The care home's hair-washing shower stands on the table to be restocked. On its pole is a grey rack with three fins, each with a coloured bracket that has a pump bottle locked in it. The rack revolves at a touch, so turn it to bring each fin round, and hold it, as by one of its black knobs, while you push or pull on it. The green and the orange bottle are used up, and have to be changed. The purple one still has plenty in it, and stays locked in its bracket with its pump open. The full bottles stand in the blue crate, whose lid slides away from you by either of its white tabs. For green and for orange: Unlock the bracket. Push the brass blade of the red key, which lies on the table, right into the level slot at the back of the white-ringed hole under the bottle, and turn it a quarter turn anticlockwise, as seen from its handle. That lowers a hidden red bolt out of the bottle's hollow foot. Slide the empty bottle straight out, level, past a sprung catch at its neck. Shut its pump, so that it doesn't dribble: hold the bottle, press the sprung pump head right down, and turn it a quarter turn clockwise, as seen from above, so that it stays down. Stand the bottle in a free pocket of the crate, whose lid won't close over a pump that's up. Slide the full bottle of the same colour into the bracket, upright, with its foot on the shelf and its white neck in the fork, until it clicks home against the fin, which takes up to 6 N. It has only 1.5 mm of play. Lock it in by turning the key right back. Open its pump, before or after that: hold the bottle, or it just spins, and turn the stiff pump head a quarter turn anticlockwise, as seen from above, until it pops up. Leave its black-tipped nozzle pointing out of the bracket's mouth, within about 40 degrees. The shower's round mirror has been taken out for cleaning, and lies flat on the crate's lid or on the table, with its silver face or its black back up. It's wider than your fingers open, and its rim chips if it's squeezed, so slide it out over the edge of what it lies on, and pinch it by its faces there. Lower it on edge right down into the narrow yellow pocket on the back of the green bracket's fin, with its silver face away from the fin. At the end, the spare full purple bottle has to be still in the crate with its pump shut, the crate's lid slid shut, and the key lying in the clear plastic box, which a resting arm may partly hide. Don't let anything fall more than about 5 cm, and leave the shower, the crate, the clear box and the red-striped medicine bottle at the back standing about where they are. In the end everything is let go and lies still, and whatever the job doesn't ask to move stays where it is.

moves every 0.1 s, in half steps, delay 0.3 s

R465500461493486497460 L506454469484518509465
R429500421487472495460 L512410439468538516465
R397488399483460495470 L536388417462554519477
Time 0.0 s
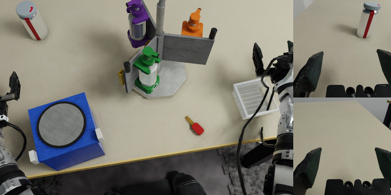C566 R575654354493505600600502507082e564644264 L408656333487516598598488514082e443637252

R385474401484458497489 L561404414461560513495
R392484404484460497500 L587456396464562507500
R402492406482464497500 L599480387467562504500
R414506416483470495500 L614494383471562501500
R420514420483472493500 L610484384477560502500
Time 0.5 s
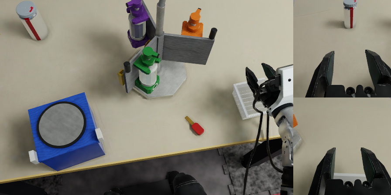C566 R560656335473518594596499528038e568648247 L413640318513538591599502485047e433633239

R432528430483476493500 L610484383477560502500
R439536435481480490500 L606482382479560502500
R444542442481482490500 L567480425489538502500
R448546443480484488500 L526480468500516500500
R450550444480484486500 L499482496e498482489
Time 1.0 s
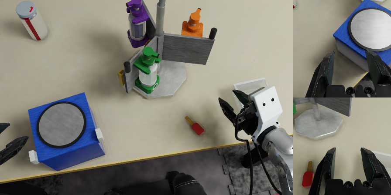C566 R542659318454532583587499549038e571648236 L438641290550560562580495441047e429627223

R452552442480484486500 L492488499e498480489
R471536462487490491500 L490488500
R490520480493496495500 L489488504505494497500
R503510494 L489494502
R507508495 L496498501
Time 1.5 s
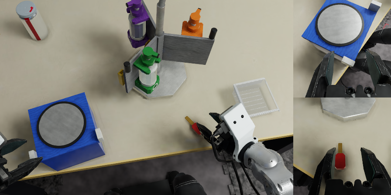C566 R529667306446545571580500560038e571647233 L445640282558563552571493430047e429624217

R507506497
R507506497
R506504499
R504502499
R504502501
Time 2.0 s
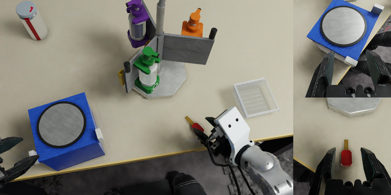C566 R528669304446547570579500562038e571647232 L444639283557561555573493432047e429624217

hold
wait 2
R495522505 L501524496
R488544510 L501550494
R484550509500502500500 L501556496
R482542507 L498548500
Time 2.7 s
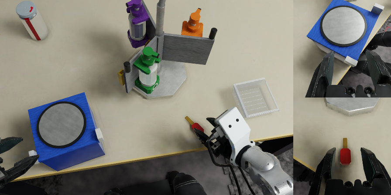C566 R529670304447548570579500561038e570648232 L444639283557561555573493432047e429624217

R487528506 L496528509
R489522506 L493516517
R491512504 L491508525
R492504500 L489508526
R494504497498498502470 L488510530
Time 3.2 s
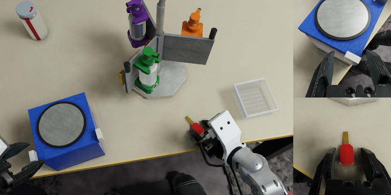C566 R527678306448548571580499560038e568649232 L444647283558560555573493432047e431628216

R494504497498498502470 L485510534498500500500
R494504497498498502482 L485510536e494488533
R494504497498500502489 L485512536e495488536
R494472499498498502489 L485512538498500500500
R494442499498496502489 L486510542
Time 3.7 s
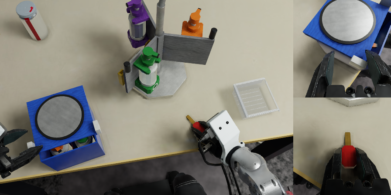C566 R527679307448547571580499560020e568650233 L442647290558559556573493432047e429627223

R494422509503484505490 L484512542
R494420523507472507490 L484514542498500502500
R496432532506456509490 L484514542
R497440538506450511490 L484514542498500500500
R500444541508446514490 L485512536
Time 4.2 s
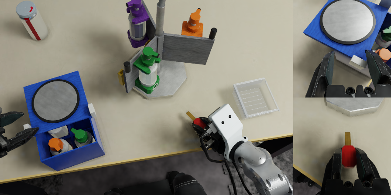C566 R526671307444548568576499564020e570648237 L438647300559557557573493432047e429626232

R500444541507446516490 L486512532
R503464525506464511490 L488512528
R504482511503484507490 L489510526
R502490502 L493510515
R501488504 L497510506
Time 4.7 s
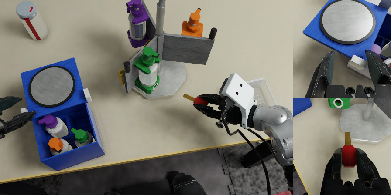C566 R525659315419540543547500588020e575642252 L435647309560555557573492432047e431625243

R501486506 L502506502
R501486506 L504502503
R501486504 L504502503
R501490504 L503502505
R502494502 L504500503
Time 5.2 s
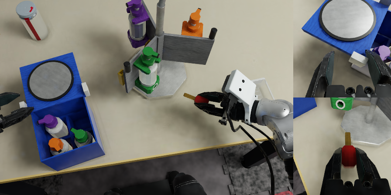C566 R525659315417539539543501590020e574641254 L434648311560556557573492432047e432624247

L504500503
hold
hold
hold
L509462498502500498500
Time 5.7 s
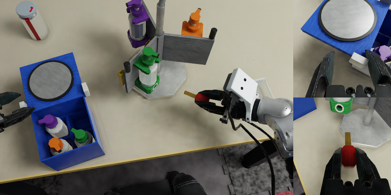C566 R525657316417538540543500590020e575641255 L434648311559558556572492432047e432623247

L518424493
L562408497512500492489
L605416504519498485489
L637430510524498482494
L642432513528496483500
L634448515525496484500
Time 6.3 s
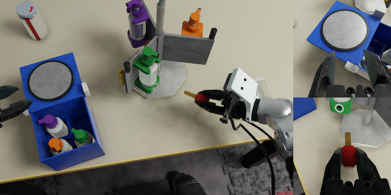C566 R525657316417538540543500590020e575641255 L439639311558557559574495433040e431622245

L619464515521496488500e534544533
L604480518516496489500e540540536
L600488519516496491500
L598496521514496490500
L598498521514498492500
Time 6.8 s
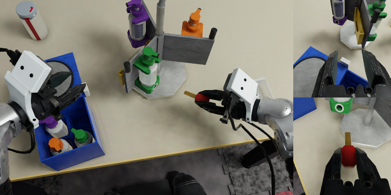C566 R525657316417538540543500590020e575641255 L468629316561539569576498435037e437633248

L563500512509498496500
L528500505
hold
L502502498
L504502499
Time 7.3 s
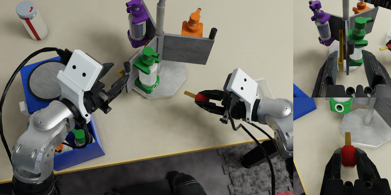C566 R525657316417538540543500590020e575641255 L487627320561528574577500436037e447640255

L504502499
hold
hold
hold
L516508513
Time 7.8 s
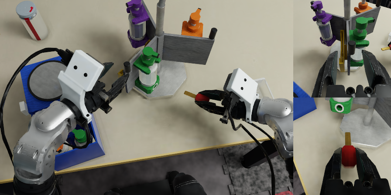C566 R525657316417538540543500590020e575641255 L487627320561528574577501437037e448640255

L530514524502502498500
L533516531
L525510531
L514504521502498502478
L506500511502498502478
L501498504502500500487
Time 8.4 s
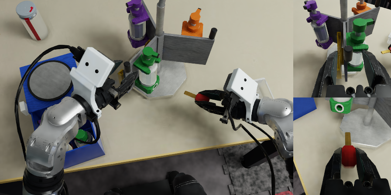C566 R525657316417538540543500590020e575641255 L491630323562528574577500436037e450641256

L500496502
L500494502
L500496500
hold
L505496495500498500500
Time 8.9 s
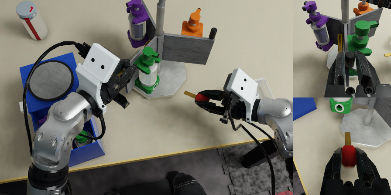C566 R525657316417538540543500590020e575641255 L493630325561527574577501436015e452641257

L512498492500494500500
R478498506 L521498486500492500500
R457498512502500498490 L525498484500490500500
R440500515 L523500484498492500500
R439504513501500494490 L521502486498494498500
R460506509 L512506492
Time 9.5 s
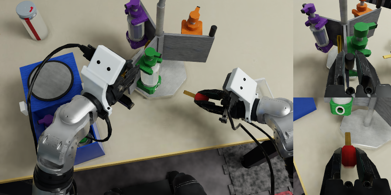C566 R524657316416537540543500590020e574641255 L495630325558527577580502440015e454642258

R479506502 L507506493
R494504501 L505506497
R494500501 L505504497
R496500501 L505504497
R496500501 L505504497
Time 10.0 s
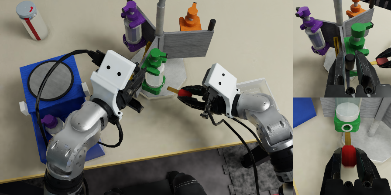C566 R515657318417539540543499590020e570642259 L497629323555527579582502443015e458644258

L505504497
L503504496
L503502496
hold
hold
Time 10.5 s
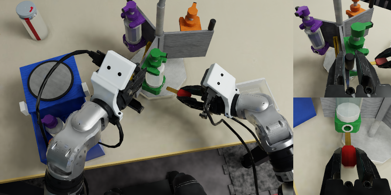C566 R515657318417539540543498590020e570642260 L497630323555527579582501443015e458644258

hold
hold
R493502503500502500490
R489502506
R491502504
R493504507
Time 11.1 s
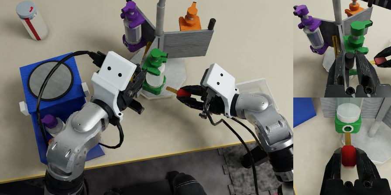C566 R515657319417539540543498590020e570642260 L498630323555527579582501443015e458644258

R491504506
R491504506
R491504506
R488504508
R489504506
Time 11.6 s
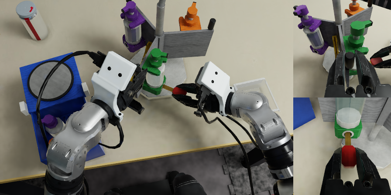C566 R512657320417539541543498590020e568643261 L498630323555527579582501443015e458644258

R489504506
R487504506
R488502508
R486500508
R486500508
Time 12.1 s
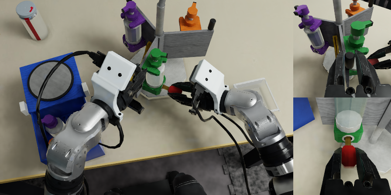C566 R509657321418539541544498590020e566643263 L497630323555527579582501443015e458644258

R489500506
R493500503
R495500503
R496500501
hold
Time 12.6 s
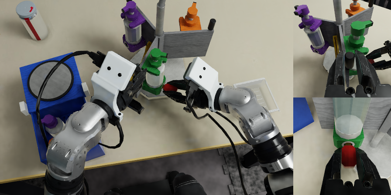C566 R507657322418539541544498590020e565643264 L497630323554527579582501443015e458644258

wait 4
R496498501529502489490
R496498499555502478490
R496496499577502468490
R496496499580500464490
R496496499580498464490
R496498499579498462490
R496498499580498462490
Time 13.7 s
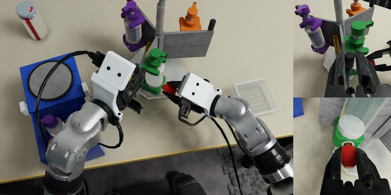C566 R507658323423535554543466584020e566645260 L497630323554527579582501443015e458644258

R496498499580498462490
R496498497579498462490
R496498497577500462490
R496500497572500463490
R496500497570498466490
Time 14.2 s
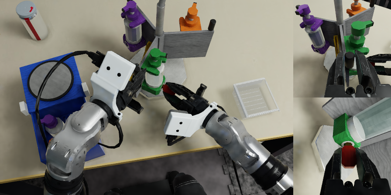C566 R507657324431519570525416548020e569645256 L497630323554527579582501443015e458644258

R496500497565498468490
R496500497565498470490
R494500497543498480490
R494502497520498490490
R494500499505498495520
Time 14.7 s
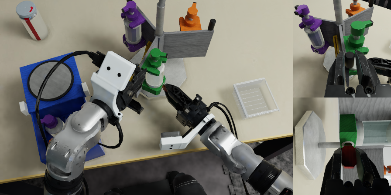C566 R508657324433498575500400498020e568646255 L497630323555527579582501443015e458644258

R494500499502498498521
R496502497500500500515
R498506498 L495500503
R500504498 L495500503
R502504498 L496500501
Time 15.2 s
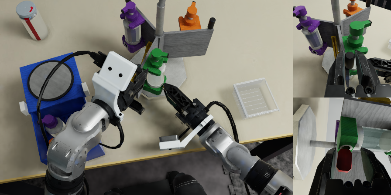C566 R507656324432492573494402484038e567646256 L498630322556527579581501442015e458644258

R502504500 L496500501
R523504478
R543504455498498502500
R545490456479494516510
R530472471461488535510
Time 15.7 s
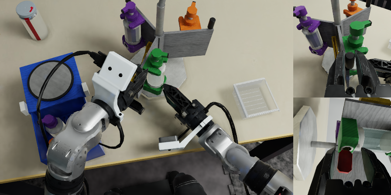C566 R507657323433493574493401484039e568646255 L498630322556527579582501442015e458644258

R514464490433484554506
R508462500414480565500
R503458505407478570500
R502454509407480572500
R499458514414482567506
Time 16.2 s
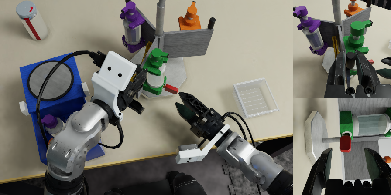C566 R515656317429501570510401513049e576641250 L498630323555527579582501442015e458644258

R495458517419484564506
R492460521424486559500
R490460522426486555500
R490464522427488553500
R488464522427488553500
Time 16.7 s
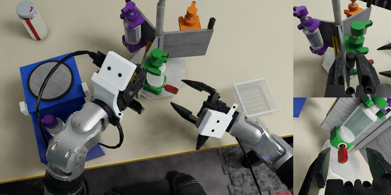C566 R512649317417507555542443571054e577638255 L498630323555527579582501442015e458644258

R495474517450492537500
R502484511476498520500
R507490507495502507500
R505488507
R505490505
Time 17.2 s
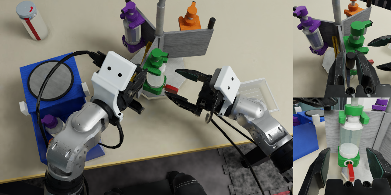C566 R509644320411502545545497589054e574638260 L498630323555527579582501442015e458644258

R505488505
R503490505
R502494502
hold
hold
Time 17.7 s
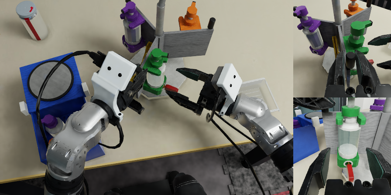C566 R509643320411501545545499589054e573638261 L498630323555527579582501442015e458644258

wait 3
R477498514500496500500
R454496528500494500500
R450504529496494499500
R459518521495496495500
R471518513497498495500
R474514509
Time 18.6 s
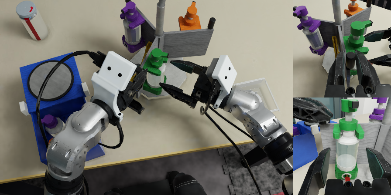C566 R505639324410498544544499590054e570638264 L498630323555527579582501442015e458644258

R483512505499500496460
R489508502501500496460
R496508499500500498460
R496508501500500498460
R496506501500500498460
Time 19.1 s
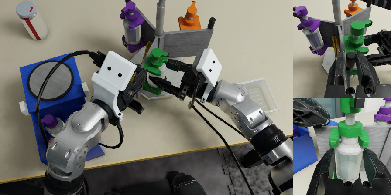C566 R499641326409499542542501591041e566639268 L498630323555527579582501442015e458644258

R498508500
R498508500
R509506496
R522506490
R536504484
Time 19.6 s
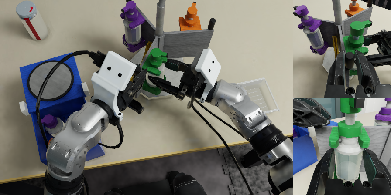C566 R499641326409499542542500591041e566639268 L498630323555527579582501443015e458644258

R543504480
R559502470 L497500504
R570500464 Le488494500
R562504453 L500500502500498502521e488494500
R543508443 L502500500500500500521
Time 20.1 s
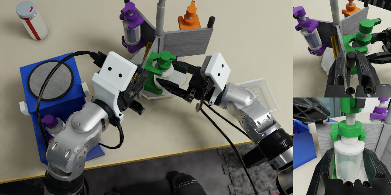C566 R505641324410499543543498590041e569638265 L498630322556527578581500441015e458644258

R503512433504496503490 L487488461500504498523
R475526428504494501490 L459476425500502498512
R452540444509492496490 L461478425503516527496
R441538458517490495490 L482490446506532556491
R438538472521490496490 L497504463500544575494e396384503
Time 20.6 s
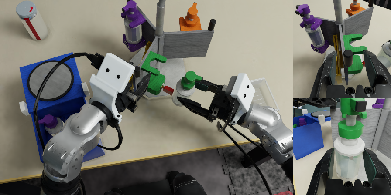C566 R514644314410501543543499590041e577638255 L496629320555527579582501443043e455642257

R440548474522490494490 L511510465494548576500e416370500
R439548476520490492490 L510514467486546573500
R440548474520490492490 L510520467480544572500
R461530480513492494490 L506522471472540572500
R480514486508494500490 L503522474466536573500
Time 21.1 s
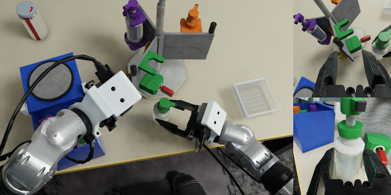C566 R501655306408500538538488592041e571645253 L492626308556551565555536425037e440624258

R496500491 L504524476459528574500
R495494493 L504526480459522574500
R495492493 L501526486463514566500
R495494493 L498522491468510559500
R495494493 L493526503481502537500
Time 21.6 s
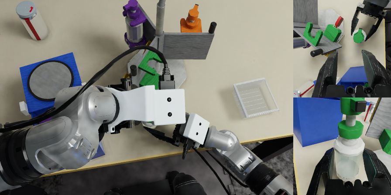C566 R496660305407502536535480592041e566648254 L497628298535588533501535406037e445597263

R497496495 L493528513493498517500
R499496496 L492530519500492502500
L498528520505494497500
L499514518505494497500
L499502516505494497500
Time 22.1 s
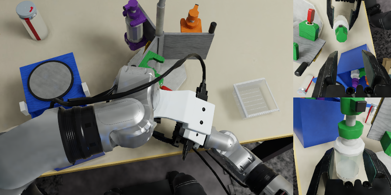C566 R495660304406501535534479592041e566648254 L497635294504599513482513403037e459587267

L499494514505494497500
L497492514505494495500
L497490514505494495500
L497490514505496495500
L500492510505496495500
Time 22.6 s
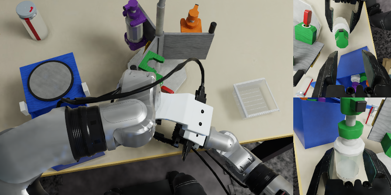C566 R495659303406500534534479592041e566648253 L497639295503599512482513402037e460589268

L501494506
L502498502
hold
hold
hold
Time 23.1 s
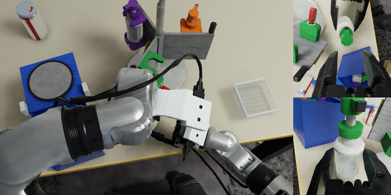C566 R495659303406500534534479592041e566648253 L497638297505599515484516403037e459589268

hold
L505522505503500507500
L510542512508502514500
L507548516507502516500
L499542516506498511500
L496524511503498505500
L495510507
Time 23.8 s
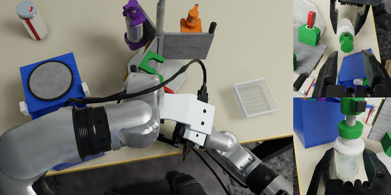C566 R495659303406500534534479592041e566648253 L499642297502599517482517403037e461591270

L497500506502500502472
L497500504502500502472
L497500504502500502484
L498500502502500502489
L498500502502500502489
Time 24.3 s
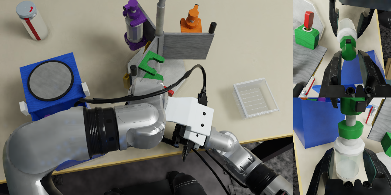C566 R495659303406500534533480592041e566648253 L499646299499598518483518403023e463594271

L498500502502500502489
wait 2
L498508502
L499518504
L499524506
L499526506
L499518504
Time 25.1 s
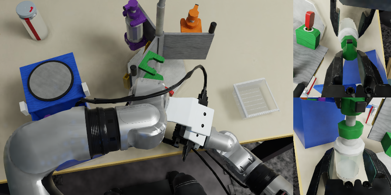C566 R495660303406500534534480592041e566648253 L499647299498598519482519403021e463594271

L499510504
L498506502499540508490
L498504502499580518490
L498504500499608526490
L498506500501614529490
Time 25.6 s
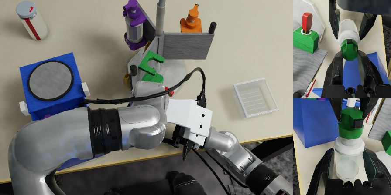C566 R495660303406501535534480592041e566648253 L499650300498598519480519404021e463596272

L498506500500616531490
L498504498500618531490
L496504497498618530490
R496496497 L496504497498616530490
R496498497 L496504499497604526490
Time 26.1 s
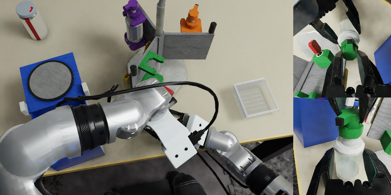C566 R496660304407501535535480592041e566648253 L498650301497597522416510447021e460593270

R496498497 L496504499497594524490
R496498497 L496502499497558514490
R496498497 L496502497499528508490
R497498495 L497502495497510504490
R496500497 L498504498
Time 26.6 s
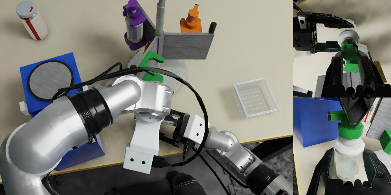C566 R496660304407501536535480591041e566648253 L498650302498597525403493521021e462594271

hold
hold
hold
hold
hold
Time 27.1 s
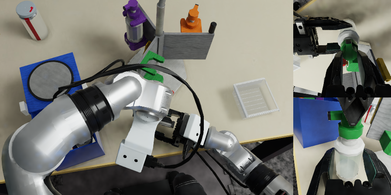C566 R496660304407501536535480592041e566648253 L498650302498597525405491529021e463594271

hold
R500500498500500500517 L501498496
R500498498500500500517 L501494496
R522500492500502500515 L501496496
R553518498493510495500 L505496495
R571514491495508495500 L497450493497480493490
R573504490496506499500 L489402492494462489490
R551502498496506499500 L474384489489440482490
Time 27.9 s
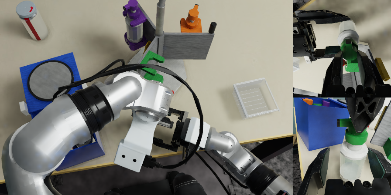C566 R496658301405498532531478592057e567648253 L497649302497597525405489530021e462593271

R529502506496508499500 L461394489486428479490
R514504511496508499500 L436416496486412477490e473456460
R514510511494508499500 L420430501484402477490e473464460
R514512511494508497500 L398456503486402479490
R514512511494508497500 L392474502486406479490
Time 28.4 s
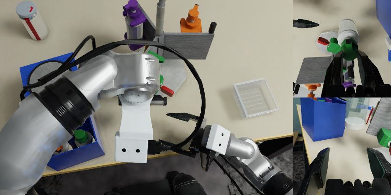C566 R505658298405499531531478593057e573645248 L489630302493597522400494494021e459585265

R510510510494508497500 L384490498489418484490
R507508507496506499500 L387500497490428486490
R504504503 L417508496494450491490
L451510499498470491490
L483528503497486493490
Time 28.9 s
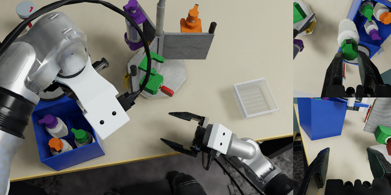C566 R506659299406500534533479592057e573645248 L466622302492599510427501432021e451581258

L497544506495494493490e503504507
L503566507493498495490e506508513
L505578507491500494490
L508582510493502493490
L508578514495502495490
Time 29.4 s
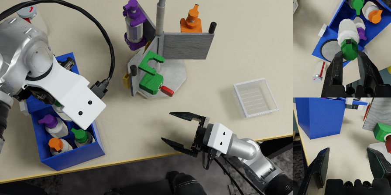C566 R507659299406500535534480592057e573645248 L456628302492600505442500419021e448582257

L504546511
L505518507
L503500505
L504500503
L504498503
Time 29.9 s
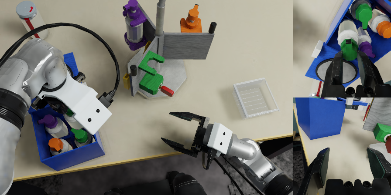C566 R506659299406500535534480592057e573645248 L457643303495600500441497419021e449587261

L504498503
L504498503
hold
hold
hold
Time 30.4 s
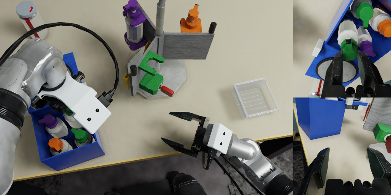C566 R506659299406500535534480592057e573645248 L456643303495600500441497419021e449587261

L504502499
L506504499502498498490
L504516499
L502528500
L497536504500500502490
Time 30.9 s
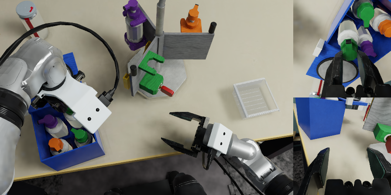C566 R506659299406500535534480592057e573645248 L457643304495600501441498419021e449587261

L495540503
L494550501
L499562496494502501490
L505554495492502499490
L500500500500500500490
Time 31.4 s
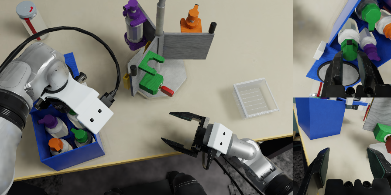C566 R506659299406500535534480592057e573645248 L457646305496600503442500418021e449587261

L500500500500500500490
L499508494
L499508494
L499508494
L499498494
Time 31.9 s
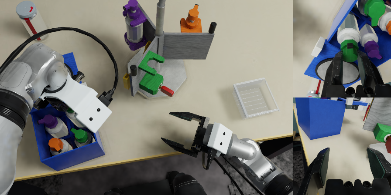C566 R506659299406500535534480592057e573645248 L456646306494600505444501417021e449588262

L499486494498502502490
L501486492500502508490
L503488493506502513490
L503494493508502520490
L499496494510504522490
L495498495505502517490
L494500497502500509490
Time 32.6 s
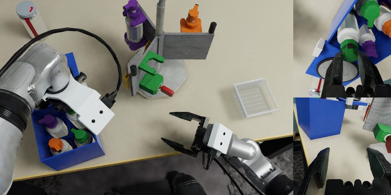C566 R506659299406500535534480592057e573645248 L457644304491599506443499418021e449586261

L496500501
L496498501
L495498503
L495498503
L496498501
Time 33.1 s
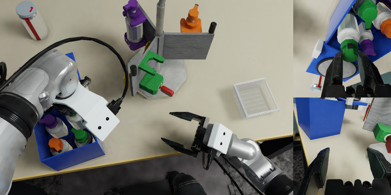C566 R506659299406500535534480592057e573645248 L457644304484598508442497419021e450583259

hold
hold
hold
hold
L499500506
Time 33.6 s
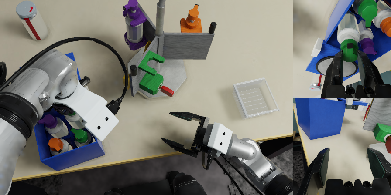C566 R506659299406500535534480592057e573645248 L456644304483598509442497419021e450583259

L496502511
L495504513
L499506508
L502510502
L504514501
L504518501
L502518500e491514504
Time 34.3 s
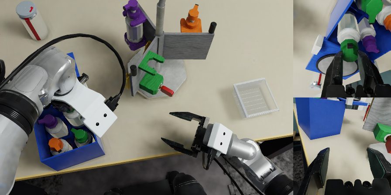C566 R506659299406500535534480592057e573645248 L455645306482598509443497418021e451584260

L500518500e491516504
L502516500
L504512503
L502516500
L502518500
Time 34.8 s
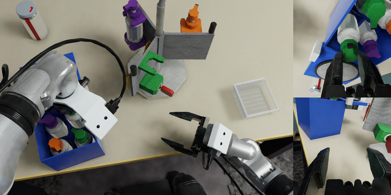C566 R506659299406500535534480592057e573645248 L455648305483598509442497419021e450586261

L502516500
L502516500
L502518500
L500518502
L500518502
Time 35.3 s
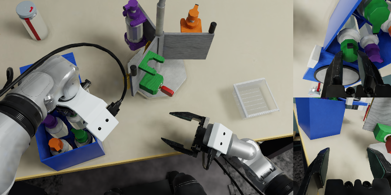C566 R506659299406500535534480592057e573645248 L455651305483598509442497419021e449588262

L500518502
L500518500
L500512500
L500506500
hold
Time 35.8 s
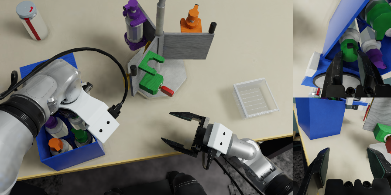C566 R506659299406500535534480592057e573645248 L456654305483598509442497419021e449589263

hold
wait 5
L500502500500500500514
L500502500500500500508
L500502500500502500505
hold
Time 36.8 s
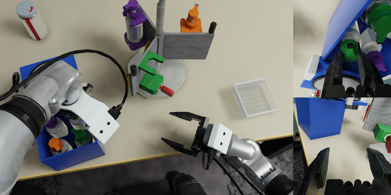C566 R506659299406500535534480592057e573645248 L455655306483598509442497419022e449589263

hold
hold
hold
L507472495494504489500
L512446490486508475500
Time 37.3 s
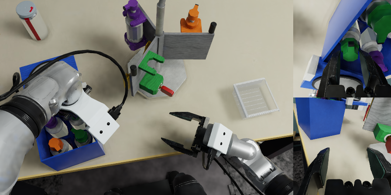C566 R506659299406500535534480592057e573645248 L455655306482598509442497419028e449589263

L515446485488538479500
L520460481492570488500
L515480476497596504500
L508488477502608513500
L507494475503612515500
L505496474501612516500
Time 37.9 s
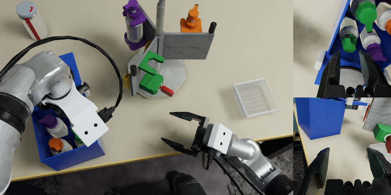C566 R506659299406500535534480592057e573645248 L457648304494600506423499436028e447589261

L505498474499608516500e487522502
L504498476499606516500e485534505
L505494483503604515500
L505488487505602517500
L500486488504600519500
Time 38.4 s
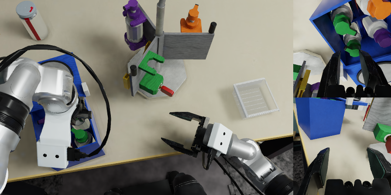C566 R506659299406500535534480592057e573645248 L459648300494599513401493512028e446591261

L492490490506598523500
L493494493506598522500
L498498491506602522500
L498510487499568514500
L495522483493532507500
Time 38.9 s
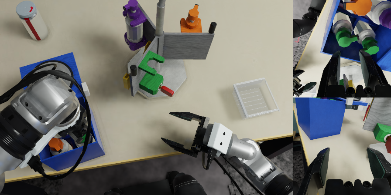C566 R506659299406500535534480592057e573645248 L461647296498599515436487576028e443592259

L494520489494506501500
L496506499
L498502502
hold
hold
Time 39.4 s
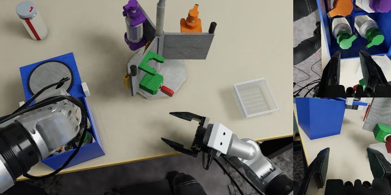C566 R506659299406500535534480592057e573645248 L461648295498599517468483593028e444584254

hold
L498504500492494500500
L496510497484488497500
L496516497480484496500
L496516497481486494500e523494519
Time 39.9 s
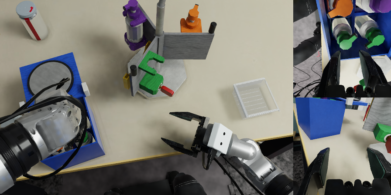C566 R506659299406500535534480592057e573645248 L461648295498599517468483593028e445584254

L498518498487490495500e522492514
L501520496493492495500
L501522496496494497500
L502520498
L501518496
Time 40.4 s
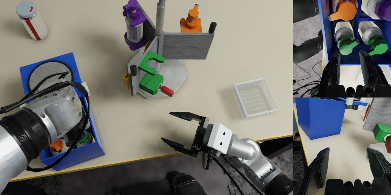C566 R506659299406500535534480592057e573645248 L460651294498600506462493592028e448583258

L501518496e509498506
L501518496496500499480e509498506
L501518494496500497480
L499518496496500497488
L494516497
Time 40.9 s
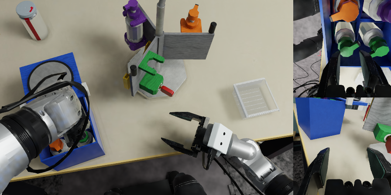C566 R506659299406500535534480592057e573645248 L461652294499600506460494591025e449583258

L494514499
L492512499
L494512499
L494512499
L494512499
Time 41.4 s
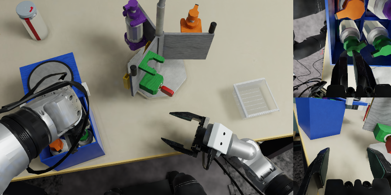C566 R506659299406500535534480592057e573645248 L462652293501600504460496592008e449582257

L495484495504490503500
L495456493506480503500
L499428485508466500500e515456464
L505418483507460495500e520454461
L502408478507446493500
L498404477510438492500
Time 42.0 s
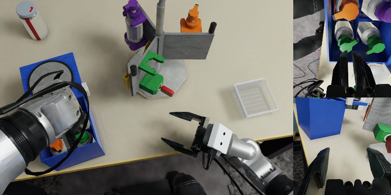C566 R506659299406500535534480592057e573645248 L460647294497599510456490589007e449580255

L512406480510436490500
L526416483509438487500
L565450498503436482500
L595478512502430478500
L614514522499422471500
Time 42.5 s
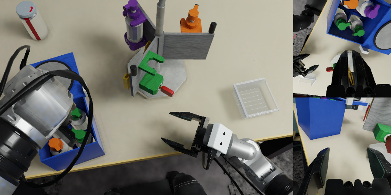C566 R506659299406500535534480592057e573645248 L460625292494598519425483564006e455571247

L610530529502414466500
L606552532503408462500
L612568532499402461500
L593578524495408464500
L567578523497422473500
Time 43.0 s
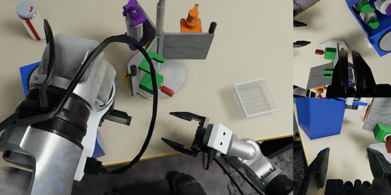C566 R506659299406500535534480592057e573645248 L478625295494598520403490521006e472568252

L545580521499442482500
L531580518501456486500e499530536
L516550513502474490500e485522526
L510516510503488493500
L503498507
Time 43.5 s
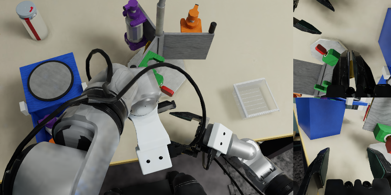C566 R506659299406500535534480592057e573645248 L495643298500599516405505468006e478572258

L501496504
L499498504
L499498504
L499498504
L497498504
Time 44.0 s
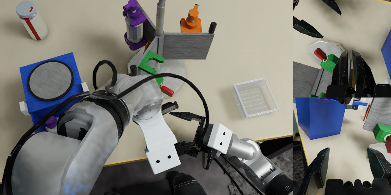C566 R506659299406500535534480592057e573645248 L497647298503599517408509462006e476575261

hold
hold
hold
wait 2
L496496499504536509525
L492490499508574520525
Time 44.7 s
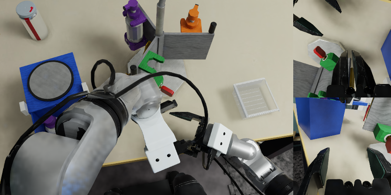C566 R506659299406500535534480592057e573645248 L497647299503599517409509461006e476575261

L486486497513604529515
L487486495512610533500e468510510
L480486496512612533500e459514511
L481482503514612531500
L456480508518614536500
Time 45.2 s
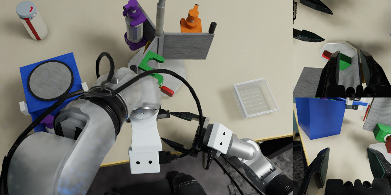C566 R506659299406500535534480592057e573645248 L495646299502598520400502500031e474575261

L428482513516612536500
L398486509510600534500
L389486507504590531500
L390496491489560524500
L397506476476538518500
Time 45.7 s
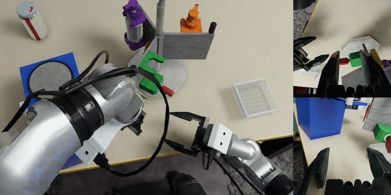C566 R506659299406500535534480592057e573645248 L486643300504597526431484570031e462578261

L418526472469520512500
L433538475470512509500
L468528488482508507500
L486510499495506505500
L499498506501506504500
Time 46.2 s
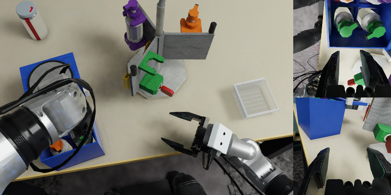C566 R506659299406500535534480592057e573645248 L464646295501600509458492591031e449581256

L501496506502506502500
L501496506502506502500
L503496505504506503500
L503498505504504503500
L504498503
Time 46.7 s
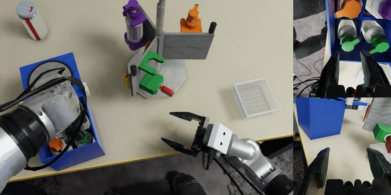C566 R506659299406500535534480592057e573645248 L461649294500600503460497591031e448583257

L502498502
hold
hold
hold
L503502496
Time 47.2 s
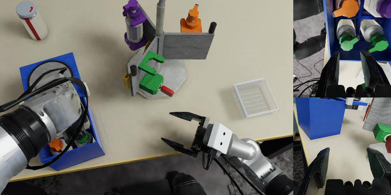C566 R506659299406500535534480592057e573645248 L461649294499600504461496592031e448583257

L503504494
L503508494
L503512494
L503516496e514488501
L503516496e518486501
L499520494
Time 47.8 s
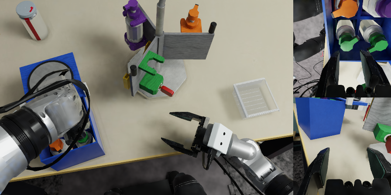C566 R506659299406500535534480592057e573645248 L461649294498600505463494593031e449583257

L497522495496496497500
L498520498
L498520498
L498512498e507496503
L499508496e508494501
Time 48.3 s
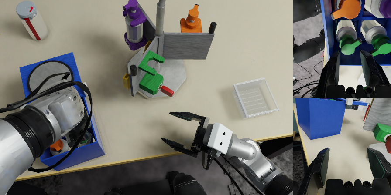C566 R506659299406500535534480592057e573645248 L461652294498600505463495593031e450582258

L499504496
L498504498
hold
hold
hold
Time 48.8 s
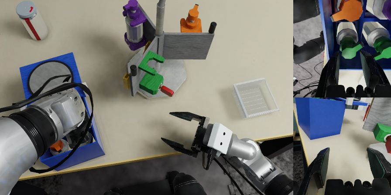C566 R506659299406500535534480592057e573645248 L461654294498600505463495593031e451582259

hold
hold
hold
L498500498
L499502496
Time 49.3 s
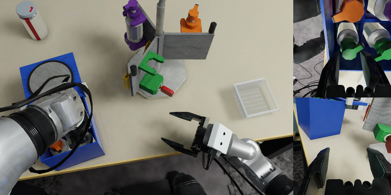C566 R506659299406500535534480592057e573645248 L461654294499600504462496592031e451582259

L499502496500500500477
L498502498500500500478
L500500500500500500488
L500500500500500500489
L500500500500500500489
L498500500
L500500500
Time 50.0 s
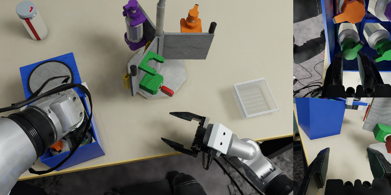C566 R506659299406500535534480592057e573645248 L461654293499600504462496592021e451581258

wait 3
L501474496504492501490
L501450492508484500490
L502428490510472500490
L502424488511468498490
L500410488513454498490
L499400485513442494490
L505400485514438492490
L513404484512440490490
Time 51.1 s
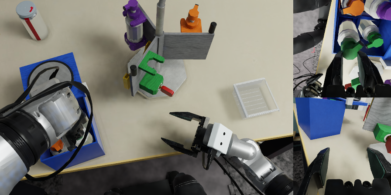C566 R506659299406500535534480592057e573645248 L461641292497599511448489585021e452575252

L549436499509438487490
L580464517505432483490
L603504526501424476490
L605520534502418470490
L601544538502412466490
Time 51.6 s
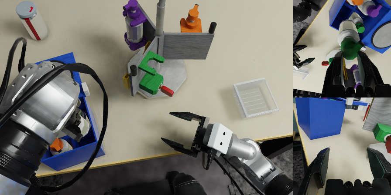C566 R506659299406500535534480592057e573645248 L465622291493598520417483553021e459568247

L601558538503406462490
L594572530500408467490
L574582526499418475490
L550588524499436482490e516528536
L535592521501450484490e500536541
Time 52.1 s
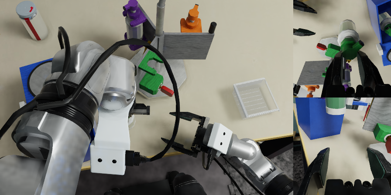C566 R506659299406500535534480592057e573645248 L487631296499598518400499498021e473570255

L519556516502472488490
L510520510503488494490
L502498509505496497490
L501498506
L501498506
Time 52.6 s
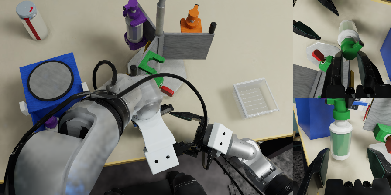C566 R506659299406500535534480592057e573645248 L496649298502599516408507462021e476575261

L499496506
L499496504
L499496504
L500498502
hold
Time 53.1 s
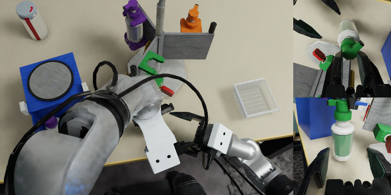C566 R506659299406500535534480592057e573645248 L497649299502599517408508461021e476575261

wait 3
R477502506
R451504509501498504500
R443506510
R452510507 Le476508508
R464508507 Le471510511
R468506508
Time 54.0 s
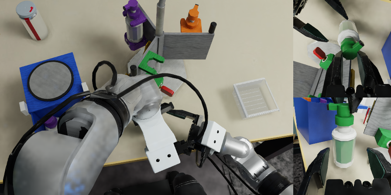C566 R502658301406497535535480592057e570647249 L497648299503598517409509461021e476575261

R481506504498500498460 L504500499
R489504502500500500460
R496502499500500500460
R496502501500500500460
R498502502500500498460
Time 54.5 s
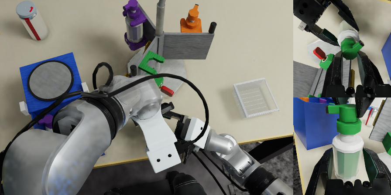C566 R495659302406497535534481592042e566649252 L497648299503598517409510460021e473576262

R498504500500500498460
hold
hold
R498502500500508500490 L500500500496458491490
R500502502500516502490 L500500500494418480490
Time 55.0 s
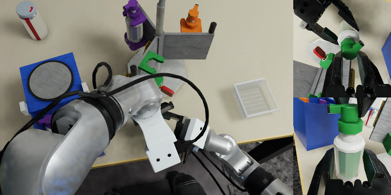C566 R495659302406497535535481592040e565649252 L497648299503598518409510460021e472576262

R500502500501522504490 L501500496493388474490e484498497
R500502500501524504490 L501500496493382472490e484500499
R500500500501526504490 L501498496493382472490
R502500500501526504490 L503498496493384474490
R500500500501524504490 L503498494491384474490
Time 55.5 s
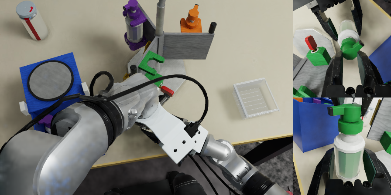C566 R495660303410495544544481588040e565650249 L497648299504599517437515424021e472576262

R500498500501524506490 L503498494491384474490
R498496498499516504490 L503498494493424482490e492510509
R495482495503506507490 L499502496497464493490e488510508
R496482497505502505490 L500500498498490498490
R496484497505500507490
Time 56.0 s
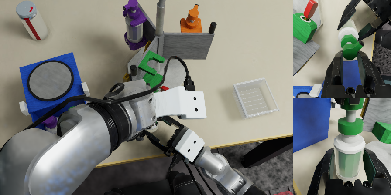C566 R496662304420496560560481578040e563652244 L498648299508598517517516403021e471576262

R496484497503500507490
R497484495503498507490
R497484495503498507490
R496488497
R496490497
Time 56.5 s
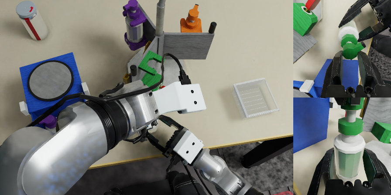C566 R496662304422495562561481577040e563652243 L498648299508598518527515405022e470577263

R498492498
hold
hold
hold
hold
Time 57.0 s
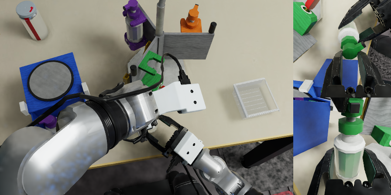C566 R496660303421493561561481577040e563652243 L498648299508598517528515405022e470577263

hold
L502500500500500500516
L502500500500500500516
R498504500 L500500500502502500512
R500512502
R500512502
R502510502
R502506502
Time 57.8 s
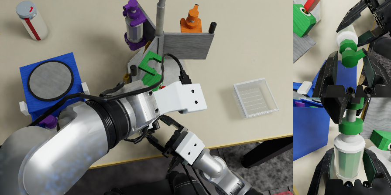C566 R495659303421490561562482577040e563652243 L499648298509598517528514405036e470577263

L493462493
L491424484502498498500
L483418495513496474500
L478436506522494451500e381512463
R523474508492494500490 L475458524532488427500e346552463
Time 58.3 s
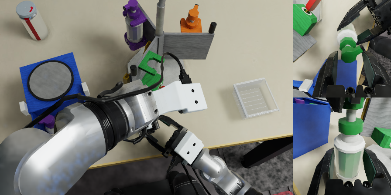C566 R495660303421492561561482577040e563652243 L498644298510598518528515405036e467577261

R546448517483488503490 L482464531542484418500
R562424526477486506490 L485462538549476414500
R562416526474486509490 L489458539551468414500
R562424538476488508490 L490454541548460418500
R562432548482490509490 L490450543546454421500
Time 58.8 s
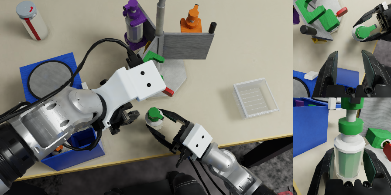C566 R500656305418497558558485580040e567649245 L492633302547579540549514414036e444582251

R548450560490496508490 L505470548535468446500
R534466566495502505490 L521492549524482468500e502546541
R503484558 L523496531515496487500e505530536
R479494547 L511484516511498494500
R481500527 L509474504511502498500
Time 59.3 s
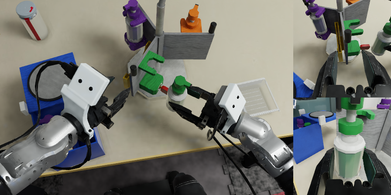C566 R510643313414501550550498586040e576641252 L489629313558534574578500438036e432596244

R495504515 L510484500506504499500
R508502510 L511486498504504499500
R508496510 L511488498
R509494508 L509490498
R507494507 L507496497
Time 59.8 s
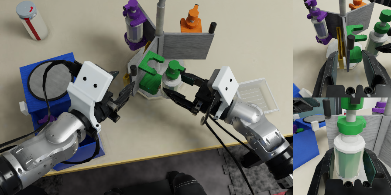C566 R507642319414500550550501586040e572641258 L490629317557529577580500440036e433600248

R507494507 L504498499
R505494505
R503496505
hold
hold
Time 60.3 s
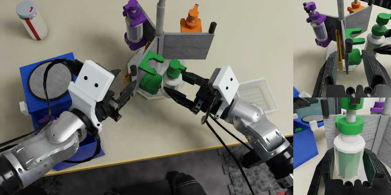C566 R508641320414500551551500586040e572641258 L490628316558527577580500439036e433600249

hold
hold
L513506517
L526510535502500500500
R495500503 L524512543
R491500506 L512508543502494498500
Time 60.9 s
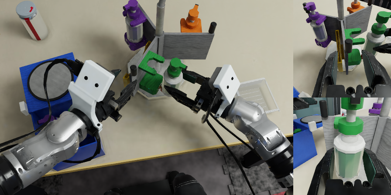C566 R508641320414500552552500586040e572641258 L491628317558527576579501439036e433600249

R484502507 L501504527500494498479
R480504506 L495500513500496498479
R483508505 L491498506500496498487
R483510505 L495498503e494514497
R480510506 L495500503e494516497
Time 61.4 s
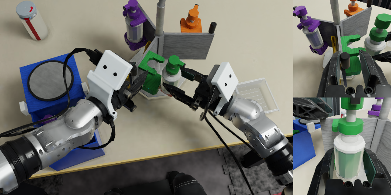C566 R507640322415500552552499585040e571641260 L497630323559527576578503438023e437602257

R476506510 L495498503
R473504511 L497496504
R471504511
R472504509
R472504509
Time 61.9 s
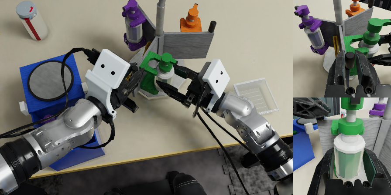C566 R503641324415500552552499585040e568642262 L496630323559527576579501439016e437603256

R473504513
R475504516 L507502495
R484502511 L507500495
R491502504 L503502496
R496502501498500498514 L502502498
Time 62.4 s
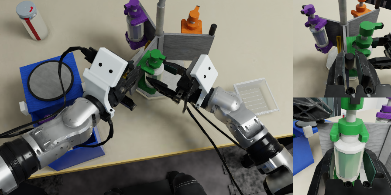C566 R498642326414500551551500586040e564643265 L495630324557526578580502440016e437603256

R496502501498500498512
R496502501498500498511
R494504497 L495500503
R494504497 L495500503
R496502497 L495500503
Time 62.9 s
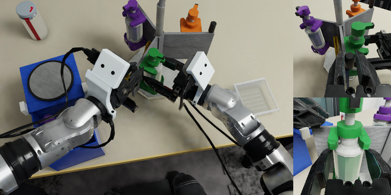C566 R497641328414500552552499586051e563642267 L496630323559526576579501439016e437604256

R524504482 L496500501
R553506467
R564512463503500505482 Le496512497
R553508467506498509482 Le496514497
R532526480508500512490 L500496502
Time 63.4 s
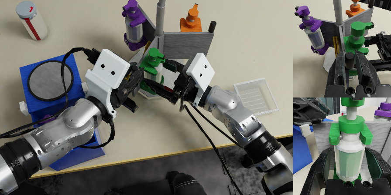C566 R499644326415503552552499586051e564643265 L496630323559526576579501439016e437604256

R520544492508500512500 L500492502
R510562500508502510500
R506572499506500509500
R505552497
R503530496
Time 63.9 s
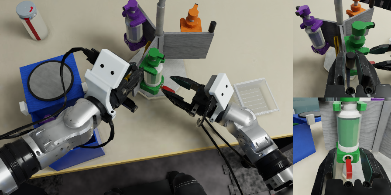C566 R507649321414495552552500586034e567646257 L496630323559527577579501439016e436605256

R501508496
R499504496
R497504495
R497504495
R499504496
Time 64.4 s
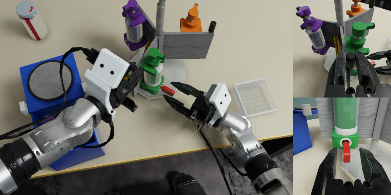C566 R508657322415491552552500585034e562649257 L496630323559526577579501439016e436605256

hold
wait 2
R500502498503502496500
R501504496507504493500
R500502498505504493466
R500500500505502497466
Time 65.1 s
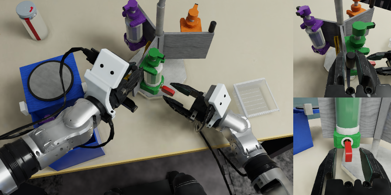C566 R508657321415491551551500586034e562649257 L496630323559526577579501439016e436605256

R502500500500500498480
R502502500500500498492
R502502500500500498492
R500502500500500500492
hold
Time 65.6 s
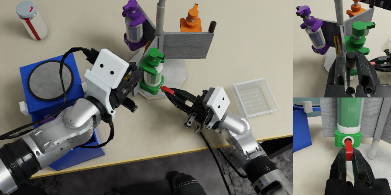C566 R508657321415492552553496585009e563649256 L496630323559526577579501439016e436605256

hold
R500500500463496513492
R498498502427492529492
R498496502400492544492
R498496500393492549492
R498498498395494551492
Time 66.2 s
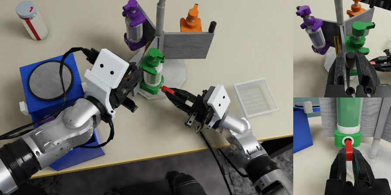C566 R508657321415494552552505586009e563649256 L496630323559526577579501439016e436605256

R498500498396496553492
R500500498402498553492
R500500498409498552492
R500500498418500545492
R500500498423500542492 Le498512500
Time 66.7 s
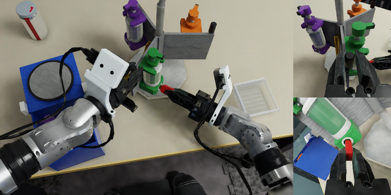C566 R507656321413501550533577555009e565647258 L496630323558526577579501439015e436605256

R500500498427500541492 Le498512500
R500500498429498539492e443526501
R500500500452498526492 L502494500
R508502500477500512492
R509502498503500496492 L509498498
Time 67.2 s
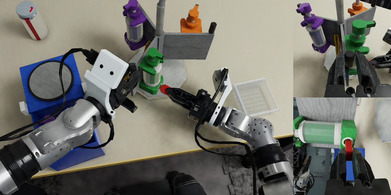C566 R507655321413502549503600502009e562648260 L495630323558527577580501440016e436607255

R505502497514500492492
R503502496521500488492
R503502496521500486492
R519502487514500490492e500506490 L498504500
R535502478507500495492e505506483
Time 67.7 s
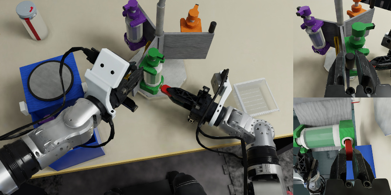C566 R508655321413501549497600492009e556650259 L496629323559526577579502439016e436607256

R550500471
R555500470
R559494467 L493502505498502500500
R562484465 L486500508498506500500
R564482463503498507492 L472500519500510500500
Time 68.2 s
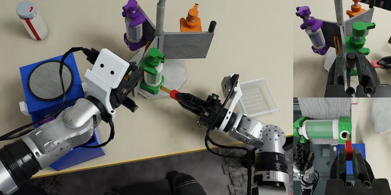C566 R514657317413503550503600499009e559651256 L496630323559526577579501439016e436607256

R564484465503498507492 L460500527500512500500e497512495
R541486477503498507492 L452500538502510500500e500514502
R520492492 L453496544502506500500
R504494499 L458492547
R504496501 L460494549
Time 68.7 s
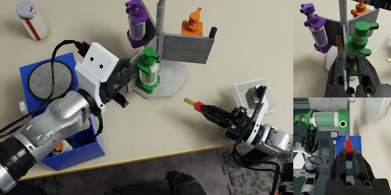C566 R528656310413503549503600500009e567649251 L492630326564527572575500434016e436607256

R504494501 L466494551500500500500
R504494501 L470492549
R502496500 L476490542
R502496500 L479490535502500500500
L486492522
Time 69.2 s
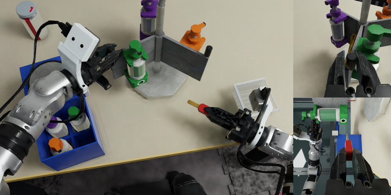C566 R529656309413502548502600500009e568648250 L485631336567527570572500431016e439610259

L490492510
L493490505502498500521
L498492502502498500521
L498492502502498500513
L500492502
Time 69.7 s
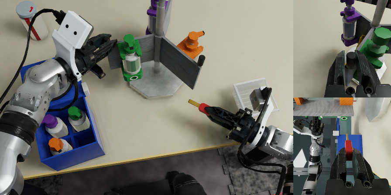C566 R529656309413501549502600500009e568648250 L482631341567527569572500431020e442611263

L500492502
hold
hold
L471490468500500500510
L443478434500500500510
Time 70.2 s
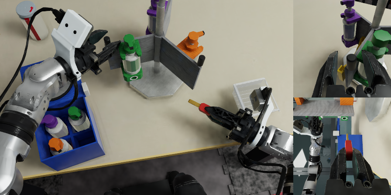C566 R529656309413501549502600500009e568648250 L482630341567526570572501431036e442610262

L473482416500500500506
L533496415498502498500
L591502416497494495500
L612498415499482494500e485508473
L632498425499476494491e504520511
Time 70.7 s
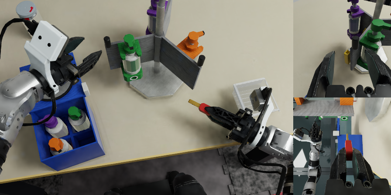C566 R529656309413501549502600500009e568648250 L474626332563527572575503433046e435607254

L630492439501472496491
L620492470500468498494
L603498493498464498500
L591502513498462500500
L583504522498460500500
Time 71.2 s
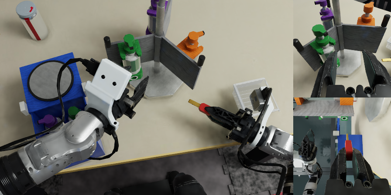C566 R529656309413501549502600500009e568648250 L499626317552526581584502445038e436609254

L580508528498458500500e631534560
L580508529498458498500e639534539
L545498523502470498500
L507492518504482499500
L488492512504492499500
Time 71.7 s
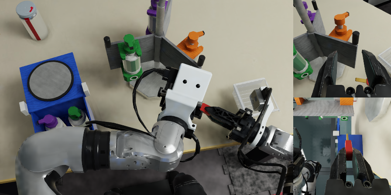C566 R529656309413501549502600500009e568648250 L523627319532528591594501467037e459614273

L497494504
L500496502
L502496500
hold
hold
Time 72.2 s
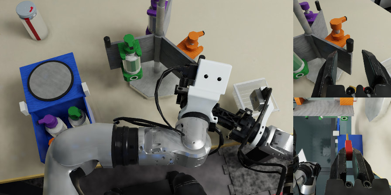C566 R529656309413501549502600500009e568648250 L525627322521527594597502477037e469616275

hold
hold
hold
L506510522
L512518543498498500500
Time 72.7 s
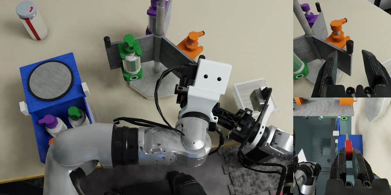C566 R529656309413501549502600500009e568648250 L526626322521526594597502477037e469616275

L508520552
L503518547
L499510528500498502478
L499504514500498502478e506510499
L499500504502500502487e502508498
hold
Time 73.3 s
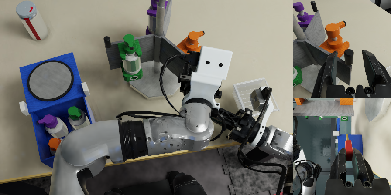C566 R529656309413501549502600500009e568648250 L528629330521527594598500478033e472617275

hold
hold
hold
L495500493500504500500
L488500486500506500500
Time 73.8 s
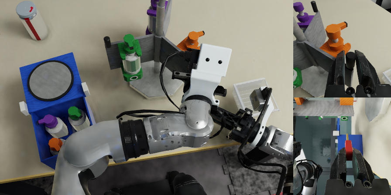C566 R529656309413501549502600500009e568648250 L527630331520527594598501479015e472618275

L478502475500512500500
L469504470500514500500
L459504468500516500500
L453504469500518502500
L446504471500520502500
L446504473498522500500e420508462
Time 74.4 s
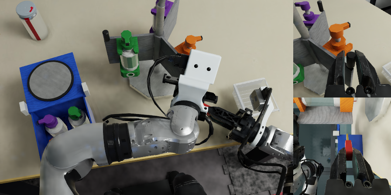C566 R529656309413501549502600500009e568648250 L524629327528526592596500471015e464619273

L451504478498524500500e425508455
L452498483500526498500
L453494491502524498500
L454496497502522498500
R484498511500498498492 L461498501500520498500
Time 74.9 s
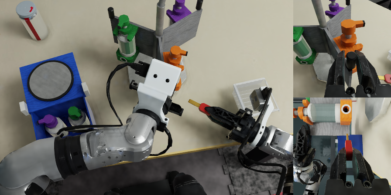C566 R529656309413501549502600500009e568648250 L510631322540528587591501458015e447619266

R470496521500494498492 L462500505500518498500
R456494528500492500492 L468500508500514498500
R454496530498492502492 L471500511500510498500
R452500529498492500492 L484498509
R454502530498490498492 L491498506
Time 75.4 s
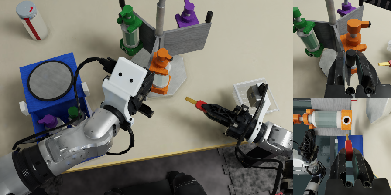C566 R527655311412502547502600501009e567648253 L501631321553527580583501445015e437616257

R468506518496494497492 L495498503
R482508507 L496498501
R492506500 L496498501
R494500501 L496498501
R494500501
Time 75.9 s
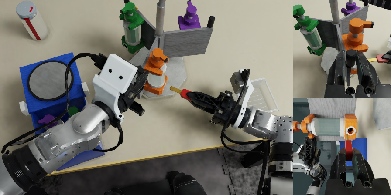C566 R519654317409501542502600500009e563647260 L498631322556527578581501441015e436616256

R494498501
R496498499
R496498499
R496498499
R498498500
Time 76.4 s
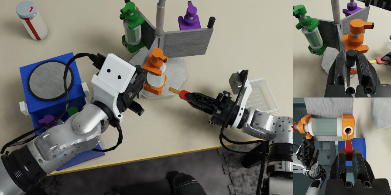C566 R518654317409502542502600499009e563647261 L498630322556526579581500442015e436616255

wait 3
R499502504500498500492
R500504508500496500492
R502512511500494500492
R504518509
R503518507
R499512504
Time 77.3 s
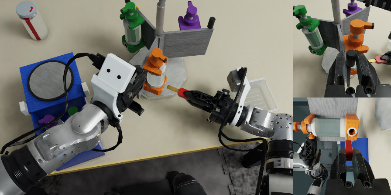C566 R517653318409500540500600501009e563646262 L498630322556526579581500442015e436616255

R497508504
R497506504
R493506505
R489504506
R489506506
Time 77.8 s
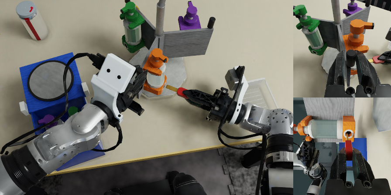C566 R517655319408500539500600500009e563644265 L498630322556526579581500442015e436616255

R491506506e501494504
R490504508e501494506
R491502504
R491500506
R488500508
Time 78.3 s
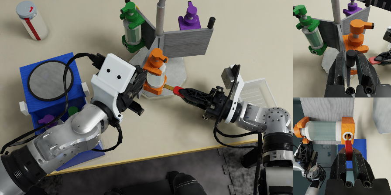C566 R515655320408501539501600500009e562644265 L498630322556526579581500442015e436616255

R489500506
R489502506
R488502508
R490500508
R491500506
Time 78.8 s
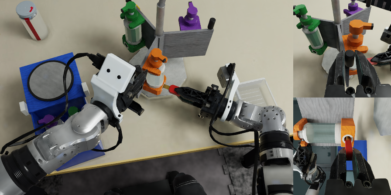C566 R512655321408501539501600500009e561644266 L498630322556526579581500442015e436616255

R488500508
R488500508
R495502505
R497502504
R497500504
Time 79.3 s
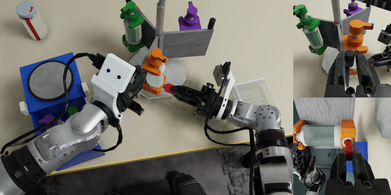C566 R510655322408501539501600500009e559644267 L498630322556526579582501442015e436616255

R499500504
R497500504
R499500504
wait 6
R497500504536504482492
R498502502571506467492
R498500502598508454492
R497498504603506448492
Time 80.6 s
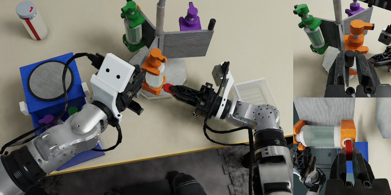C566 R509655322408501539501600501009e559644267 L497630322555526579582501443015e436616255

R497498504605504449492
R499498506606504447492
R499498506599502452492
R499496504592502454492
R499498504583502459492
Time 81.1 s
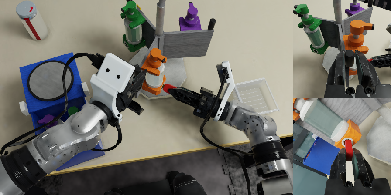C566 R509656321410501543530573562009e562647261 L497630322555526579582501443016e436616255

R499496504579502462492
R499498504574502465492
R499498504571502467492
R499498504547502478492
R499498504523502488492
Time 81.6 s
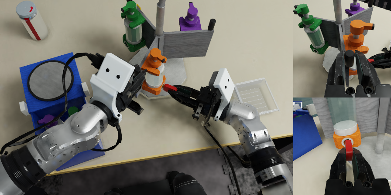C566 R509657321410502543543511590009e562648259 L497630322555526579582501443016e436616255

R497496504509502496522
R497496504504502499522
R498498502502502498516 L497500504
R502504500 L488500510500494502500
R502504500 L488500508
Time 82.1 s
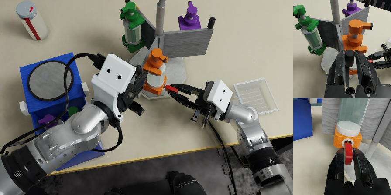C566 R509656322410501543543484589020e562648259 L499630322557526578580500441016e436616255

R502506498 L491500504
R502506498 L493500503
R505474497491500504526 L495500503
R507444497484502509526
R507418495477502516515
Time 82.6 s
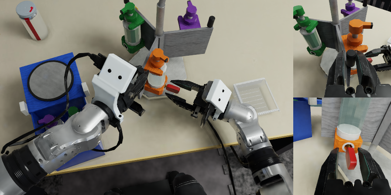C566 R508656322410501544543483589029e562648259 L498630322557526578581500441015e436616255

R505412495474502517500
R505442495481500513500
R503470496490500508500
R502488500
R504492503
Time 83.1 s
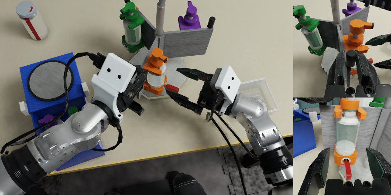C566 R510645321411502545545496589055e566646258 L498630322556526578581500441015e436616255

R504494503
R504494503
R502494502
hold
hold
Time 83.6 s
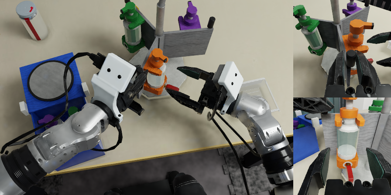C566 R510642321411501545545499589055e567645258 L498630322556526578581500441015e436616255

hold
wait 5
R477500512500496500500
R453500524500492500500
R448508527498492498500
R458520518497494495500
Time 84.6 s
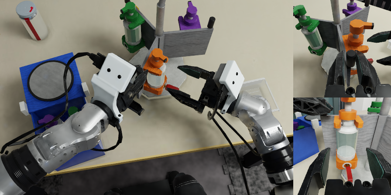C566 R509641321411500545545499589055e567645259 L498630322556526578581500441015e436616255

R469518510
R472512507
R481510504498498498460
R489508502500500498460
R494508499500500498460
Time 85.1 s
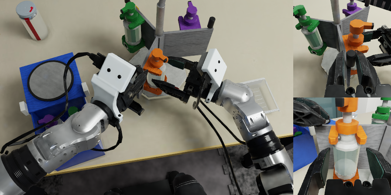C566 R501641326409499541541500591055e561644266 L498630322556526578581500441015e436616255

R496508501500500498460
R496508501500500498460
R498508500500500498460
R498508500
R498508500
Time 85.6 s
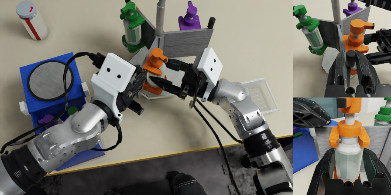C566 R499641326408499540540500592041e560644266 L498630322556526578581500442015e436616255

R511506496
R522506490
R536504484
R545504480
R561502471
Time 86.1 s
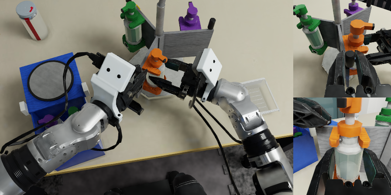C566 R500641326409499541541499591041e560644266 L498630322557526578581500441015e436616255

R574500465
R564506453 L498500500500498500521
R547508444 L500500500500500500521
R506512434504496503490 L483486462500500500523
R477524428504496501490 L461470427500500500512
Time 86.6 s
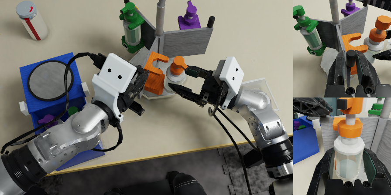C566 R511642321409501542542499591041e567644260 L498630322556526578581500441019e435615255

R452540444509494496490 L474472424508524520496
R441548458514492492490 L507484440517552540491
R438534474523492494490 L518500457520566557494
R437544476522492494490 L507508465519564563500
R435544475522492494490 L502514470514562568500
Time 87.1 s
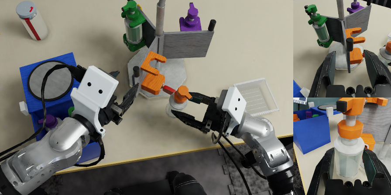C566 R510649309408502540540498592041e569647249 L492626313558528577578508438040e430610246

R435544475522492494490 L499518471509560571500
R459528482515492495490 L499520475505556572500
R480512488509494498490 L500524478502554574500
R495498493 L502524480500550575500
R497492495 L501524484499546579500
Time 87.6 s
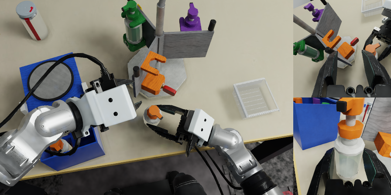C566 R497659305407501537536482592041e562652248 L495625304573550547526543414037e432603247

R497492495 L499524485497542581500
R497492495 L496522487496538583500e561462552
R497492495 L494522491497534581500e568462548
R497494495 L495516493499532581500
R498496498 L492522499500524565500
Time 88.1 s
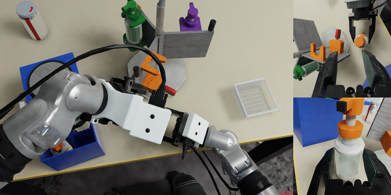C566 R496660304407502535534480592041e560652249 L497628298548585522463543417037e441594257

L491532502498518551500
L488546510499506528500
L493550513501502516500e519500510
L493536513501498506500e507498503
L493524505
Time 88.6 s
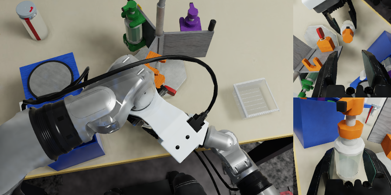C566 R495659304406501534534479592041e560652249 L497632296508599515430516431037e454587265

L496512499
L496506501
L496506501
L496504501
L498504502
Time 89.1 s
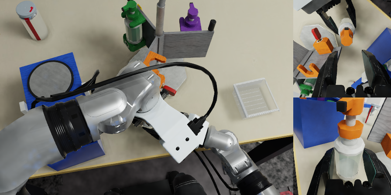C566 R495660304406501535534479592041e560652249 L497637297504599517429514431037e456587266

hold
hold
hold
hold
L505522505503498507500
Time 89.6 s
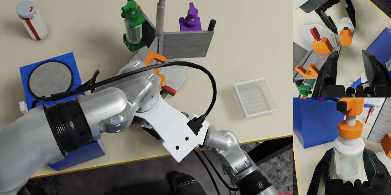C566 R495660304406501535534480592041e560652249 L496637298503599516429514431037e457587266

L510544510507498516500
L507552516509498516500
L501546518508498512500
L495526513505498505500
L496510509
L497500507504500501472
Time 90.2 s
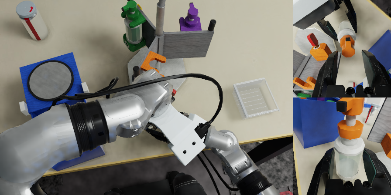C566 R495660304406501535534480592041e560652249 L498644298497598517428510431037e460589268

L497500506504500501472
L497500506504500501484
L495500503504500503489
L495500503502498502489
L497500504502498500489
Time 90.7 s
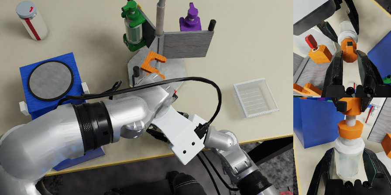C566 R495660304406501534534480592041e560652249 L498647299496598518428510431021e461590269

L497498504
L497498504
L497506506
L497514507
L497522507
L497524507
L497516506
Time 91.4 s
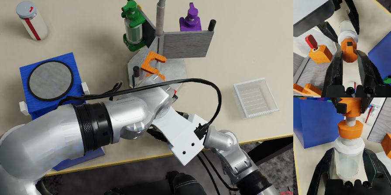C566 R495660304406501535534480592041e560652249 L498647299496598519428510431021e461591269

L497508506
R500496498 L497504504500538512490
R498496498 L498504502498578520490
R499496496 L496504499499608528490
R497494495 L496502499498616530490
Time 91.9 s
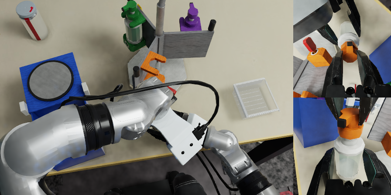C566 R495660304406501535534480592041e560652249 L498650300496598520426511433021e461592270

R495494493 L496502499498618530490
R495496493 L496502499498618530490
R495496493 L496502497496618530490
R493494493 L498502498498618530490
R493494493 L496500497497606528490
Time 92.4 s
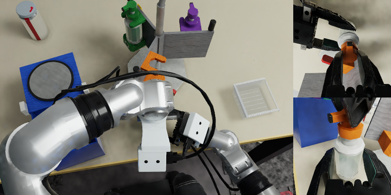C566 R496660305407502537536480591041e561652249 L498650302496597523400495504021e463593271

R491494492 L496500497497594526490
R491492492 L498498498499558516490
R491492494 L498496498500530508490
R491492494 L498496498499510504490
R493496495 L500500498499506504490
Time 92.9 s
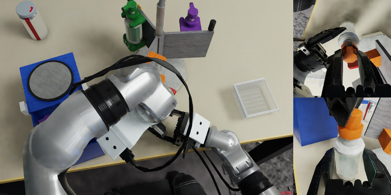C566 R497661305407503537536481591041e561652249 L498650303498597525434480572021e468596273

R495498495
R496498497
R496498497
R496498497
R496498497
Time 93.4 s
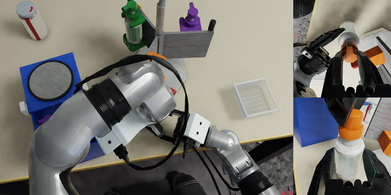C566 R496660305407502537536480591040e561652249 L498650303498597525440479577021e469598274

R496498497
R496498497502498500518 L503498496
R496498497502498500518 L503494496
R520498490500498500516 L503494496
R551512491494506497500 L505494493
R570510487494506499500 L498448491499476494490e504436476
R572508485496506499500 L488402490498448489490e511396455
R551506498496506499500 L475392479492424480490
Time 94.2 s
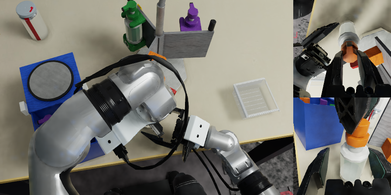C566 R496658302406499533532478592057e561652248 L497650303497597525440478577021e469596273

R531504506496508499500 L470418468483414474490
R516506511494508499500 L453438469484402475490
R514510511494508497500 L447454468485394473490
R514512511494508497500 L437468468487388473490
R514514511494508497500 L435472467487386473490
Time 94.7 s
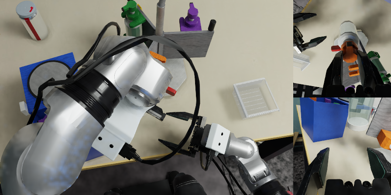C566 R505658298405498531531478593057e566650244 L492630302493596526411482543021e470578263

R512512510494508497500 L423482467488386475490e432484452
R509510508494504499500 L413490465490386476490e420496452
R504504503 L409502462492392480490
R502502502 L418510462490402486490
L438518472490432490490
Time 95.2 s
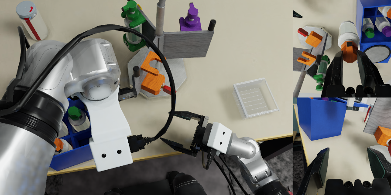C566 R506659299406500534533479592057e567650243 L475621295493599515407499462021e463569251

L468522484493462493490e465516489
L494540497493488495490e474522509
L501554504494498497490
L507566507494504499490
L508570510494504499490
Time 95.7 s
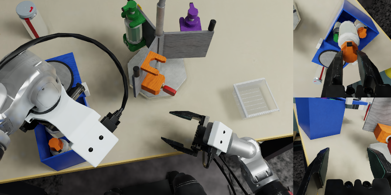C566 R506659300406500535534481592057e567650243 L461624289495600507441503419021e451571244

L511572506494502499490e483534533
L509568504494502499490e478538530
L513536507
L515508507502506498490
L514498503
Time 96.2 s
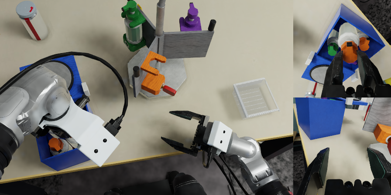C566 R506659300406500534534481592057e567650243 L461640289496600500443498418021e448576249

L510500500
L511500498
L511500498
L508500500
L506500499
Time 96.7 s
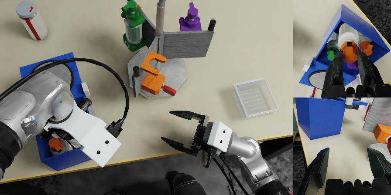C566 R506659300406500534534481592057e567650243 L461643290495600501442498418021e446579251

L504500499
hold
hold
hold
hold
hold
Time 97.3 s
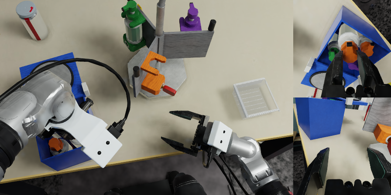C566 R506659300406500534534481592057e567650243 L462643290496600501441499419021e446579251

L504504503
L505510505
L503514505
L502514502
L500512502e485518503
L498514500e485520503
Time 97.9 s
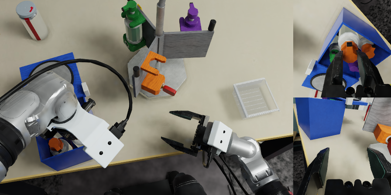C566 R506659300406500534534481592057e567650243 L463644290496600501441498420021e446580252

L497514504
L500500500500500500490
L500500500500500500490
hold
hold
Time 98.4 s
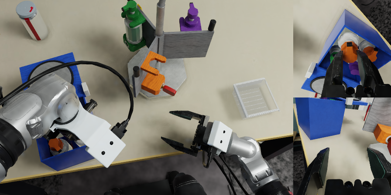C566 R506659300406500534534481592057e567650243 L463645290497600501441499419021e445582252

L494498501
L489494502
L487496502
L487500504
L491504502
L494506501
L494508501
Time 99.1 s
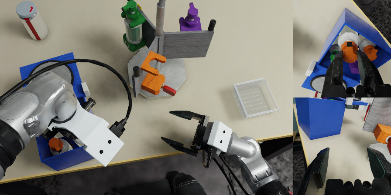C566 R506659300406500534534481592057e567650243 L463645291498600501441500419021e444582252

L494512501
L494516501
L494518499
L496516499
L496516499
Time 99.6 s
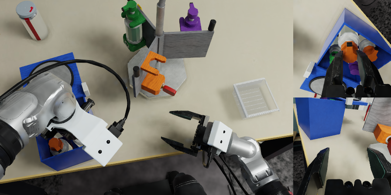C566 R506659300406500534534480592057e567650243 L462646291499600500442500419021e444583253

L496516501e493514505
L496516501e493514505
L500514502
L500512502
L500512502
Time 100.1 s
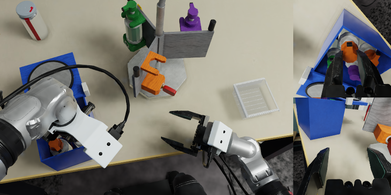C566 R506659300406500534534480592057e567650243 L462650290499600500442499419021e443584253

L498514502
L498516502
L498516502
L498510502
L498504500
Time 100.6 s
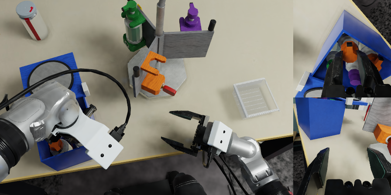C566 R506659300406500534534480592057e567650243 L462653291498600500442499419021e443586254

hold
hold
hold
hold
hold
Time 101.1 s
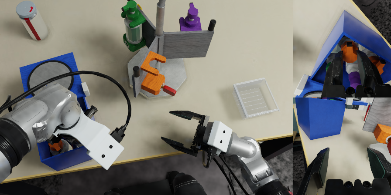C566 R506659300406500534534480592057e567650243 L462655291498600500442499419021e443587255

hold
hold
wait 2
L498500502500500500514
L498500500500500500510
L498500500500500500506
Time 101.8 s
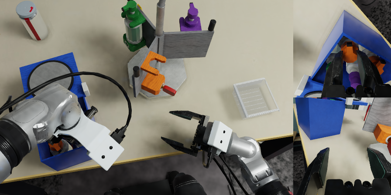C566 R506659300406500534534480592057e567650243 L462655291498600501441499419021e443586255

hold
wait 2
L498470498
L493442497498504502500
L469448492498518502500
L449470488494530499500
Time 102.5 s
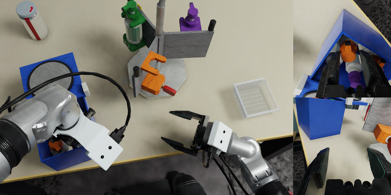C566 R506659300406500534534480592057e567650243 L461654291497600501441499419030e443586254

L432494485496538501500
L427506486497542504500
L453506491500528502500
L478502496500514502500
hold
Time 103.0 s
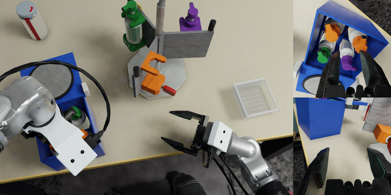C566 R506659300406500534534480592057e567650243 L452647289497600499429497430030e439587250

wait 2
L502504500
L505508497
L505514497
L503518496
L498516498
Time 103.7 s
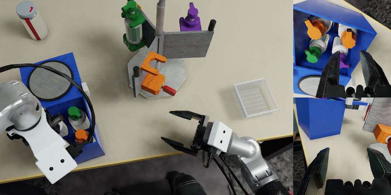C566 R506659300406500534534480592057e567650243 L447648288496600499423497437030e438588249

L498516500
L500518500
L500516500
L500516498
L500518498
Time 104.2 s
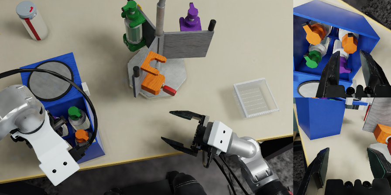C566 R506659300406500534534480592057e567650243 L448651287496600500423497437030e437589249

L500516498
L498510500
L500504500
hold
hold
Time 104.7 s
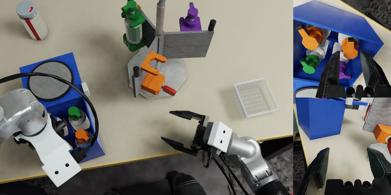C566 R506659300406500534534480592057e567650243 L448654287496600500423497437030e437590250

hold
L498504498500500500479
L498504498500500500479
L500502498500500500488
L500502498500500500488
L500502498500500500488
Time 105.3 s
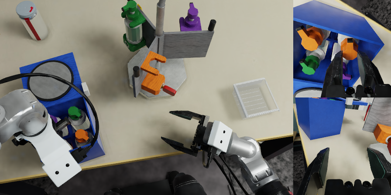C566 R506659300406500534534480592057e567650243 L448654287496600499423497437021e437590250

hold
L501476496502506500490
L501450494504510501490
L503428493504514503490
L507418493504516503490
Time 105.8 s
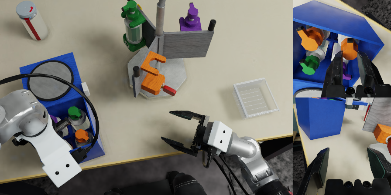C566 R506659300406500534534480592057e567650243 L448654287496600500422497437021e437590249

L509404496506522503490
L511394496508528501490
L519392497508530500490
L525396497508530500490
L560428507506532499490
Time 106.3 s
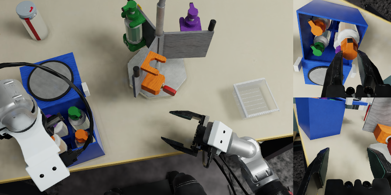C566 R506659300406500534534480592057e567650243 L447638286492600504416496446021e438585246

L590458517507534497490
L615484526505536497490e558464536
L623490529505534495490e568466539
L618508531505538495490
L610522531505540495490
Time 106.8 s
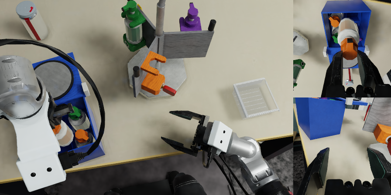C566 R506659300406500534534480592057e567650243 L457623288491599510405495468021e444579248

L602540534509552496490
L595552534511558498490
L581564534513558498490
L573570532515554499490
L552576526515542499490
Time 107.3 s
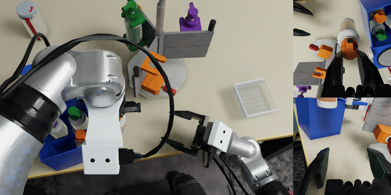C566 R506659300406500534534480592057e567650243 L483629295497599514400497501021e457577258

L539578522513530498490
L519546516510516500490
L512514510508508500490
L504492509
L503492505
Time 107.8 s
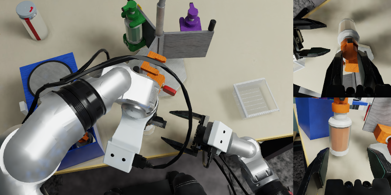C566 R506659300406500534534480592057e567650243 L495648299504598518406497534021e463587268

L503492505
L503492505
L501494504
L502494502
L500496502
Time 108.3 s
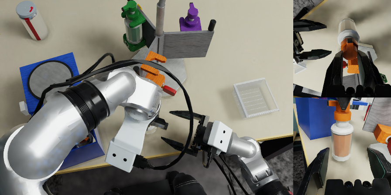C566 R506659300406500534534480592057e567650243 L496649300504598520407497536021e463588269

hold
hold
hold
R475502503
R450502507498500500500
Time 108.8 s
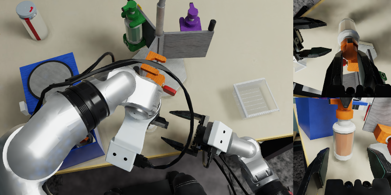C566 R506659300406500534534480592057e566650244 L496648301504598521407497536021e463588269

R442506507
R450508505
R460506507
R466506508
R479508504496500499460
R490508500498500500460
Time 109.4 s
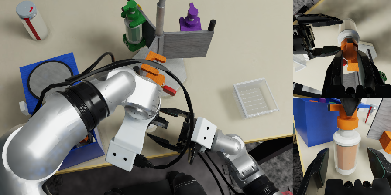C566 R498659302406499535534481592057e563652246 L496648301505598521407497536021e463588269

R496506497498500500460
R498504500498500498460
R498504500498500498460
R498504500498500498460
R498504500
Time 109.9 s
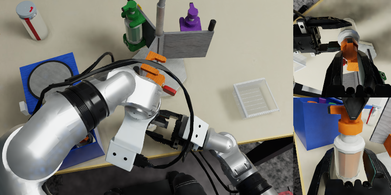C566 R495659303406499534534482592040e560653248 L496648301504598522407496535021e463588269

R498504500
R498504500 L500500500495458493490
L500500500493418484490
L502500498490388478490
L500500498490380476490
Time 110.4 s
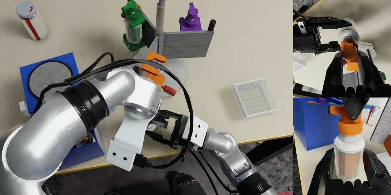C566 R494659303406500535534482592040e560653248 L496648301504598522406496534021e463587268

L500500498490380476490
L500500498490380476490e494500497
L500500498490384478490e500504502
L500498498490386478490
L501498496490386480490
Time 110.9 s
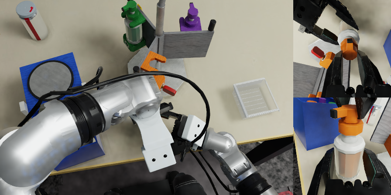C566 R494659303406500535534482592040e560653248 L496648300501598519410509458021e462585266

L501498496490386478490
R498492498 L501500496494426487490
R496484499505498505490 L498500500497464493490
R498484502505498505490 L498502502498488498490
R498486502505500505490
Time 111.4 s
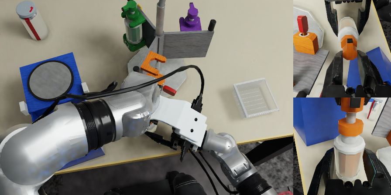C566 R495662303406504535534483593040e560653248 L497648299502599514471514405021e463585267

R498488500
R498492500
R500494500
R500496500
hold
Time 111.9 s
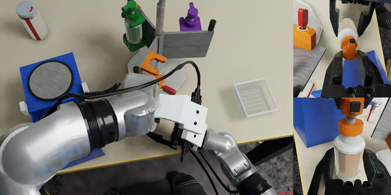C566 R495661303406502535534482592040e560653248 L497648299502599513480514403022e464586267

hold
hold
L498500500500500500516
L498500500500500500516
L500500500500502500512
R502512502494500497490
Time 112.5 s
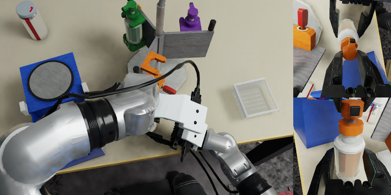C566 R495660303406501535534481592040e560653248 L497648299503599513481513403023e464586268

R502510502494500497490
R502508502
R502506500
L497462493502500498500
L494424489
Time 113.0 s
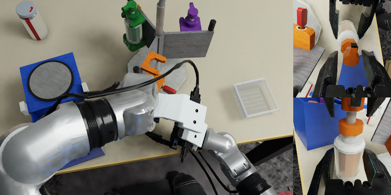C566 R494659302406500534534482592040e560653248 L497648299503599512482513403036e463586267

L493418495508492471500
L494438501512488447500
R527476509493506503490 L490458512519478420500
R551450520487512506490 L497468516525474411500
R568430525482516509490 L500468520528464406500
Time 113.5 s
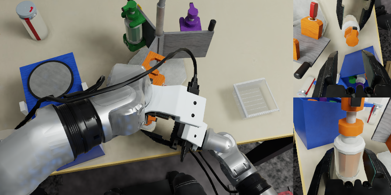C566 R494660302406501534533482593040e561652248 L495637299511598517487518403036e458582262

R570424528479518512490 L504462521530458406500
R569432535482516511490 L504456523525450409500
R567436543484514509490 L499452526521444410500e459560449
R555452555491510506490 L499452528516438416500e472552464
R543462563495506503490 L492450531511434419500
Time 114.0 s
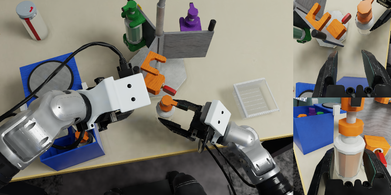C566 R506649307409501542542493591040e568649247 L491633305557569545535529411036e435595250

R516482554 L509466538511454443500
R499498538 L520496543507472463500
R479504525 L519504530505490483500
R472506521 L503502515503494493500
R483508517 L497494504
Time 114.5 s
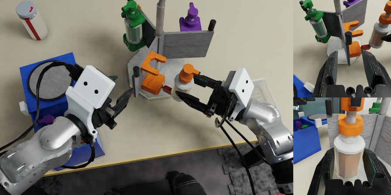C566 R513640318411500546546499589040e570645254 L490627313558532575578504438036e430605244

R496508509 L502494500
R503504507 L502496498
R503500505 L502496498
R503500505 L502496498
R503500505 L502496498
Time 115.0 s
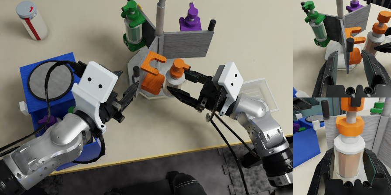C566 R509641320411500546546501589040e568645257 L491628316557528578581500441036e431608248

R503500505 L502496500
R502498502 L502496500
R502498502
hold
hold
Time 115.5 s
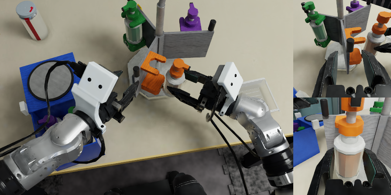C566 R509641320411501547547501589040e567645258 L491628316557528578581500441036e431608248

hold
R497496504500498498490 L515506517
R493494505499498494490 L528510534
R488498508497498493490 L529512540
R482506509497500495490 L515514538
R480508506 L504512523499496504479
R484514507 L500506512501498504479
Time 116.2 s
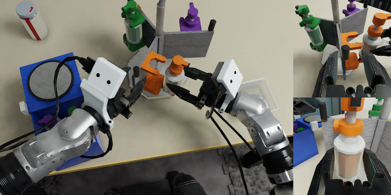C566 R509640321412502547547499588040e567645259 L496628319558526577580499440036e433610252

R484512509 L497502504501498504487
R480508510
R475504512
R475502512
R473502511
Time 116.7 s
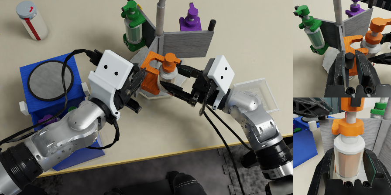C566 R505641323411503546546500589040e565645261 L497630323556527578581500442016e436611256

R473502511
R473502513
R475500514 L503500496
R484502509
R491502504
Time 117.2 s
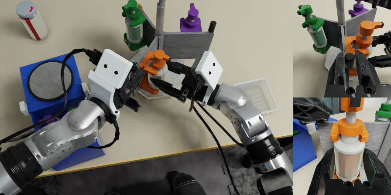C566 R500641326411503546546500589040e561645264 L496630323555527579582501443016e436611256

R495500503500500498514
R496500501500500500512 L504500499
R496500501500500500511
R496506497 L495500505
R498506500 L493500505
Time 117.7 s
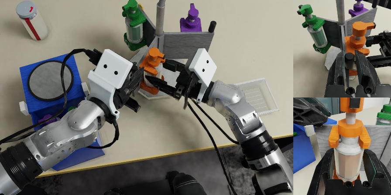C566 R497641327411503546546499589045e560645266 L497630323556527578581501442015e436611256

L493500503
R527506485 L495500503
R557510470502500502500 L496500501
R566514466503500505482
R557512470506500509482
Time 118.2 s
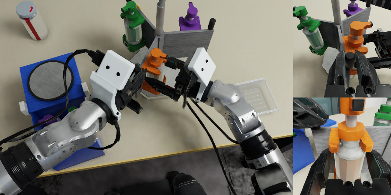C566 R498642327412504546547500589051e560645266 L497630323557528578581501441015e436611256

R536528482505500507490
R522544492503500505500
R510562500
R506574499
R504554499 Le500510500
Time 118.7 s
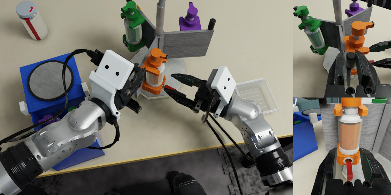C566 R508647321411501546546500589034e565647258 L497630323556528578581501441015e436611256

R503528496 Le500510500
R501506496 L502496500
R498502498 L504494501
R498502498
R500504498
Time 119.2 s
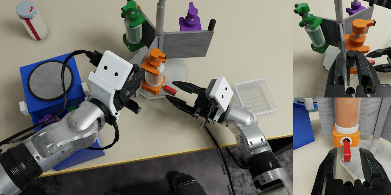C566 R509657322412500547547500588034e562649257 L497630323556528578581501442015e435612255

R500502498
hold
hold
hold
R500504498502502498500
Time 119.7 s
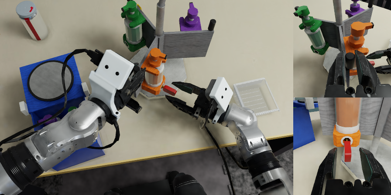C566 R509657321412500547547499588034e562649257 L497629323556527578581501441015e436612256

R499506496507502495500
R498504498507502495466
R498500500504502499466
R500500500502502500480
R500500500502502500492
R500500500500500500492
R500500500500500500492
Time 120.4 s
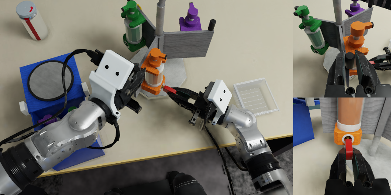C566 R509658321412501547547496588009e562649256 L497630323556527578581501441015e436612256

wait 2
R498498500463498513492
R498496500428496527492
R498494500399494538492
R498494500392494543492
R500496500391494546492
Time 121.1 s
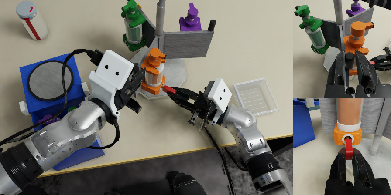C566 R509658321412502547547506588009e562649257 L497630323556527578581501442015e436612256

R500496498395498549492
R502498498401500548492
R502498500408500546492
R502500500416500543492
R502500500421500540492
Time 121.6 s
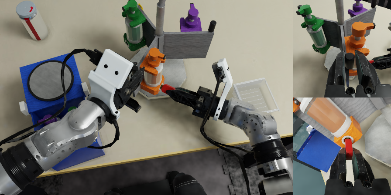C566 R508656320408507540530577557009e562646262 L496630323555527579582501442015e436612256

R502500500426500537492
R502500500426500535492
R502500500453500524492
R502502500477500512492
R502502500502500498492
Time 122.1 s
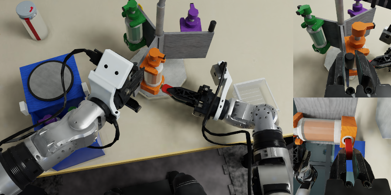C566 R508655321407502537502600502009e559645267 L496630323555527579582501442015e436612256

R504502499512500492492
R504502499521500488492
R504502499523500486492
R520502490514500490492 L497500504
R538502481507500495492 L495500503
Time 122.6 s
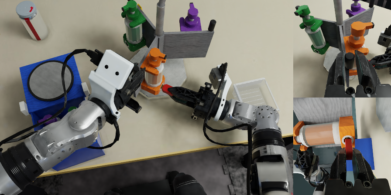C566 R508655321407500537497600492009e558644267 L497630323556527578581501441015e436612256

R558496472 L495500503
R567492468
R573480467505500493492 L496500501
R577464472516500489492
R567462488538502462492
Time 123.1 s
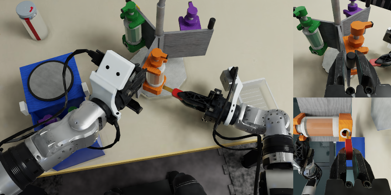C566 R516657317408504538504600500009e563645264 L498630323557527577580501441015e436612256

R555468500554502439492
R546478513566504421492 L509500498500498500500
R547480519571504416492 L518500493500494500500
R532484516549504446492 L518500493
R518486512525504474492 L514500492
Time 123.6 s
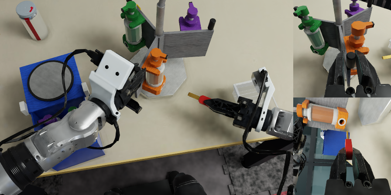C566 R530654313411521540531593520009e573641257 L497630323556527578581501442015e436612256

R509490508507504495492 L507498495
R507494505 L507498497
R507494503 L507500497
R507494503 L507500497
R506496503 L505498497
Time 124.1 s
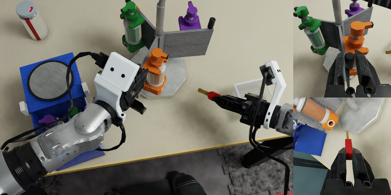C566 R534653314420536548557571541009e577639253 L498630323553527580583502444015e436612256

R504498501 L504498499
hold
hold
R517496505522500470492 L515500497500494500500
R535494511544500439492 L532500492500488500500
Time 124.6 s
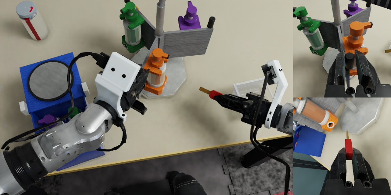C566 R535652315421536549558571540009e577638253 L499630322553527580583502444015e437612257

R550494518555492415492 L547500489498484500500
R553492520552486410492 L552500492498482500500
R561498522538474407492 L553502500500478500500
R565504521526468407492 L552504504500476500500
R577510523512460403492 L551504512500476500500
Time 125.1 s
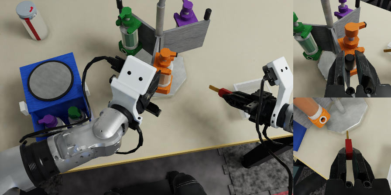C566 R541652316434549557575538554009e581633251 L505629321549527583586502449015e441614261

R583516522500456402492 L545502519500474502500
R588524521494460405492 L540502526500476502500e574520528
R586534516489464408492 L535504529500476502500e571520522
R577544511488472424492 L530500532502478500500
R568546509492478437492 L524496535504480501500
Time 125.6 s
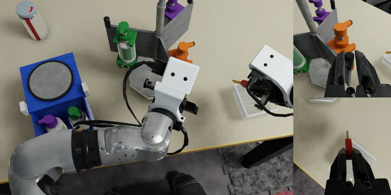C566 R555651321462577551558478578009e585616257 L519629322536527589593501463015e456617271

R548552507496486458492 L517494530504484501500
R526550511499490475492 L511494527504486501500
R514550513502496488492 L505494517504490501500
R512550512503500493492 L500494510504494501500
R510532510505502495492 L497494504504498501521
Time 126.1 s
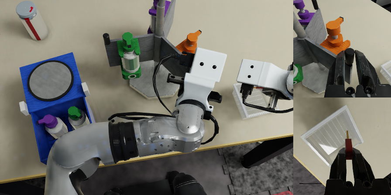C566 R567660322490591539528465589009e583613263 L526630328525529592597501474015e469619274

R508510510505500495492 L498494502504500501521
R508498510505500495492 L500494502504500501513
R506496509505500495492 L500496502
R506496509505500497492
R506496509
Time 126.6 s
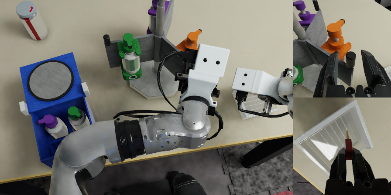C566 R568668323493592539526464590009e582616264 L527630330521529593597501477035e471618275

R505496507
R503496505502500498514 L490490457500500500510
R499496504502500498514 L481478417500500500510
R500472500502500500511 L460484411498512500506e438520486
R500446498 L442496430496524499500e407522474
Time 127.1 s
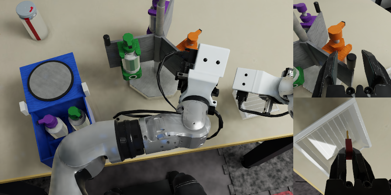C566 R569668323494592540525463589010e582616264 L526629329521527594598502478038e469619274

R499428496 L407500462498534502500
R495426493 L399494473500546500500
R494442489509516530512 L391498494498550500491
R494456489519530559512 L399498505496550499491
R489458494529540581507 L403498540498544498494
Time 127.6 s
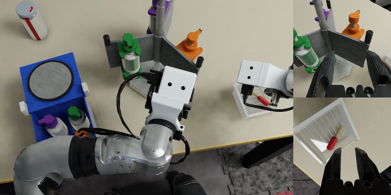C566 R570658324495591542525460588021e583613262 L510626318530526592595503468046e452620268

R477442506538538587500 L399500570500536498500
R473434513543538584500 L393504594500530498500
R474428519546536580500e513546441 L382508606498522500500
R475432522545534574500e508574449 L419508572498512502500
R488450512538532566500 L449510533
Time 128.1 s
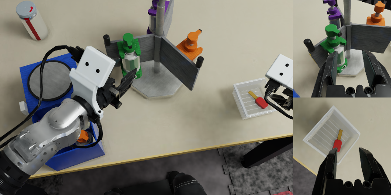C566 R571654319473578556561469573033e587610251 L488626324558527577579501439037e433614251

R498470502530530557500 L479504504
R494480499528528558500 L496498499
R494484499517516538500
R494490497507506518500
R494494497
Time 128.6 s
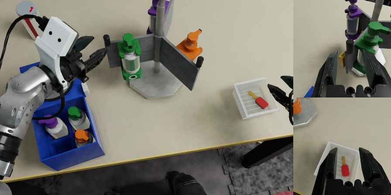C566 R568646322461541582588492546033e588622240 L476628336564528572574501433037e436614256

R494498497
R494498497
R494498497
R494500497
R496500497
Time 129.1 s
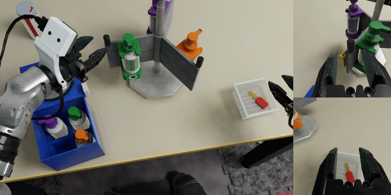C566 R567645322462532587591499540033e586627237 L475628336564528572575502433037e436614256

hold
hold
hold
hold
L513506515
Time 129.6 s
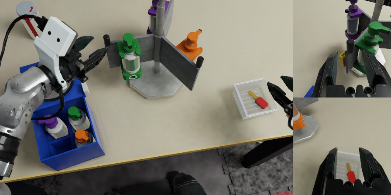C566 R567645322461532586591500541033e586627237 L476627336564528572575501433037e437614257

L529512530
L532514537
L520516534
L506512522499498504478
L500508510499498504478
L497504504500498502487
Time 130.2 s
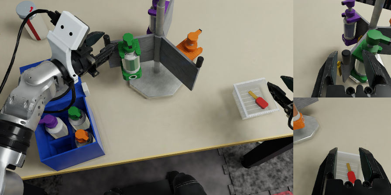C566 R567645322461532586591500541033e586627237 L481628340565526571574499432037e440615261

L500504502
hold
L502504500
hold
hold
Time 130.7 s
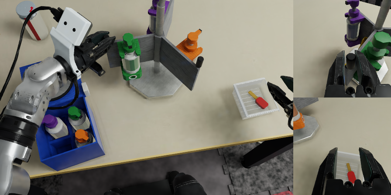C566 R567645322461532586591500541033e586627237 L481629342564527572575500433015e442615262

hold
L502502488
L506502479
L515502462
L523498454
L535496446
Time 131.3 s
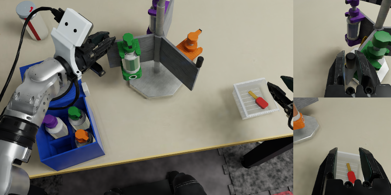C566 R567645322461532586591500541033e586627237 L481630341563528572575501434015e441616262

L543494445
L546494450
L545494456
L537494468501496496500
L529496475498492498500
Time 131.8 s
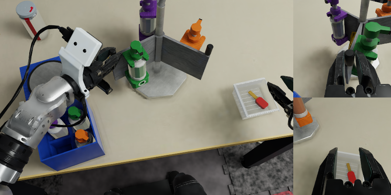C566 R567645322461532586591500541033e586627237 L486630331563529573575502434015e436616256

L517496485498494498500
L506498491
L498498498500498498521
L498498500498498498521
L498498500498500498513
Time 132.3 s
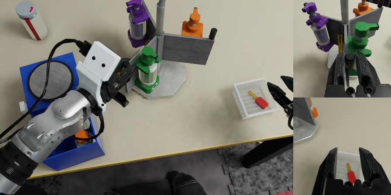C566 R567645322461532586591500541033e586627237 L493630326561528574576502436015e435616254

hold
hold
hold
hold
L472490466500500500510
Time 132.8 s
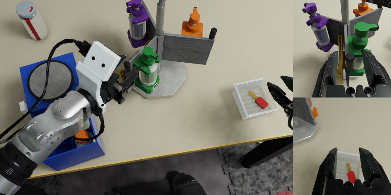C566 R567645322461532586591500541033e586627237 L493630326561528574577502436036e435616254

L446478431500500500510
L407478423491506506506
L395484433479516512500e475452416
L374504454468516516500
L366516464466514518500
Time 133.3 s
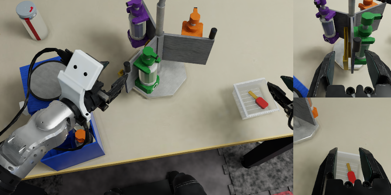C566 R567645322461532586591500541033e586627237 L484628319559531575578502438045e431613246

L363534482470510521500
L363550494470508521500
L362566500469508523500
L361570502469506523500
L402550500479502516500
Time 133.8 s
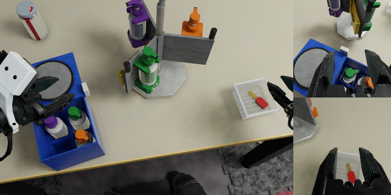C566 R567645322461532586591500541033e586627237 L458629310563550559570496429046e428606237

L444532493486498512500
L478514490493498507500
L495508495
L496506497
L498504498
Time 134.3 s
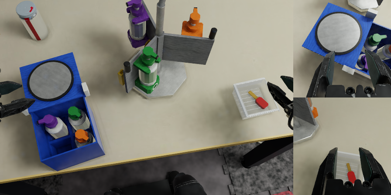C566 R567645322461532586591500541033e586627237 L438638311560563549568493427046e431609247

L498504498
hold
hold
hold
hold
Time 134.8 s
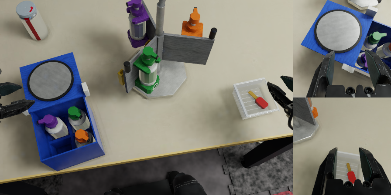C566 R567645322461532586591500541033e586627237 L438639310559564548568492427046e431609247

hold
L498524500
L498550498
L500554498
L504540501
L509516494
L511506484
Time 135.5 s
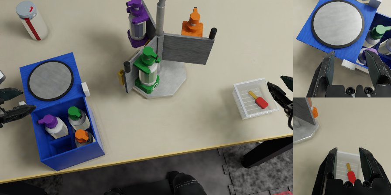C566 R567645322461532586591500541033e586627237 L437645309558566547568493427046e430610246

L515500472
L520498471498502498500
L523496466498502500500
L526496460496502499500
L527496456496502499500
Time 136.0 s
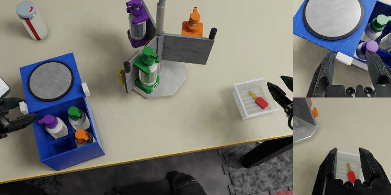C566 R567645322461532586591500541033e586627237 L437649306557567548568494427046e429611241

L528496459496502501500
L528496459496502501500
L529498457496500501500
L527498456496500499500
L527498456494502499500
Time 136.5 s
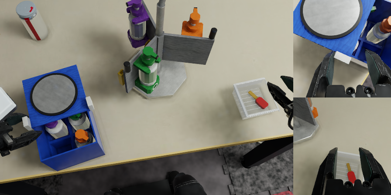C566 R567645322461532586591500541033e586627237 L441649297554571546568495427046e428607232

L526498458494502499500
L525500456494502501500
L522502459
L521502463496502499500
L520502471
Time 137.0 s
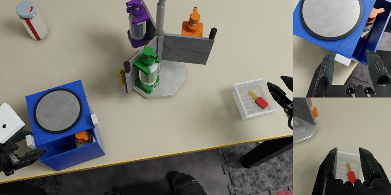C566 R567645322461532586591500541033e586627237 L444648287551574543569495428046e429601223

L517504473
L512504482
L508504489
R462470519504476501500 L504474499496500497500
R422440536506454503500 L501444506496502499500
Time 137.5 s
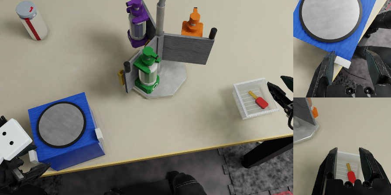C566 R567645322461532586591500541033e586626238 L447648280550576542568496427046e431596218

R404440545504448503500 L500440520503520517509
R409462540497458506500 L496456532510536532509
R417482539493468503500 L492480541516558556505
R423490540494476501500 L489490547520568567500
R427498541494480499500 L486496550523574574500
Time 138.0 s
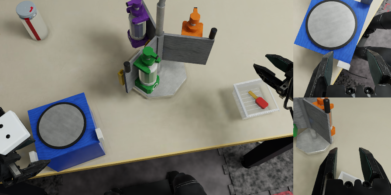C566 R554633329441526576578497562033e586624249 L449640282551577539561499421052e431597219

R427500543494480499500 L484498550523576574500
R454506528493486497500 L484502550517578568500
R481514513493494497500 L485504548512578565500
R500514500494500497500 L485510544504578562500
L486512540499578561500
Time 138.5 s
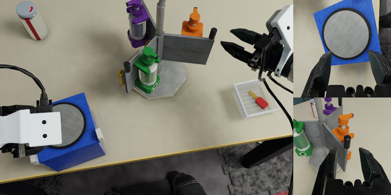C566 R536626338426523563565498576033e580622265 L449639292530591529502529404055e428604234

R496498501 L486514540495580558500
R496496501 L486516540493578556500
R498496502 L485518538490578555500
L487522536488578555500
L486516520491550537500
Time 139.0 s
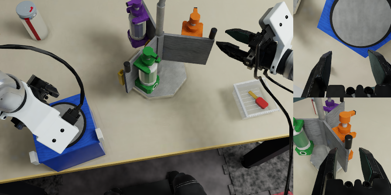C566 R535628338426526562564500577033e578622267 L448639302507597524441523423055e432606250

L487512506495522517500
L488504498497504506500
hold
hold
hold
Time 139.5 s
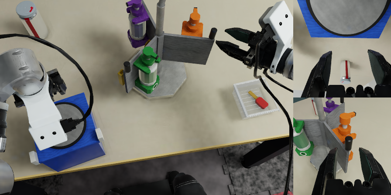C566 R535628338426526562564500577033e578622267 L445641309487597521409497459055e441603261

hold
hold
hold
hold
L502524500500496500500
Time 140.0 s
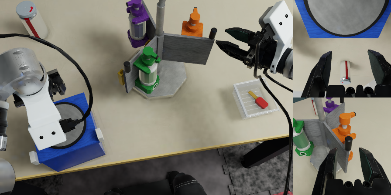C566 R535628339426526562564500577033e578622267 L445641309487597521409496460055e442603262

L504548501500494500500
L504548501502494500500
L502532502
L502518502e495490493
L502516502e497486495
L496514497
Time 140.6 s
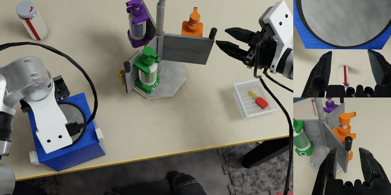C566 R535628339426526562564500577033e578622267 L445648308485597520410495457055e441605261

L501512496
L501508496
L501508496
L501508496
L501508496
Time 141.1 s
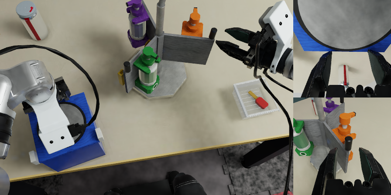C566 R535628339426526562564500577033e578622267 L445649309485596522410495457055e440604260

L501506496
L501506496
L505506485
L509506473
L515506466
L517506465
L519506465
L519506465e488484477
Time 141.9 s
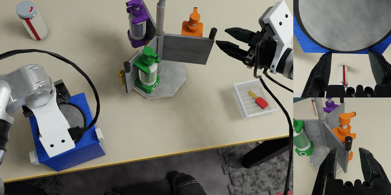C566 R535628339426526562564500577033e578622267 L445650307485596522411496455055e438603258

L518504471e492480480
L513506474
L512506482
L511506484
L508504489
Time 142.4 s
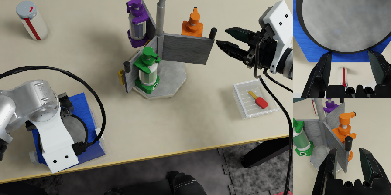C566 R535628339426526562564500577033e578622267 L448649301484596522410495456055e435601253

L507504493
L508476489497502493474
L512448482500504490474
L515440474512508468484
L522446470523514445500e475488428
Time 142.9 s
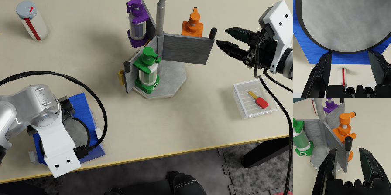C566 R535628339426526562564500577033e578622267 L449649299485596522410496456050e434600250

L527454464530518430500e473498416
L533458464530524426500
L532462461531524424500
L531454463535522425500
L520462461534514429500
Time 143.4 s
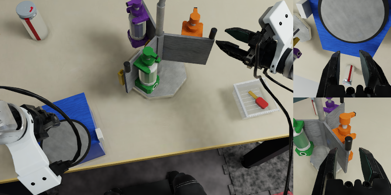C566 R535628339426526562564500577033e578622267 L451640292515593533412528462029e430598238

L512472458533508433500
L501494453528494440500
L492510448525486446500
L484534444520472451500
L477552441515464452500
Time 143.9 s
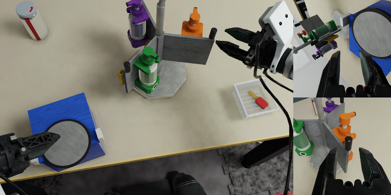C566 R535628339426526562564500577033e578622267 L456634284563561549440578481029e429599224

L478556447512458458500
L480556455511454463500
L487544473513452474500
L492536486516450483500
L498522502519448487500
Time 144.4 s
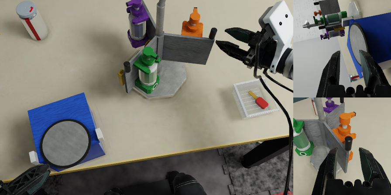C566 R535628339426526562564500577033e578622267 L453641273565528571476596483029e432597214

L501522506518446491500
L504522509516446491500
L503522507514446492500
L498518500507462495500
L491512494500478500500
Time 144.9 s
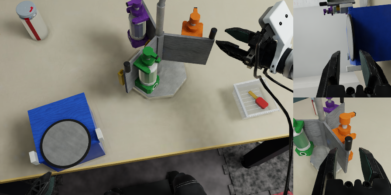C566 R535628339426526562564500577033e578622267 L453646273539509592493600493029e432598214

L491506492498492502500
L498506491
L500506492
L500506492
L501504494
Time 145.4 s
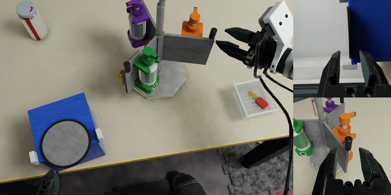C566 R535628339426526562564500577033e578622267 L453648275521502598496600498029e429604220

L501502496
hold
hold
hold
hold
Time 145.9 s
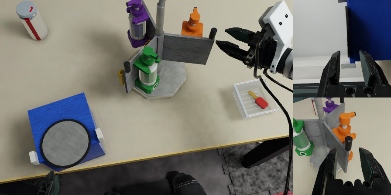C566 R535628339426526562564500577033e578622267 L453649274520504598497600497029e429604220

L504498509
L509496518
L509496526
L509498530
L507498530
L507498530
L502496521502500500472
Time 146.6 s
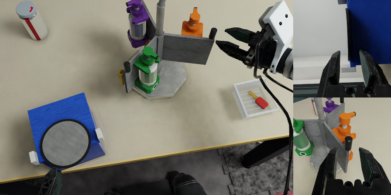C566 R535628339426526562564500577033e578622267 L454649276520504598497600496029e429604220

L502496513502500500472
L501496506502500500485
L501500504
hold
L501500504
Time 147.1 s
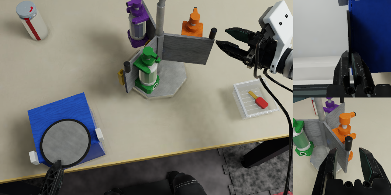C566 R535628339426526562564500577033e578622267 L455648280520503598497600497004e428605222

hold
hold
L500486500
L500472500
L507450530487506483497
L519432561477514463497
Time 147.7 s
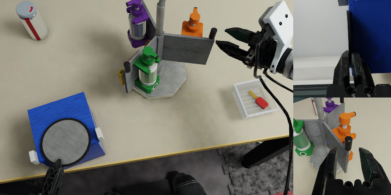C566 R535628339426526562564500577033e578622267 L455648280520504598497600497004e428604222

L525424582465516449498
L530430587458516443498
R483506515 L531436595453510448498
R468512530 L529440603448504451498
R465518534 L530448612441498456498
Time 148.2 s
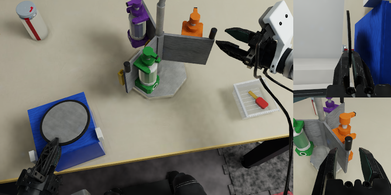C566 R535628339426526562564500577033e577622268 L456639290526518595514596478004e431599215

R474522528 L525452617436492459498
R487516516499502496480 L523454614436488461498
R495508507500500498481 L522452610438482464498e533492635
R500504502500500498489 L526450590439474466497e550484622
L533444573443466469498
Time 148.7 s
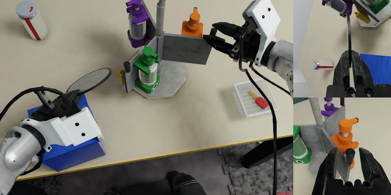C566 R528630344425526561564500577029e573623272 L467632312541549577539567437004e430599233

L535446549444458475498
L541458532443454477498
L542466524453458481498
L541474522462462485498
L538478528477472492498
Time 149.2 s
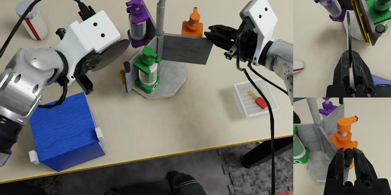C566 R528631344426526562564500577014e572623273 L478627326541575552560521423004e443594260

L537480529489478494498
L518478522499486496498
L506478511503494496498
L501476504
L502478502
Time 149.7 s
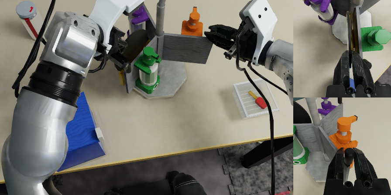C566 R529631345427527562565499576014e572623273 L488626331536584540576499434004e465590270

L502478502
L504478503
L501482504
R504498503 L497490506
R504500503 L495494503
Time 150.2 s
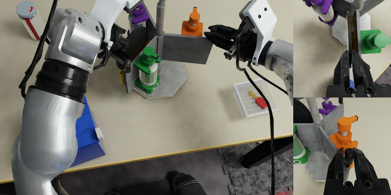C566 R528631344426527562564499577014e572623273 L489625331537584540576498435004e467590271

L497498504
hold
hold
hold
hold
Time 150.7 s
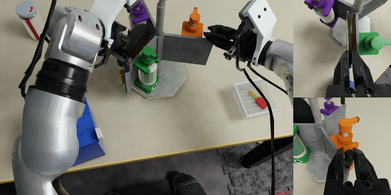C566 R528631344426527561563499577014e572623273 L489624332537583541576498435004e468590270

hold
L501500494
L504500489
L509502487
L516508489
L514512492
L509516494
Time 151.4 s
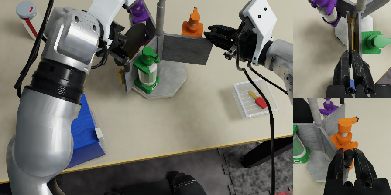C566 R528631344426527562564499577014e572623273 L488623331535583543577500436004e466589270

L507518493
L507520495
L507518495
L507518495
L507518497
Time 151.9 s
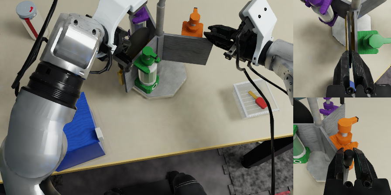C566 R528631344426527562564499577014e572623273 L490626330535583543577500436004e464590270

L507516497
L506516499
L504514501
L504514501
L504514501
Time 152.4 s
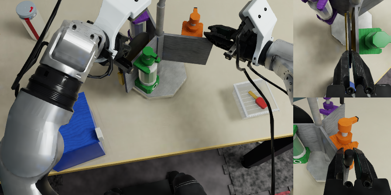C566 R528631344426527562564499577014e572623273 L490629330535584542577500436004e462592270

L502516500
L500516500
L500510500
L500508500
L500508498
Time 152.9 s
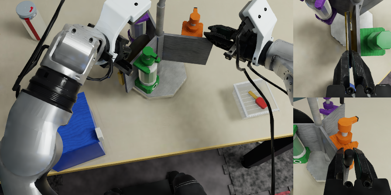C566 R528631344426527562564499577014e572623273 L490632331536583542576500435004e461593270

L502508498
L502508498
L500508498
L500508498
L500508498
L500508498
L500508498
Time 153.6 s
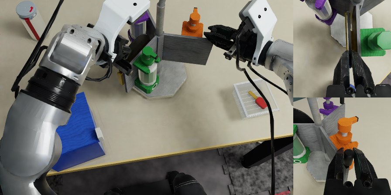C566 R528631344426527562564499577014e572623273 L490632331537583542576499435004e460594270

L500508498498502500514
L500508498498502500508
L500506498
L503500496
hold
hold
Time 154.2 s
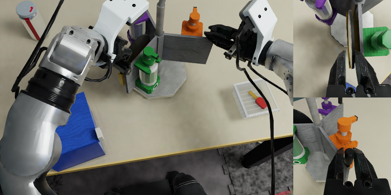C566 R528631344426527562564499577014e572623273 L489633331537583542576499435012e460594270

hold
L490478486
L481456472
R498498500500500500522 L468452455507494495530
R500500502500502500522 L463458448516490489530
R524490480500502500512 L466468434524488482518
R551482459 L473474428528488481500
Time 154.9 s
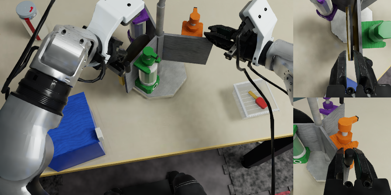C566 R528631344426527562564499577019e573623272 L486629328536583542577499436017e456593268

R561472438 L473472426532486480500
R550466432503496505500 L475468430537490477500
R525470454503496505500 L494466458530498483500
R504472480505496505500 L509462487522502492500e488534488
R494482497505498505500 L518468503513504496500e503524517
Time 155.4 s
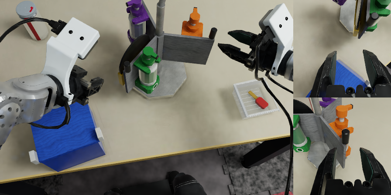C566 R538630337428529563565499576035e579622266 L473628314537573558585499448040e436599253

R500492500 L501478504507498497500
R500494500 L491476506509494498500
L495486505505496497500
L501490504
L500496502
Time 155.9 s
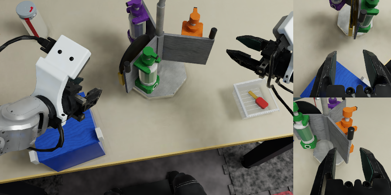C566 R539627333426527562564499577035e582621262 L473625310540566564585500447040e431605247

hold
hold
R521494474 L500504498
R541488447 L502508498498496502500
R531482457 L502506498
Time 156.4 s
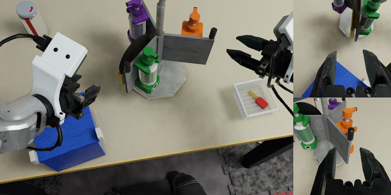C566 R539627333426526562564499577035e583621261 L473623310541564565585500448040e431605247

R504470480506496503500
R494480499506498503500
R498494500
hold
hold
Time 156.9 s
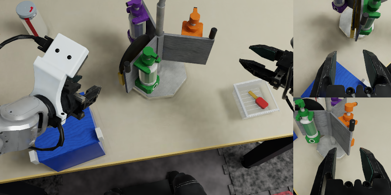C566 R545626326426527562564499576035e586619254 L473624311540564566585500448040e431607248

hold
hold
hold
hold
hold
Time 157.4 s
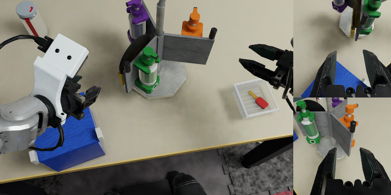C566 R544625326426526562564499577035e586618254 L473624311540564565585500448040e431607248

hold
hold
hold
hold
hold
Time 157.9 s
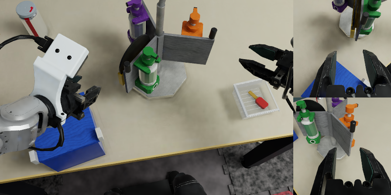C566 R544625326426526562564499577035e586618254 L473624311540564565585500448040e431607248

hold
hold
hold
hold
hold
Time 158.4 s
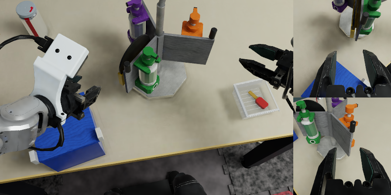C566 R544625326426526562564499577035e586618254 L473624311540564565585500448040e431607248

done
